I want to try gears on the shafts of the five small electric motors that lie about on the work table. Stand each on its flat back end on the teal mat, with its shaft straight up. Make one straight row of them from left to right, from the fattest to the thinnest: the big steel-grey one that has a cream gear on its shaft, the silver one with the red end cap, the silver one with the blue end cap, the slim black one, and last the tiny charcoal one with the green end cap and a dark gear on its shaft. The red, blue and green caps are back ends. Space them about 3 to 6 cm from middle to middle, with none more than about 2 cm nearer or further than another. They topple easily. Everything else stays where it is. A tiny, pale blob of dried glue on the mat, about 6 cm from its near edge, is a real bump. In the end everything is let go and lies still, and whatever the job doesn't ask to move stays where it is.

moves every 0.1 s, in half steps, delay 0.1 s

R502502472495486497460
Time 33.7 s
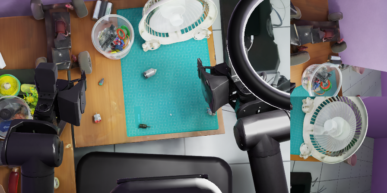C580 R551767336480558579597500524105e580731211 L442771327507561579600501491105e435733201

R506504444491470494460
R512510427491470492460
R516516426491474492460
R510518426493476494470e566462461
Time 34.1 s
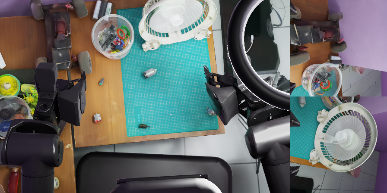C580 R552768326469563571591499541060e590727207 L442771327507561579600501491105e435733201

R512526433495476493481
R510538433493476494493
R510542435493476494500
R509554440493476494500
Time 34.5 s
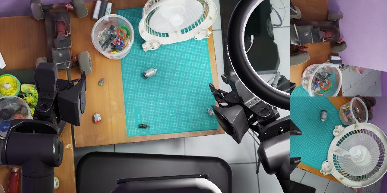C580 R553772313459566563583498556036e601720200 L442771327507561579600501491105e435733201

R507562446495474497500
R509564451495476497500
R508570463495476497500
R503566474495478497500
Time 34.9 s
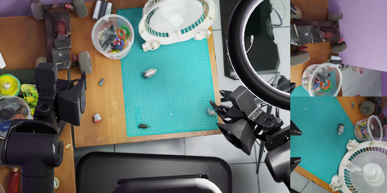C580 R554783303450569553571498570036e607715199 L442771327507561579600501491105e435733201

R506558483497482497500
R503544488498484500500
R503528495498492500500
R502522498498492498500
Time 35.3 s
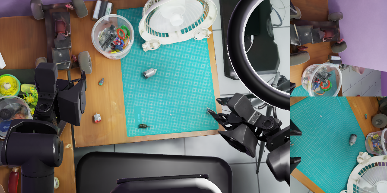C580 R554794300445570545562499578036e609715203 L442771327507561579600501491105e435733201

R500520500500488500500
R502522498498488500500
R504520501498490500500
R502516502500492500500
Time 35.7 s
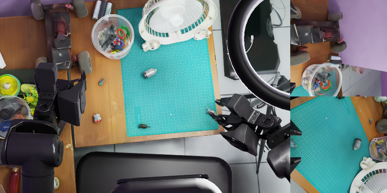C580 R554798299441570540556500583036e609715206 L442771327507561579600501491105e435733201

R502516500500492498500
R500516498500492498500
R502514500500492500500
R502508500
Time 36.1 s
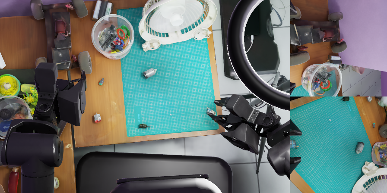C580 R554801299439571537552500586036e609716208 L442771327507561579600501491105e435733201

R503504503
hold
hold
hold
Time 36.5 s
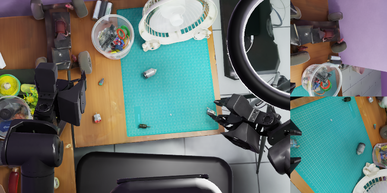C580 R554801299439571536551500586036e609716209 L442771327507561579600501491105e435733201

hold
R497504493
R497508487500498500500
R498520489
R499530494
R498528500
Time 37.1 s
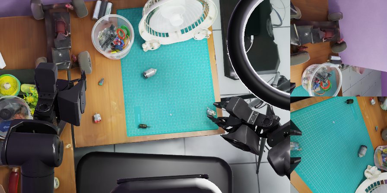C580 R554804297439571535549500587036e608717210 L442771327507561579600501491105e435733201

R498520502
R500514502
R500512502
R498506502500500500465
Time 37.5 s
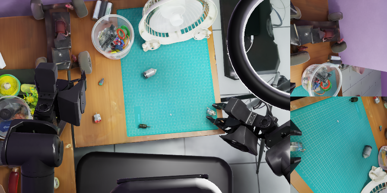C580 R554808297439571535550500587036e607718211 L442771327507561579600501491105e435733201

R498502502500500500465
R498500500500500500477
R498500500500500500485
R498500500500500500485
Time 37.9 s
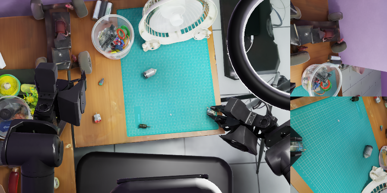C580 R554808298439571535549500587016e607719211 L442771327507561579600501491105e435733201

R498500500500500500485
R500494500
R500486500
R500460500
R502438500
R502456502
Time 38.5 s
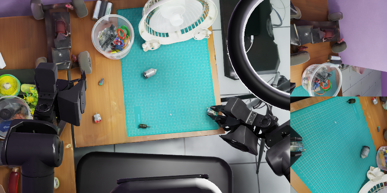C580 R554804297439571535549500587016e608717210 L442771327507561579600501491105e435733201

R502484500
hold
hold
hold
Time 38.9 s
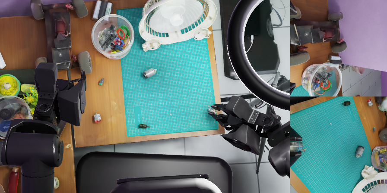C580 R554800297439571535549500587016e611715209 L442771327507561579600501491105e435733201

hold
R502498500528468484490
R502500500558434467490
R501506496566422461490
R501506496566422461490
R500502498566420461490
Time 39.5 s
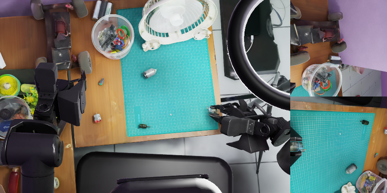C580 R554799298439570536503457590016e615711214 L442771327507561579600501491105e435733201

R502502500566420459490
R502500502566422461490
R498498502566420461490
R477496501546454465490
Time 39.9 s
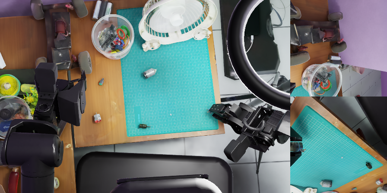C580 R555800298440571536444430544016e619707222 L442771327507561579600501491105e435733201

R458496503529490469490
R433498496520502472490
R422500491518502471490
R416496498520502472490
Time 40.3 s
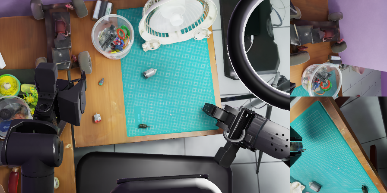C580 R548800300455577546422441522016e617709220 L442771327507561579600501491105e435733201

R416496498518504471490
R415496498516502471490
R418494503517502469490
R417498505515502468490
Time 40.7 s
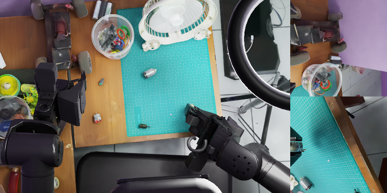C580 R534800300476578558410459518016e606719218 L442771327507561579600501491105e435733201

R421500504513502470490
R448502503508500481490
R458504503505500485490
R468510505507502479490
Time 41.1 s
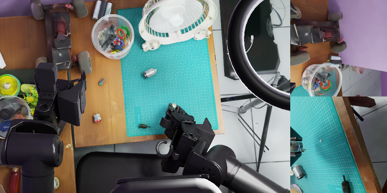C580 R523800301492576564404476517016e593727220 L442771327507561579600501491105e435733201

R457508501506500483490
R465508501505500487490
R479506502502500492490
R485510501502500490490
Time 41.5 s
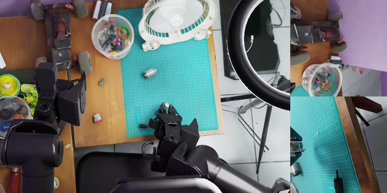C580 R517802301501574567402486517016e584730222 L442771327507561579600501491105e435733201

R491512502503502486490
R486514499503502486490
R488512499503500486490
R488512499503500486490
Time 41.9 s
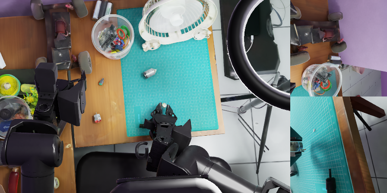C580 R515804302509572568402494518016e579732223 L442771327507561579600501491105e435733201

R489510502503500488490
R492506500e490500516
Re501498515
hold
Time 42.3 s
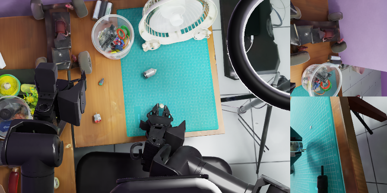C580 R513805301513571569402500519016e575732225 L442771327507561579600501491105e435733201

hold
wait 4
R500510500
R498518498
R497516497
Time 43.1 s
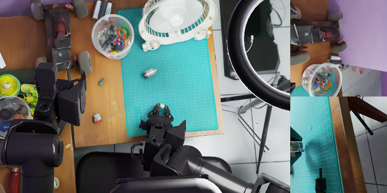C580 R514807302514571569402501519016e575732226 L442771327507561579600501491105e435733201

R495508497
R496504499500500502514
R496502499500500502512e502498509
R498502498500500500510e502498509
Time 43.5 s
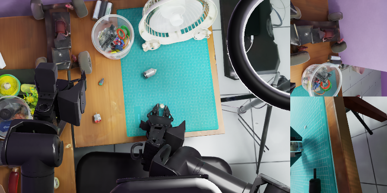C580 R514808301513571569402500519021e574732226 L442771327507561579600501491105e435733201

hold
hold
hold
hold
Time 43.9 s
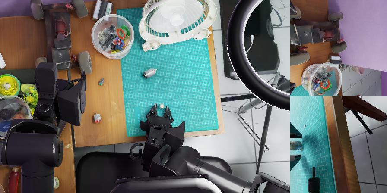C580 R514808301513571570402500519027e575732227 L442771327507561579600501491105e435733201

R498488500
R498478500
R498448500
R498424500
R495446503
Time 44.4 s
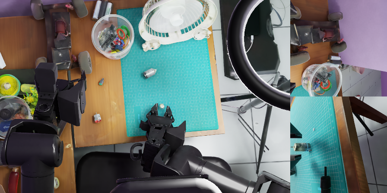C580 R514802301514571569402501519027e577732227 L442771327507561579600501491105e435733201

R495478505
hold
hold
R504470501 L500500500502528537460
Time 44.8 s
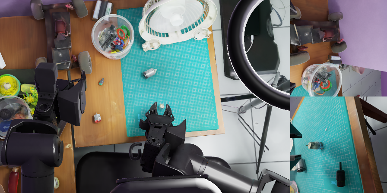C580 R513797301513571570402500519027e580731227 L442771327507561579600501491105e433732202

R508440500 L500500500506558575460
R518428502 L508500500506560575460
R531432498 L515504497505552562460
R538436496 L513502499504548558473
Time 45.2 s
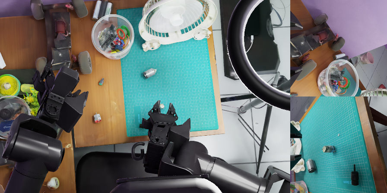C580 R516787301514571569402501519027e585729228 L441771327506560580581544461060e414725205

R549452492500500500523 L506502499504546558484
R561464491500500502523 L506502499504546558495
R570472488500500500517 L507504497504546558500
R570482486502500500505 L507504497504546558500
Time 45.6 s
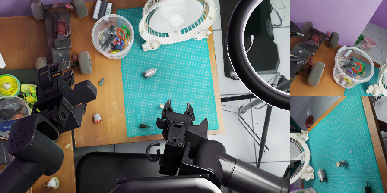C580 R527778299513571569402501518047e596725227 L441770327506560580539572443039e399715213

R570492486 L505506497504546558500
R575498483 L502504498503546560500
R575498485 L502504498503546560500
R575500485 L502504498504546558500
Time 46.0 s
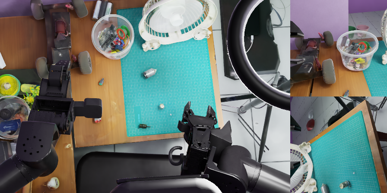C580 R541776297513570570402500518050e609717223 L442770327507560580486580441039e392707221

R575500485 L498506498504544558500
R545500489 L496504499501526535500
R543500489 L505506487486514517500
R554500487 L516504475475512513500
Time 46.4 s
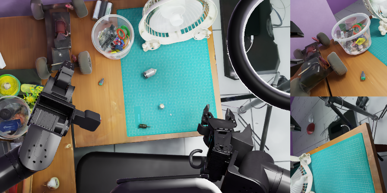C580 R554776295513570570402500518050e619708221 L442771326507563578448568449039e389702225

R547502492 L526498465473516513500
R516502493 L532498458473518513500
R498500498 L532504454471518512500
L532506454471518512500
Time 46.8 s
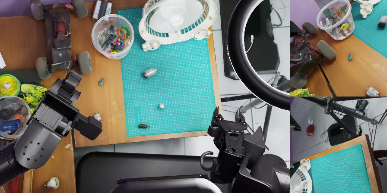C580 R560776293513571570402501518050e623703220 L447773318507578562436551443039e387699227

L530510455471520512500
L532514456471520510500
L531518460472520508500
L531522460472520506500
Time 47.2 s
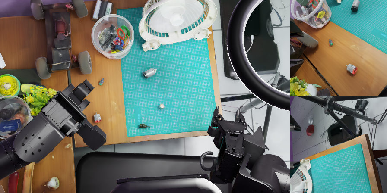C580 R560776293513571570402500519050e623703220 L453776308507591542424532443039e388698231

L524530464472520506500
L522536466470520506500
L516542471470520506500
L516544475472522504500
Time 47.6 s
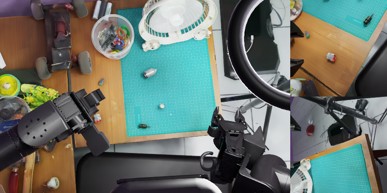C580 R560776293513571570402500519050e623703220 L459782299508598520415517450039e391700237

L510550482472522504500
L505550487472518504500
L501532494483510503500
L498528498485510501500
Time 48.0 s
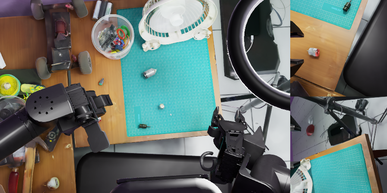C580 R560776293513571570402500519050e623703220 L461792295507600500408507460039e398703244

L501530496484512501500
L498528500485510501500
L498524500487508501500
L498514502492504500500
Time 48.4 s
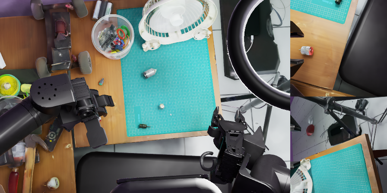C580 R560776293513571570402500519050e623703220 L462797294507599489406503467039e403704249

L498510502492504500500
L498512500490506500500
L500516500488508499500
L498516502488508499500
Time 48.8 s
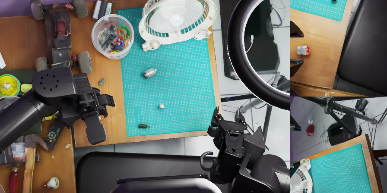C580 R560776293513571570402500519050e623703220 L462800293507598481404501471039e407705253

L498514502490508500500
L498510502494504501500
L498504502
hold
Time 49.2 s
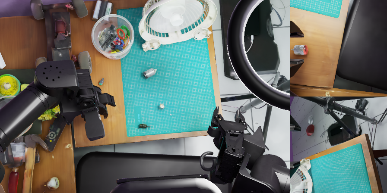C580 R560776293513571570402500519050e623703220 L462802293506597475403500475039e411706257

hold
hold
L498514500500504500500
L495528497500506500500
L493536496
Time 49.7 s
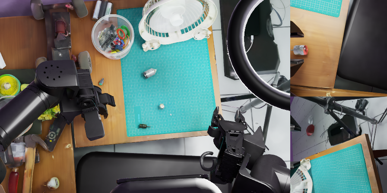C580 R560776293513571570402500519050e623703220 L461804293506597475403500477039e413706257

L494534499
L498522498
L499516496
L499514496
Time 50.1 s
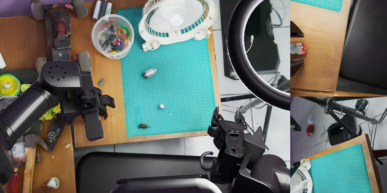C580 R560776293513571570402500519050e623703220 L461809294505597475403500478039e416707258

L499510496500500500461
L499504496500500500461
L500502498500500500473
L500502498498500500480
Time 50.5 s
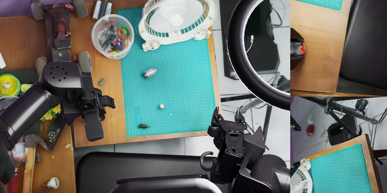C580 R560776293513571570402500519050e623703220 L461810293505597475403500478021e417708259

L500502498498500500480
L498502498500500500480
L500494498
L500488498
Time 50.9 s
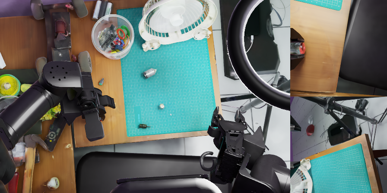C580 R560776293513571570402500519050e623703220 L461810293506597475402500478021e416708259

L500478500
L500470502
L502478502
L503490505
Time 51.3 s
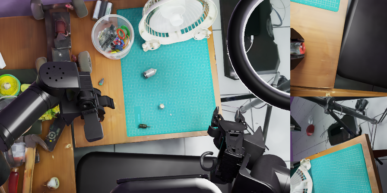C580 R560776293513571570402500519050e623703220 L461806293505597474402500478021e414707257

L502498502
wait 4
L500498502497454512490
L500498502495410523490
L506500491493402523490
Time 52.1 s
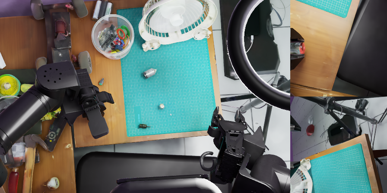C580 R560776293513571570402500519050e623703220 L460805294505597475410493456021e412708255

L511500488495438513490
L508498491495434513490
L522500501502438511490
L548500504508454502490
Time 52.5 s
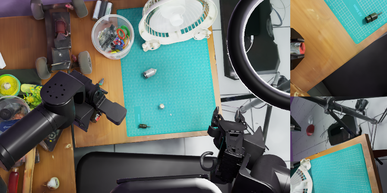C580 R560776293513571570402500519050e623703220 L460805294505597476448482416021e411713247

L570500509511466496490
L573500514509468496490
L552500505505480495490
L552502507505480495490
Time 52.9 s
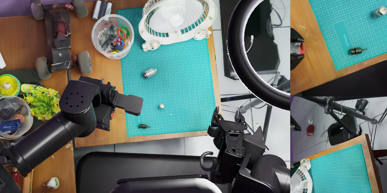C580 R560776293513571570402500519050e623703220 L472805296512598484471488405021e417719244

L561502513507470497490
L554500507505480497490
L548502506505480495490
L558502515507470495490
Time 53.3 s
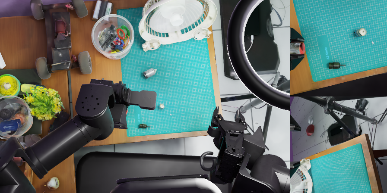C580 R560776293513571570402500519050e623703220 L482805299516598491487493401021e424722244

L552502505503480495490
L544504505503480495490
L543508511505474497490
L552506505503478495490
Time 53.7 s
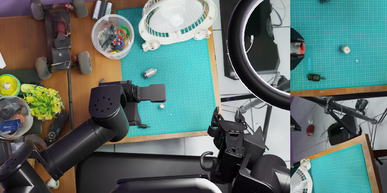C580 R560776293513571570402500519050e623703220 L492805302520598499505498400021e432726242

L536514504503478495490
L523518505503478495490
L523518499501480494490
L515514499499486496490
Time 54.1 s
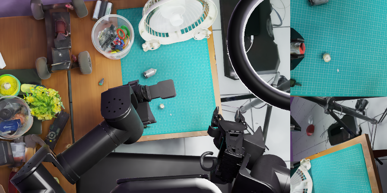C580 R560776293513571570402500519050e623703220 L500807304524597506520501402021e440728240

L507514495498494498490e501498506
L502514498e494496511
L498508502500500500517
L498502500500500500517
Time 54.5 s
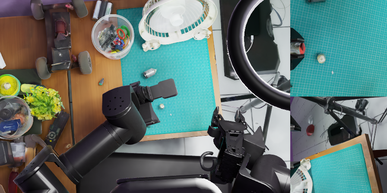C580 R560776293513571570402500519050e623703220 L502810303526596506525500403021e442728240

L498502500500500500515
L498502500500500500505
hold
hold
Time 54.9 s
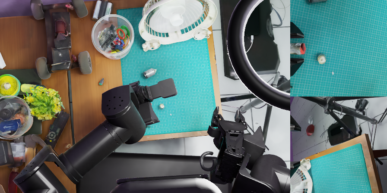C580 R560776293513571570402500519050e623703220 L501810304526596506525500403036e441728240

hold
L498496498503500486500
L498492498508500471500
L494494499509498467500
L497496497508500465500
L497496497508500465500
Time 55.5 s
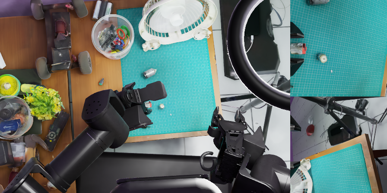C580 R560776293513571570402500519050e623703220 L501809303544589511524500403036e434730233

L492498498507498467500
L494500499507498467500e469496475
L490504498507498467500e473496482
L488506497504500482500
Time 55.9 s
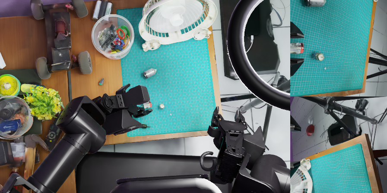C580 R560776293513571570402500519050e623703220 L502807304565574516524500403036e428730227

L493508496
hold
hold
hold
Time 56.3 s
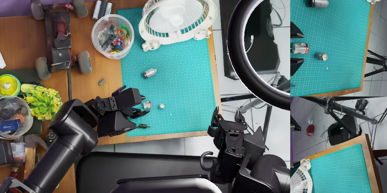C580 R560776293513571570402500519050e623703220 L500808303568571517524500403036e426729226

L508500502
L514502503
L510502502500502500463
L504502501500502500463
L500500502500502500474
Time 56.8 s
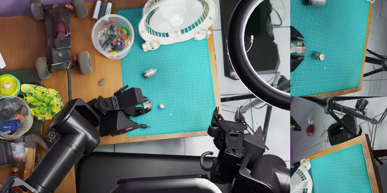C580 R560776293513571570402500519050e623703220 L502808303569571517524500403023e427730226

L500500502500500500480
L500500500500500500480
L502500500500500500480
L502492500
L500486500
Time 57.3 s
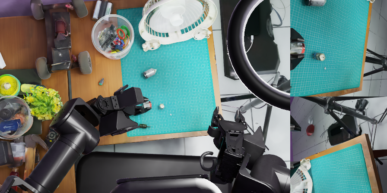C580 R560776293513571570402500519050e623703220 L502808304569571516524500403021e427730227

L500460500
L496442499
L502454502
L502482500
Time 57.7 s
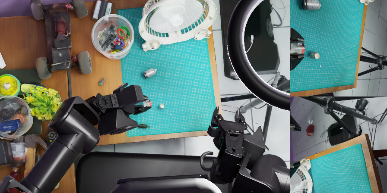C580 R560776293513571570402500519050e623703220 L502801304569571516523500403021e425729225

L499502496
L498502498
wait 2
L498502500533534509490
L498500500564566516490
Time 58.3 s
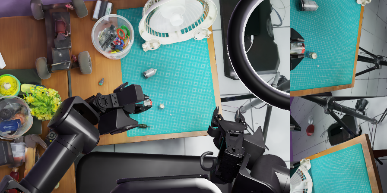C580 R560776293513571570402500519050e623703220 L502799304569570517519505402021e423728226

L497504497573578520490
L498504498575578520490
L497504497575580520490
L497504497573580520490
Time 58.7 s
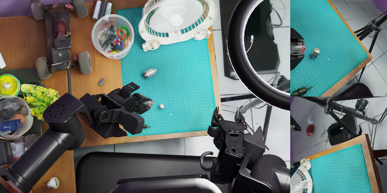C580 R560776293513571570402500519050e623703220 L502799304569570517465554424021e416723234

L494504501573578520490
L496502501575578520490
L496502501575578520490
L500498500575580520490
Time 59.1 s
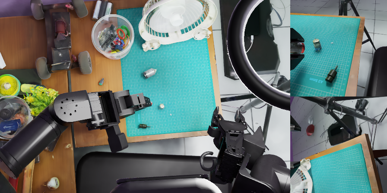C580 R560776293513571570402500519050e623703220 L501800304569570518429571493021e413717244

L502496498573580520490
L503496497574578518490
L502498492555542518490
L499502484535506516490
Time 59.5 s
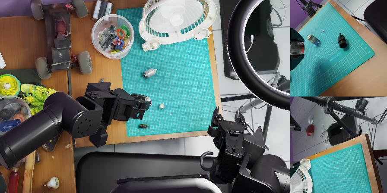C580 R560776293513571570402500519050e623703220 L501800305568571519436544562021e410712249

L503508474526494514490
L503516474524494513490
L504510482515496507490
L503512488511496506490
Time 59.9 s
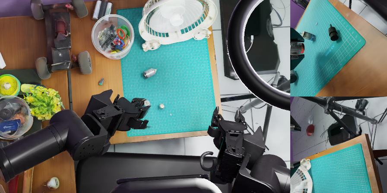C580 R560776293513571570402500519050e623703220 L501802302559572535430524568021e408713244

L498512498514496509490
L502516490514496509490
L506510491511498506490
L506510493514496509490
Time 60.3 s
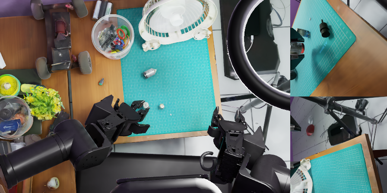C580 R560776293513571570402500519050e623703220 L500804301553572544427513567021e409715241

L504512501521494515490
L508510493514496511490
L506506493
hold
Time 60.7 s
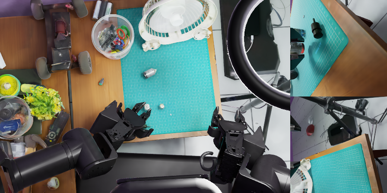C580 R560776293513571570402500519050e623703220 L500806301546571554424500565021e411718240

hold
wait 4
L500508498
L500514498
L498514498
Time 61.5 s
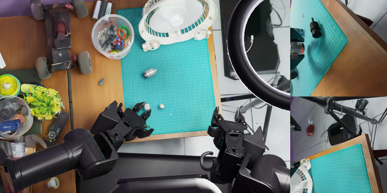C580 R560776293513571570402500519050e623703220 L501807301546571554424499565021e412718240

L498510500
L500504500500500498514
L502500498500500498511
L500500498500500500509
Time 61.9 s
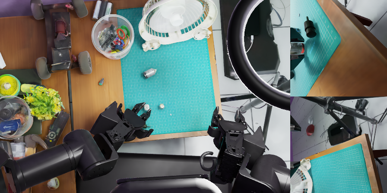C580 R560776293513571570402500519050e623703220 L500809301546570554424500565025e412719239

hold
hold
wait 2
L500488500
L500476500
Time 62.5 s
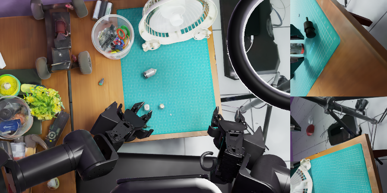C580 R560776293513571570402500519050e623703220 L501808300546571554424500565031e412718239

L500448502
L499424504
L505442507
L505476507
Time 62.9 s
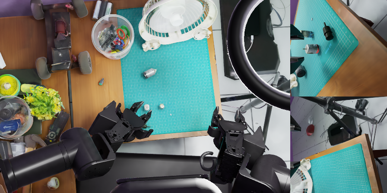C580 R560776293513571570402500519050e623703220 L500799300546571554424500565031e408715240

hold
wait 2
L474500517489494506500
L450502532477490511500
L438492552481488512500
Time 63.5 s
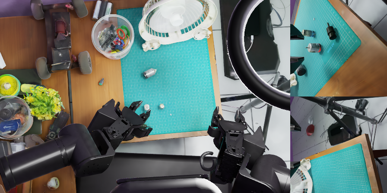C580 R560776293513571570402500519050e623703220 L498799301543575550423502563031e407713242

L438492552485490511500
L437498546485490511500
L437498548485490511500
L437498548485490511500
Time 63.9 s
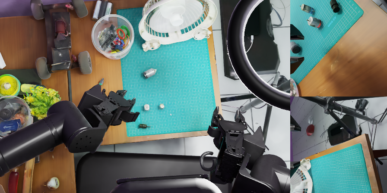C580 R560776293513571570402500519050e623703220 L485798309533585542418504557031e406709247

L437498548487488512500
L441504545488490510500
L448510540488490510500
L456510535490492510500
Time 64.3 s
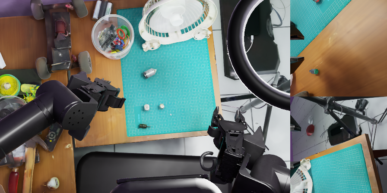C580 R560776293513571570402500519050e623703220 L473799317524591534414503551031e406705252

L465508529492494507500
L477504520495496503500
L485510511495494505500
L492514509493494505500
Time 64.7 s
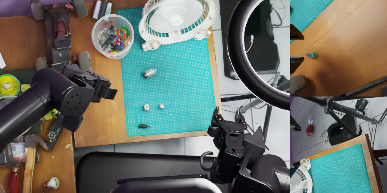C580 R560776293513571570402500519050e623703220 L466801322518594530412502547031e409704256

L492514509493494505500
L490512510495496505500
L492512509495496505500
L492512507495496505500
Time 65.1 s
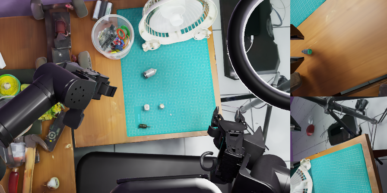C580 R560776293513571570402500519050e623703220 L465804323514596526410501544031e412705259

L492512507495496503500
L492510507497498503500
L495504503
hold
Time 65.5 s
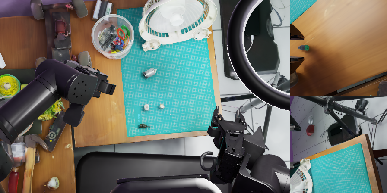C580 R560776293513571570402500519050e623703220 L463806324511597524409500542031e415705261

hold
hold
L503508505
L507518506
L505520503
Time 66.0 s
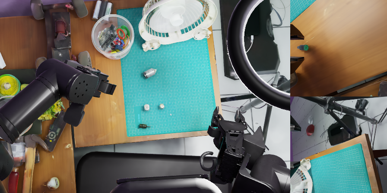C580 R560776293513571570402500519050e623703220 L463807324511597524410500543031e416705261

L500520500
L498516500
L500512498
L502508498500500500469
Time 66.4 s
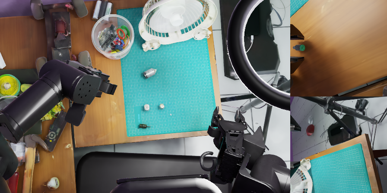C580 R560776293513571570402500519050e623703220 L464810325511597524410499543031e418706261

L500504498500500500469
L500502498498500500480
L500502498498500500489
L500502500500500500489
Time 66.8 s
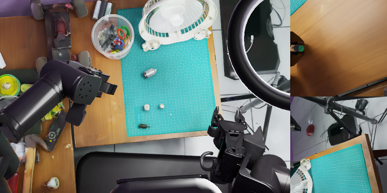C580 R560776293513571570402500519050e623703220 L464811325511597524410500543011e419706262

L500502498500500500489
L500494498
L500488498
L500476500
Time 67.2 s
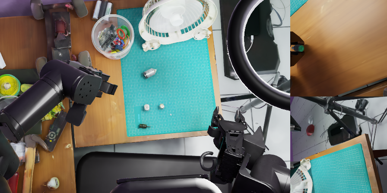C580 R560776293513571570402500519050e623703220 L464810324511597523410500543011e419706262

L499468504
L501476506
L501488504
L500496502
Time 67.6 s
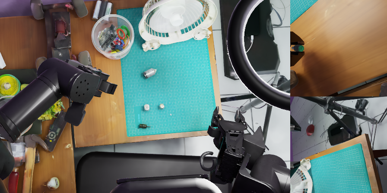C580 R560776293513571570402500519050e623703220 L464807324511597523410500543011e417705261

L499496504
L499496504
L499496504
hold
hold
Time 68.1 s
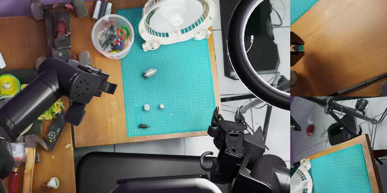C580 R560776293513571570402500519050e623703220 L464806324511597523410500543011e416705261

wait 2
L500500500494454489490
L500500500491408478490
L497506497487392473490
L495508493487392473490
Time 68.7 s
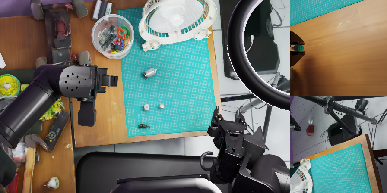C580 R560776293513571570402500519050e623703220 L464805325510597524401510502011e416710256

L499506496487392473490
L504504493488394471490
L509502494488394471490
L508504493488392471490
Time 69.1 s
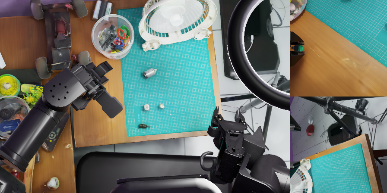C580 R560776293513571570402500519050e623703220 L463806325510597524433524430011e419720243

L508502493488392471490
L506502493485392472490
L506502483484426488490
L504502470481458502490
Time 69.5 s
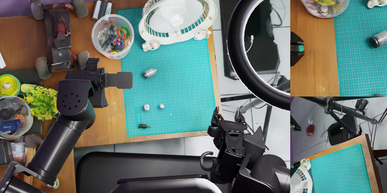C580 R560776293513571570402500519050e623703220 L463806324510597522503522403011e431729235

L504504460480470508490
L508504453482472508490
L509502451481472510490e517498514
L509502449481470512490e516494520
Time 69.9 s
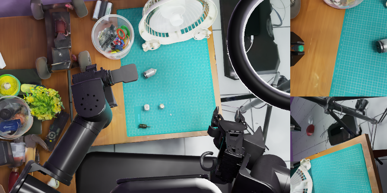C580 R560776293513571570402500519050e623703220 L464806316501599510527509404011e439730236

L508500455483472515490
L508504455485472513490
L506508452484472515490
L504510454486474516490
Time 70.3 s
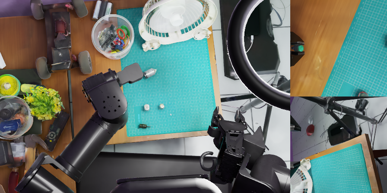C580 R560776293513571570402500519050e623703220 L465806306490599497546501411011e445729239

L504508472492484510490e518492520
L502514480491482512490e531486529
L499516487490476516490
L501512488492484510490
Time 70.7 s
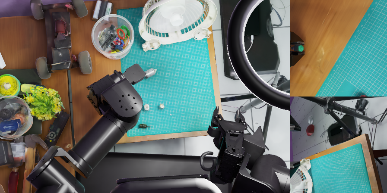C580 R560776293513571570402500519050e623703220 L465809300483598487560500420011e451727244

L497508495497494505490
L498512498
L500506498500500500518
L498502498500500500518
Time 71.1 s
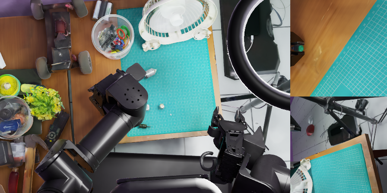C580 R560776293513571570402500519050e623703220 L465811299481597484564500423012e455725247

L498502498500500502515
L500502498500500500505
hold
hold
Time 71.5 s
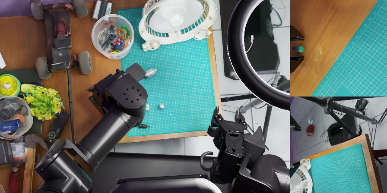C580 R560776293513571570402500519050e623703220 L465811300480597484564500423027e454725247

hold
L500500498508500490500
L500496498517500477500
L501498496522500472500
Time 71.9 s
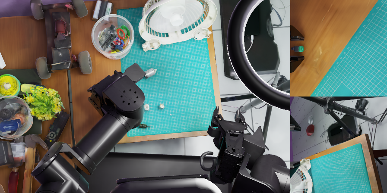C580 R560776293513571570402500519050e623703220 L465811299485598488564500423027e451727244

L504500499523500470500
L505500497523500470500
L500496500523498470500
L500494498523498470500
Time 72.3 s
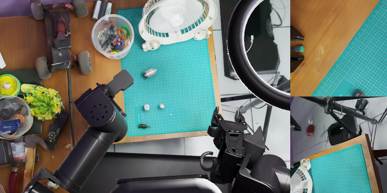C580 R560776293513571570402500519050e623703220 L465811299505600504563500422027e442732228

L497494497522498472500
L495494497522498472500
L495494497522498472500e461496434
L493496496522498472500e457492442
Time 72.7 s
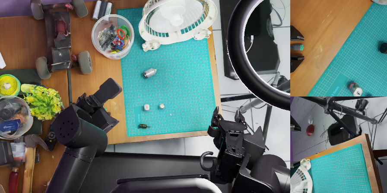C580 R560776293513571570402500519050e623703220 L466810299526594521563499423027e437734213

L492496498524500474500
L495496497522500474500
L493498496522500474500
L491502496522498474500
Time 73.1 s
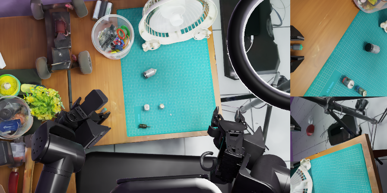C580 R560776293513571570402500519050e623703220 L466809300544582536563500422027e431732202

L489504494520498474500e472488476
L489506494511498486500e475492491
L489506496
hold
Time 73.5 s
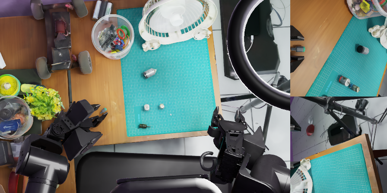C580 R560776293513571570402500519050e623703220 L464809299554571545564500423027e428730198

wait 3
L506500501500502498500
L509502504
L505504505500502500472
L503502505500502500472
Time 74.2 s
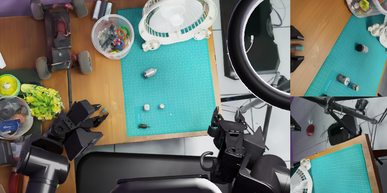C580 R560776293513571570402500519050e623703220 L465809299555570545563500422023e428730198

L502500502500500500482
L500500502500500502490
L500500502500500500490
L500500500500500500490
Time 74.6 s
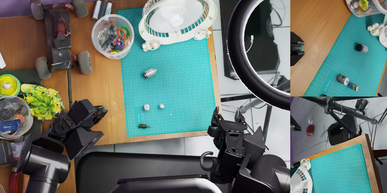C580 R560776293513571570402500519050e623703220 L466809300555570544563500422010e428730199

L498494500
L500486502
L500460500
L498440500e475488484
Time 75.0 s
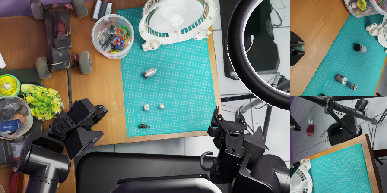C580 R560776293513571570402500519050e623703220 L466807300555570544563500422010e427730198

L498456502e477490491
L500484500
L501500496
hold
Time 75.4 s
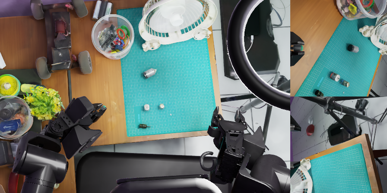C580 R560776293513571570402500519050e623703220 L466800300555570545563500422010e424729196

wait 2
L518480500503514505490
L539458500508528510490
L562460507512534509490
L572478507512532509490
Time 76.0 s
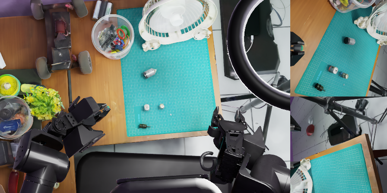C580 R560776293513571570402500519050e623703220 L471796299557572540553505415010e422728198

L548494504507520506490
L518498502531542519490
L499500504556568535490
L497504497565580541490
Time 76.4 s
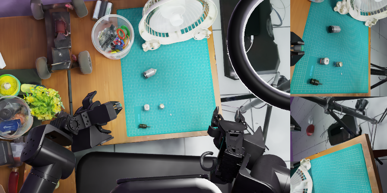C580 R560776293513571570402500519050e623703220 L478794301560571537525527407010e417727204

L501504496565580541490
L498506498563580542490
L500504500563580540490
L500502502565580541490
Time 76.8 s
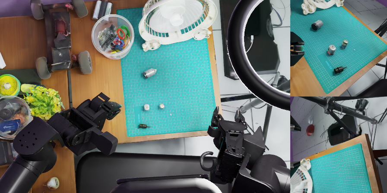C580 R560776293513571570402500519050e623703220 L478794300560571537462566435010e405720213

L498502500565580542490
L500500500563580540490
L502496500565580541490
L502498500565580541490
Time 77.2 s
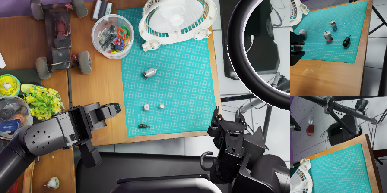C580 R560776293513571570402500519050e623703220 L478795301559572537422562504010e399714222

L505498497563580540490
L531498500542560525490
L557496502520540510490
L573496503511532506490
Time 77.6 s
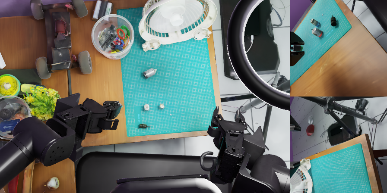C580 R560776293513571570402500519050e623703220 L481795301560572534427532560010e397711228

L571500505509526506490
L562498507509522504490
L560500505509522504490
L566502506509524506490
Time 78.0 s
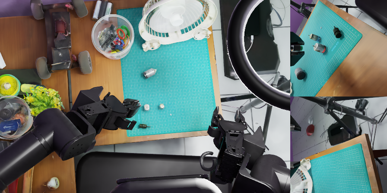C580 R560776293513571570402500519050e623703220 L495794301564572528439525575010e404714236

L562500505507522504490
L560500507509520504490
L564502508509522504490
L564498506508522502490
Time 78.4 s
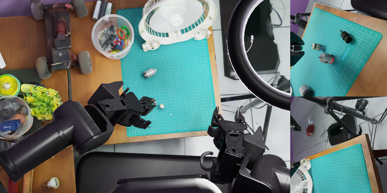C580 R560776293513571570402500519050e623703220 L508794302566572522451519585010e412716243

L560502509510522502490
L564508508512524503490
L562506507510520502490
L550518507510520502490
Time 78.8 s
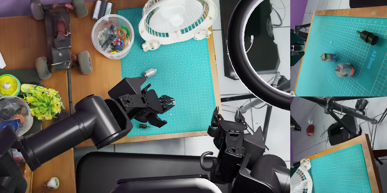C580 R560776293513571570402500519050e623703220 L522795302568571515466512593010e421717250

L543528507510520502490
L536530506508516502490
L527524506506512501490
L513514505503506503490
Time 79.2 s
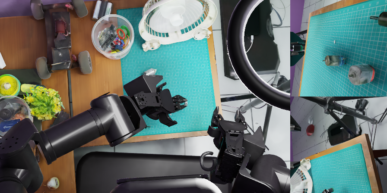C580 R560776293513571570402500519050e623703220 L531799303570571510479507597010e430718254

L505514505503508503490
L505518505506510501490
L503520505506510499490
L502518502504508501490
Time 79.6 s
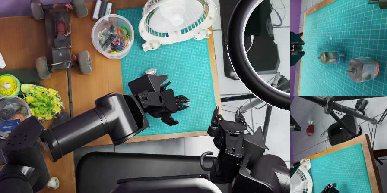C580 R560776293513571570402500519050e623703220 L533802303570571508485504599010e434718255

L501516504504506501490
L503512505504508501490
L503514503504508501490
L501510504504506501490
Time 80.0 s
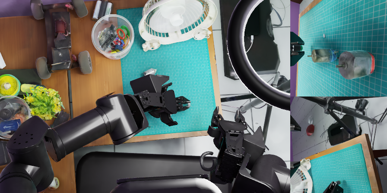C580 R560776293513571570402500519050e623703220 L534805303571571506490501600010e436719256

L499506504
L499502504
L501498504
L503498503
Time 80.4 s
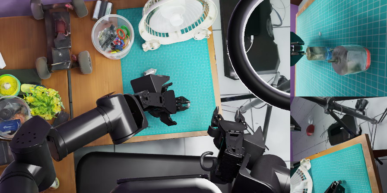C580 R560776293513571570402500519050e623703220 L533807303570571505492500600010e437719256

L503498503
L502498502
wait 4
L500508502
L499516504
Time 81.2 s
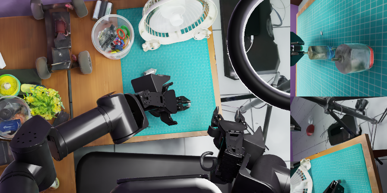C580 R560776293513571570402500519050e623703220 L534807303571571505492500600010e438719256

L500516502
L499512496
L501506494498500500514
L503502497500500500512
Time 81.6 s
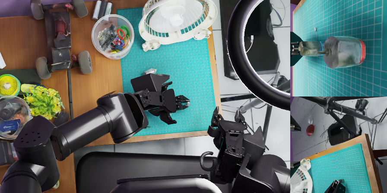C580 R560776293513571570402500519050e623703220 L533809304570571506492500600011e439719256

L503502497500500500510
L501502496
L503500497
L503500497
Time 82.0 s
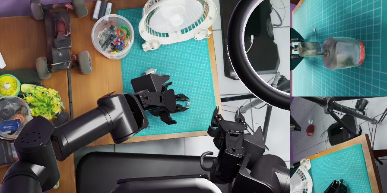C580 R560776293513571570402500519050e623703220 L533809304570571506492500600021e439719256

hold
L500490498
L500476500
L499448504
L499424506
L503442507
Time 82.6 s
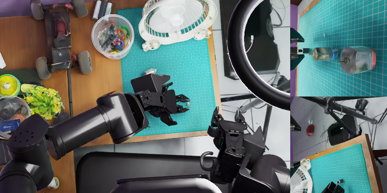C580 R560776293513571570402500519050e623703220 L533803303570571505492501600021e436718257

L503474505
L498498502
L495502503
L497500503
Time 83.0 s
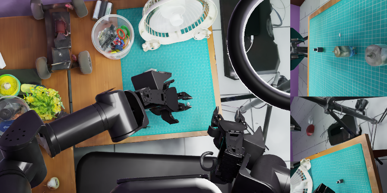C580 R560776293513571570402500519050e623703220 L534798303571571505493500600021e432716258

L497500503
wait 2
L494472501
L492442500
L484426499
L476426497
L466436495
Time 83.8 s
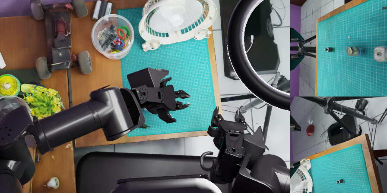C580 R560776293513571570402500519050e623703220 L530788303570571505492500600021e425712259

L457446491500500498528
L445460488500500498528
L437470489500500500520
R500500500504522521482 L437478487500502498506
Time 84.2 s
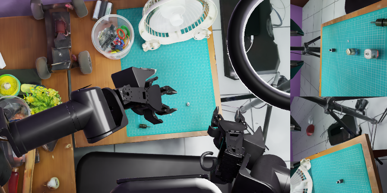C580 R560776293513571570402500519050e623703219 L520779301570571506492500600046e413707257

R500500500507544542483 L435486488
R501504494508552551488 L433492488
R501506494507554553500 L434496484
R503506495507554553500 L432498483
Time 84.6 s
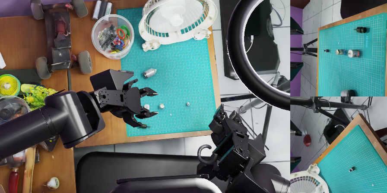C580 R559775294513570570416470545034e619707213 L506776299571571505492500600049e402702251

R503506495508554551500 L430500483
R503506495508554551500 L432500481
R501504494509554551500 L432502483
R503502495509554551500 L432502483
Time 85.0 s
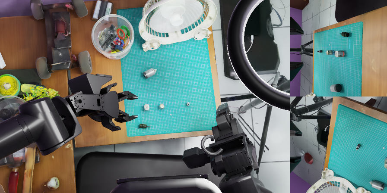C580 R559775294513570570455441567034e611713203 L491776296571571505492500600049e393697244

R487504493499530541500 L430502483
R472500496494506529500 L430502483
R467496501495496523500 L430502483
R459496499495496523500 L430502483
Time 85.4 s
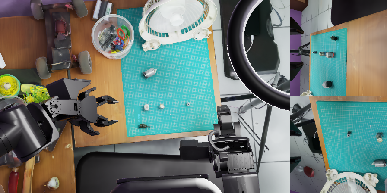C580 R556776293505574567485434574034e605716197 L477776293571570505493500600049e386691237

R452498496495496523500 L428504484
R449498497493496523500 L427504486
R440500495490496528500 L429504487
R429498497489496532500 L433502488
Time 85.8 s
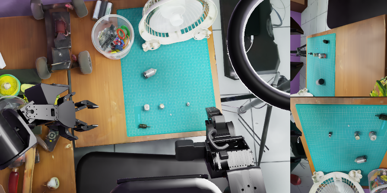C580 R546777291490577562494437577034e605716197 L462776290571570505493500600049e382686230

R453496502495496522500 L457502493
R454498504493496521500 L484502499
R439504499488496528500
R454500503491498521500
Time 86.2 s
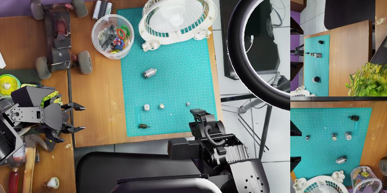C580 R534778290473578556503443582034e603718198 L455776289571571505492500600049e380684227

R457506501491498521500
R441512498486496528500
R459508501490498518500
R458510503490498518500
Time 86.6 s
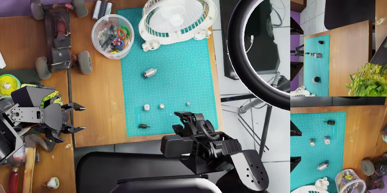C580 R523779289458577548510451587034e599720198 L455776289571571505492500600049e380684227

R441520498484494525500
R459514501490496518500
R462520504488498518500
R447532499482496525500
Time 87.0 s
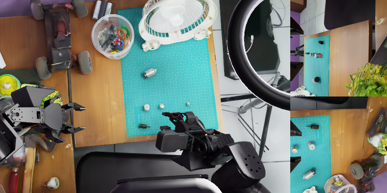C580 R513782288446574540514461591034e595723201 L455776289571571505492500600049e380684227

R463524502488496518500e487512524
R471532504486496516500e490512528
R459542499483494523500
R471536500486496516500
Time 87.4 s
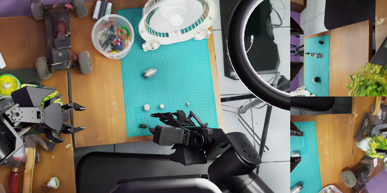C580 R504788287433568530516474595034e592726205 L455776289571571505492500600049e380684227

R483536503487498512500
R482536500486496516500
R487538501487496514500
R493530505490496510500
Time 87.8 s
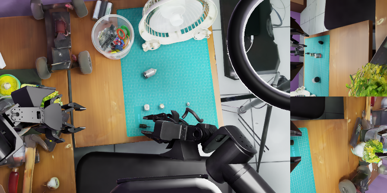C580 R500795286425563521515485598034e588728210 L455776289571571505492500600049e380684227

R495518505495498505500
R497516503495498505500
R496514501492498509500
R500516502490498508500
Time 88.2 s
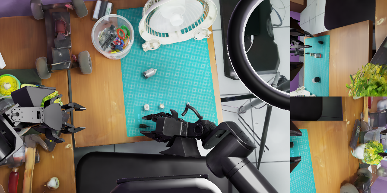C580 R499799286422560516514491599034e586729213 L455776289571571505492500600049e380684227

R499514504492498509500e502502527
R499514504492498509500e502500529
R500518502492496507500
R500514500495496505500
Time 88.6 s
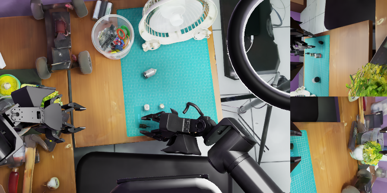C580 R498802287418556512513498599034e585730218 L455776289571571505492500600049e380684227

R500506502
hold
hold
hold
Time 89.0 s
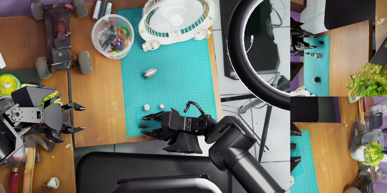C580 R499804287417555510512500599034e585730220 L455776289571571505492500600049e380684227

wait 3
R496508501500502500500
R493516503500504500500
R495520503
R500522502
R502516502
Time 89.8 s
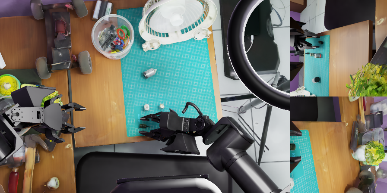C580 R497806287417554511513500599034e583731220 L455776289571571505492500600049e380684227

R500512500
R500504502500500498467e508498510
R500502502500500498467e510496508
R504500501500500498478
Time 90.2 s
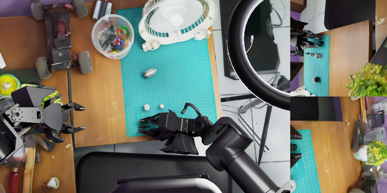C580 R497808287417554511513501599018e582731222 L455776289571571505492500600049e380684227

R504500501500500500488
R503500503500500500488
R504502501500500500488
R502494500
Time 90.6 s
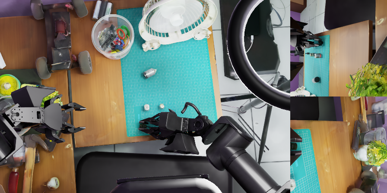C580 R497808287417554511513500599014e583731222 L455776289571571505492500600049e380684227

R502488500
R500462500
R500440500
R500454500
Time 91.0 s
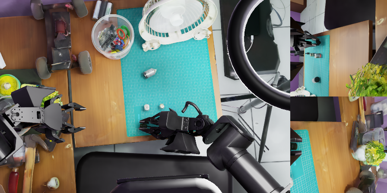C580 R497803287417555511513501599014e585730221 L455776289571571505492500600049e380684227

R500482500
hold
hold
hold
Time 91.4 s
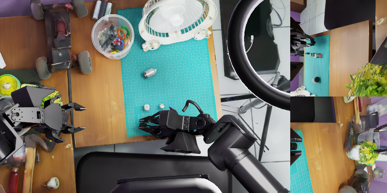C580 R497799287417554511513500599014e588729219 L455776289571571505492500600049e380684227

R509486504513502488490
R517474508523502476490
R528466514528500473490
R539472519526498473490
R542484521527498471490
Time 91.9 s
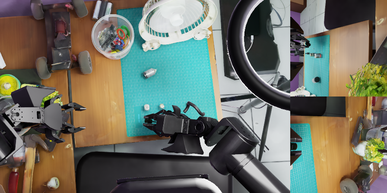C580 R503796290427565521513483598014e592727216 L455776289571571505492500600049e380684227

R537492520525496471490
R517496506543464470490
R502496500564430469490
R498500498571418466490
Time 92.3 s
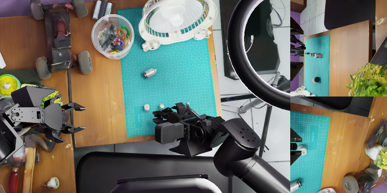C580 R508794293437572530490455589014e599724219 L455776289571571505492500600049e380684227

R500504500569418466490
R498502500568418468490
R502500502568418468490
R512500509548450465490
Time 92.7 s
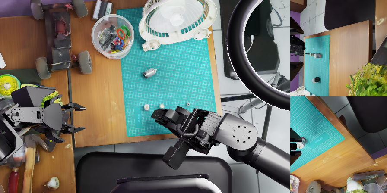C580 R508794293437572530437431534014e606718231 L455776289571571505492500600049e380684227

R523500515528484467490
R526498514521494470490
R533502517521494468490
R536506522519494467490
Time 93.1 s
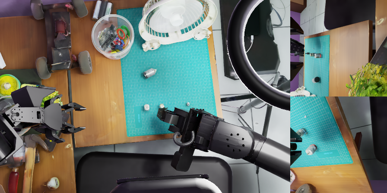C580 R514795296452579537417445509014e608716236 L455776289571571505492500600049e380684227

R533512519517494467490
R529520516518494465490
R522526513515494468490
R509520506506496481490
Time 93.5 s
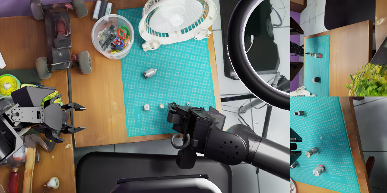C580 R522798300471583547406467500014e607716238 L455776289571571505492500600049e380684227

R505520503506496483490
R505522505506496481490
R502524500504496480490
R502518502505496485490
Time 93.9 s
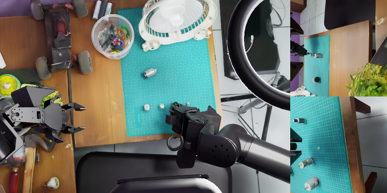C580 R524803301482585550402481497014e603718239 L455776289571571505492500600049e380684227

R498510500504496493490
R500510498503496488490
R500514500504496482490
R496514501504496482490
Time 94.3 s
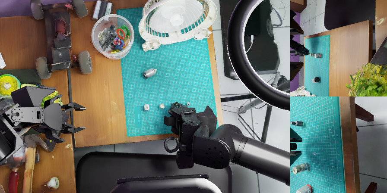C580 R525805302489584552401490494014e600720240 L455776289571571505492500600049e380684227

R496516499504496482490
R498510502503498488490
R496504499
hold
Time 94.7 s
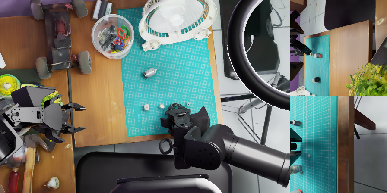C580 R525807302496584554400500493014e597722241 L455776289571571505492500600049e380684227

hold
hold
R498508498
R500516498
R500516498
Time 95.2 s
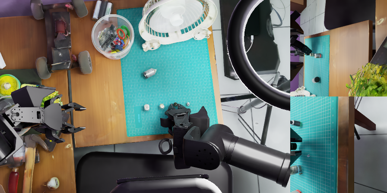C580 R525808302497584554400501493014e596722241 L455776289571571505492500600049e380684227

R500510498
R498506498500500502514
R498502498500500502512
R498502498500500500510
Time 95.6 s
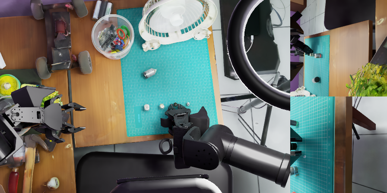C580 R525810302496584554400500493018e596722241 L455776289571571505492500600049e380684227

hold
hold
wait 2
R500490498
R500478498
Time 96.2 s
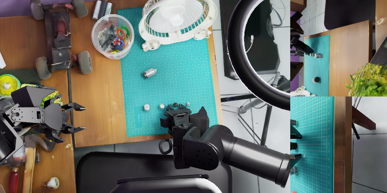C580 R525810302496584554400500493024e596722241 L455776289571571505492500600049e380684227

R500448500
R501422504
R498442510
R498476510
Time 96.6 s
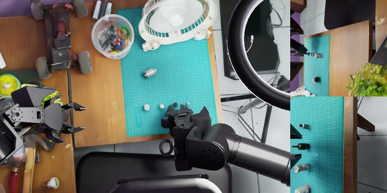C580 R525800301496584554400500493024e599720242 L455776289571571505492500600049e380684227

R501496504
hold
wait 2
R493486513490508510529
R482474525479516520529
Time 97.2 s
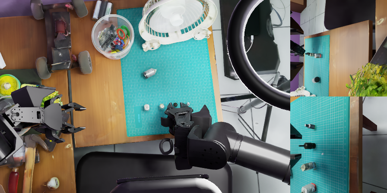C580 R525799301496585552400499494029e599720243 L455776289571571505492500600049e380684227

R470472555481522522520
R459482567481522521505
R471490549487514512500
R478492544485514511500
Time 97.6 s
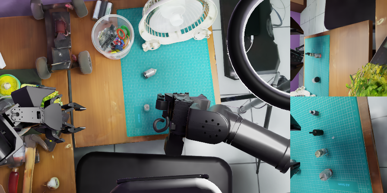C580 R519795309490591540401485508052e595720247 L455776289571571505492500600049e380684227

R475500542476520515500
R482496537482558527500
R496496520485594532500
R501508488482606537500
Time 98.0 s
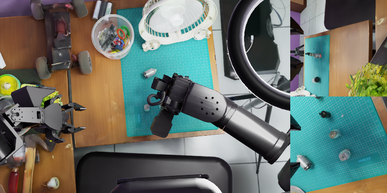C580 R516794317487594533412474539052e588723248 L455776289571571505492500600049e380684227

R493506484482604537500
R485504503476572528500
R473504519471538520500
R473500549472526515500e452490563
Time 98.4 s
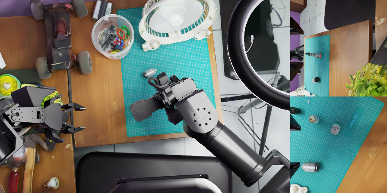C580 R513796316484595526457470585052e577730238 L455776289571571505492500600049e380684227

R469498559477524513500e453482578
R478494546487514505500
R480502535487512503500
R480512528485514505500
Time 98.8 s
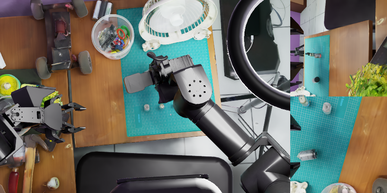C580 R508796324480597514471481594052e569727249 L455776289571571505492500600049e380684227

R482510529487514505500e475478550
R486508526489512504500e486476548
R496504520494504499500
R497506512494506501500
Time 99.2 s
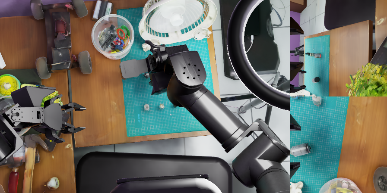C580 R505798328477597506480489597052e564724256 L455776289571571505492500600049e380684227

R492510507491508504500
R494514507489508504500e492484527
R496512507489508502500e493480531
R502512511492508498500
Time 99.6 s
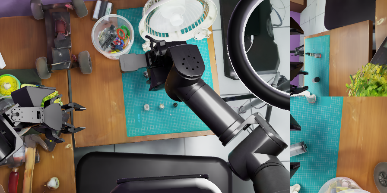C580 R503800329474597500485496599052e561722260 L455776289571571505492500600049e380684227

R502512509492508500500
R497506503496504501500
R499500504
hold
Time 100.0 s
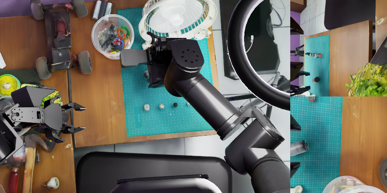C580 R504802330475597497488500599052e559719263 L455776289571571505492500600049e380684227

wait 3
R497512503
R495526505500498500500
R498532502
R502530502
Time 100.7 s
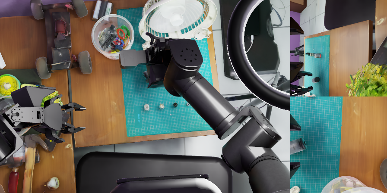C580 R503806331474597497488499599052e557719265 L455776289571571505492500600049e380684227

R502522500e496486518
R500514498e503486517
R507506504501498496460
R508504502500500498460
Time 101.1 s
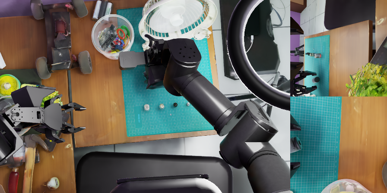C580 R502809331474596497488500599047e556716267 L455776289571571505492500600049e380684227

R506502501500500500460
R504500499500500500477
R502500500500500500478
R502502500498500500478
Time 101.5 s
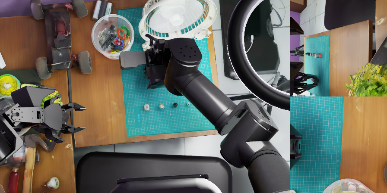C580 R503809331474597497487500599024e556716267 L455776289571571505492500600049e380684227

R502494498
R500486498
R500476500
R500472500
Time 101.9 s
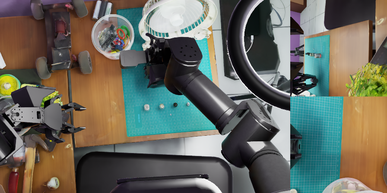C580 R503807331474596496488501599024e557716267 L455776289571571505492500600049e380684227

R500482500
R500494500e511496504
Re509496506
R503498503
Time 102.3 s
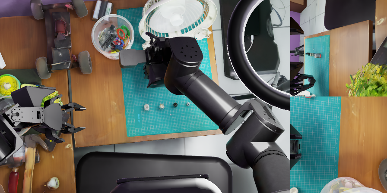C580 R503805330474596496488501599024e559717267 L455776289571571505492500600049e380684227

R499496504
hold
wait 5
R489502477500514498490
R480504461500524498490
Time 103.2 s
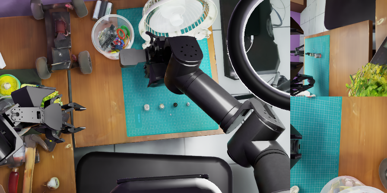C580 R503804331475597497490500599024e560717267 L455776289571571505492500600049e380684227

R476506460500516502490
R480512469500514502490
R485516476502516502490e501508488
R484516472500516502490e502506490
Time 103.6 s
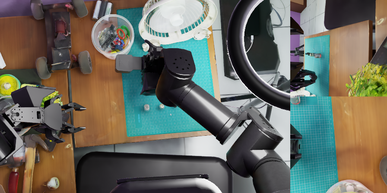C580 R500806325474597501503500600024e560721262 L455776289571571505492500600049e380684227

R492514478498510498490
R496512489
R493514492
R499510496500500502519
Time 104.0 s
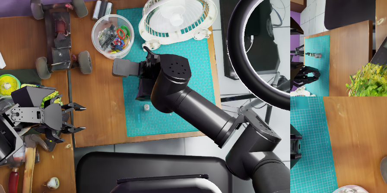C580 R498808322475597503510500600024e559721261 L455776289571571505492500600049e380684227

R498504498500500502519e505498503
R500502498500500500516
R504500501500500498505
hold
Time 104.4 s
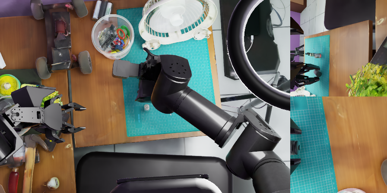C580 R498809321474597502510500600041e559721261 L455776289571571505492500600049e380684227

hold
hold
R502496500503500515500
R502492500504500529500
R513496497503502535500
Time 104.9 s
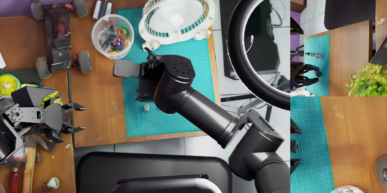C580 R497808322467594504509499600041e562722260 L455776289571571505492500600049e380684227

R511500496503502535500
R509502496503502535500e548504484
R509502496501502535500e539500490
R517506497501500533500
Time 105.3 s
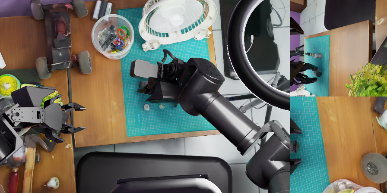C580 R497807321443582506510499600041e572724255 L455776289571571505492500600049e380684227

R513506499503502533500
R513508499500502518500
R509508498
hold
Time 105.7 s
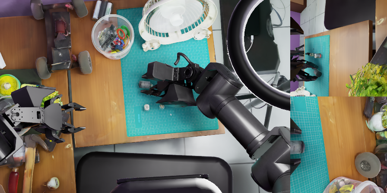C580 R500808321430571507510500600041e575724253 L455776289571571505492500600049e380684227

R498496502
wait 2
R498502502
R497504503
R498504502500502500460
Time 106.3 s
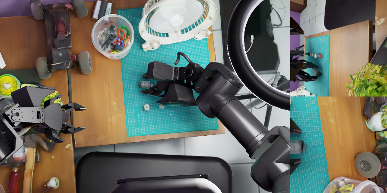C580 R499808321430571507510500600041e575724254 L455776289571571505492500600049e380684227

R500502502500502500460
R500502500500500500471
R500500500500500500478
R500502500500500500478
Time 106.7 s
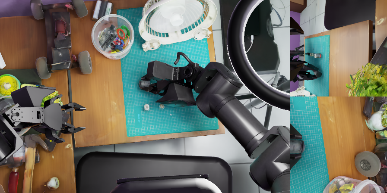C580 R499808322430571507510500600024e574724254 L455776289571571505492500600049e380684227

R500502498500500500478
R500494498
R500486500
R500462500
R502440500
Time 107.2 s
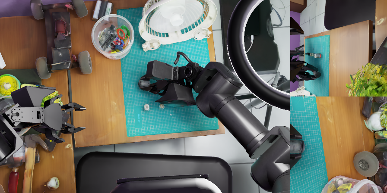C580 R499806321430571507510500599024e576724253 L455776289571571505492500600049e380684227

R500454500
R498482500e516494503
Re509496506
hold
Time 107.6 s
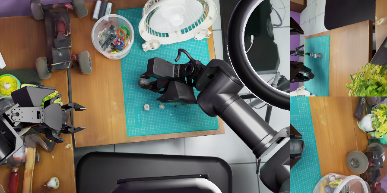C580 R499799321429570507510500599024e580724252 L455776289571571505492500600049e380684227

hold
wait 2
R500490500514500491490
R498480498528500484490
R485474474532496482490
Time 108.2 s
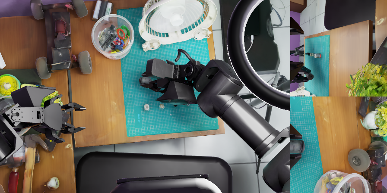C580 R500798323433573513511492599024e582724251 L455776289571571505492500600049e380684227

R480480461531496480490
R476486452529494480490
R474490451527494479490
R477498456527494477490
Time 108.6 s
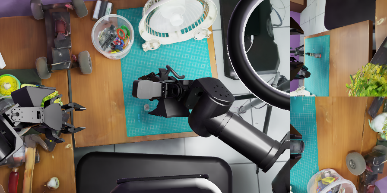C580 R497794318445578530506468595024e586725246 L455776289571571505492500600049e380684227

R477500462527494477490
R483502474537460469490
R487500483545424461490
R502502498551410454490
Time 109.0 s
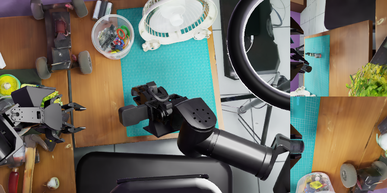C580 R493794312453579540480446582024e587724247 L455776289571571505492500600049e380684227

R509504506553410452490
R505504503551410452490
R505504503551412452490
R501502496541448460490
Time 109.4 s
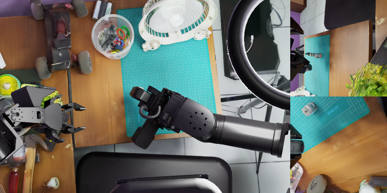C580 R493794311453579540423441526024e591715260 L455776289571571505492500600049e380684227

R497502485529484467490
R478506460524494472490
R469508453522494472490
R474522451520494472490
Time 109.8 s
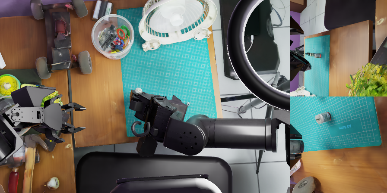C580 R493794309467578552408460501024e587714264 L455776289571571505492500600049e380684227

R478528460520496474490
R489522473512498482490
R494522482507498485490
R498524491510500482490
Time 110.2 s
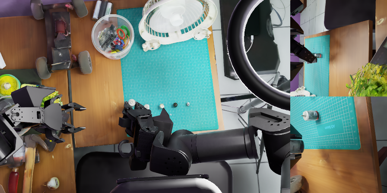C580 R489798303478576561403476495024e577718263 L455776289571571505492500600049e380684227

R494524489510498484490
R495522487507498487490
R499514494504500491490
R499512496506500489490
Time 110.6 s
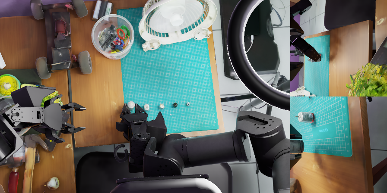C580 R489802301485574565401486493024e571720262 L455776289571571505492500600049e380684227

R500514498507500485490
R499518494508498483490
R499518496510498482490e471514482
R499512496504500489490e484512480
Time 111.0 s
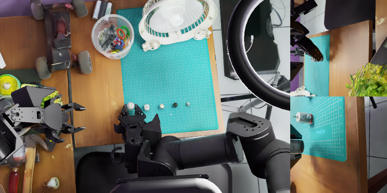C580 R489804302492571570400497492024e566721261 L455776289571571505492500600049e380684227

R501508494
hold
hold
hold
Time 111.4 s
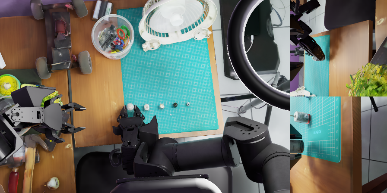C580 R489805301494571570400499493024e565723259 L455776289571571505492500600049e380684227

R502510498
R503520497
R499518496
R497510497
R496504499502498500514
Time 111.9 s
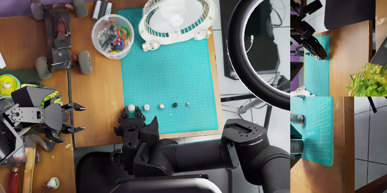C580 R489808301495571570400500493024e564723258 L455776289571571505492500600049e380684227

R498502500502498500512
R498502498500500500510
hold
hold
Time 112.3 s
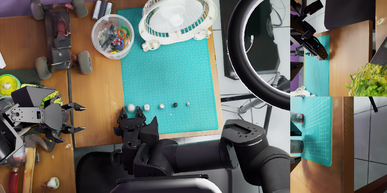C580 R489808301495570571400500492034e563723257 L455776289571571505492500600049e380684227

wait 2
R500488498
R500476498
R500448500
R502426502e537486518
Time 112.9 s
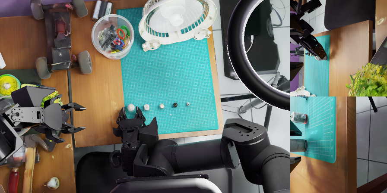C580 R489805300495571571400500493034e565723258 L455776289571571505492500600049e380684227

R497446505e527492510
R497478505
R502496502
hold
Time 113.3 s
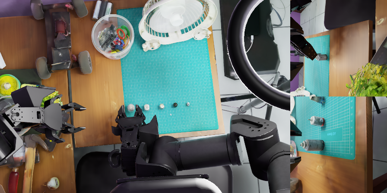C580 R489797300495571571400500493034e569721260 L455776289571571505492500600049e380684227

hold
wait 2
R502486480
R503472458
R501466439500498502526
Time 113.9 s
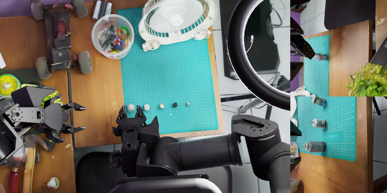C580 R489794298496570571400501493034e570721260 L455776289571571505492500600049e380684227

R502470435498498502526
R502476441498498502518
R501482457500498502505
R501466455e514508483
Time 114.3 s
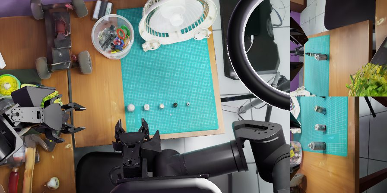C580 R490788288495570571400500492059e573722258 L455776289571571505492500600049e380684227

R503446449e516508483
R497462465
R497488487
hold
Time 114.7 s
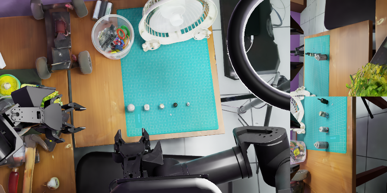C580 R490781280494570571400500492059e575723256 L455776289571571505492500600049e380684227

hold
hold
hold
hold
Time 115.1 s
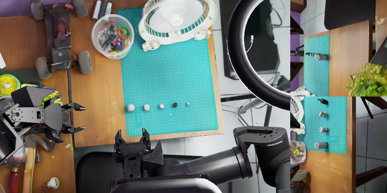C580 R490781280494570571400500492059e575723256 L455776289571571505492500600049e380684227

hold
hold
hold
hold
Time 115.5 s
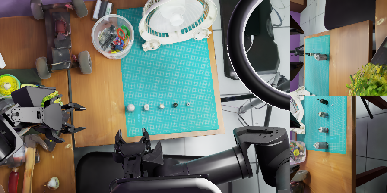C580 R490781280494570571400500492059e575723256 L455776289571571505492500600049e380684227

hold
hold
hold
hold
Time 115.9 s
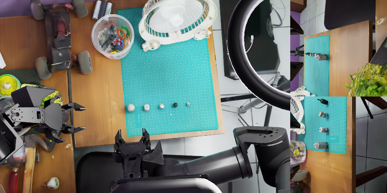C580 R490781280494570571400500492059e575723256 L455776289571571505492500600049e380684227

done
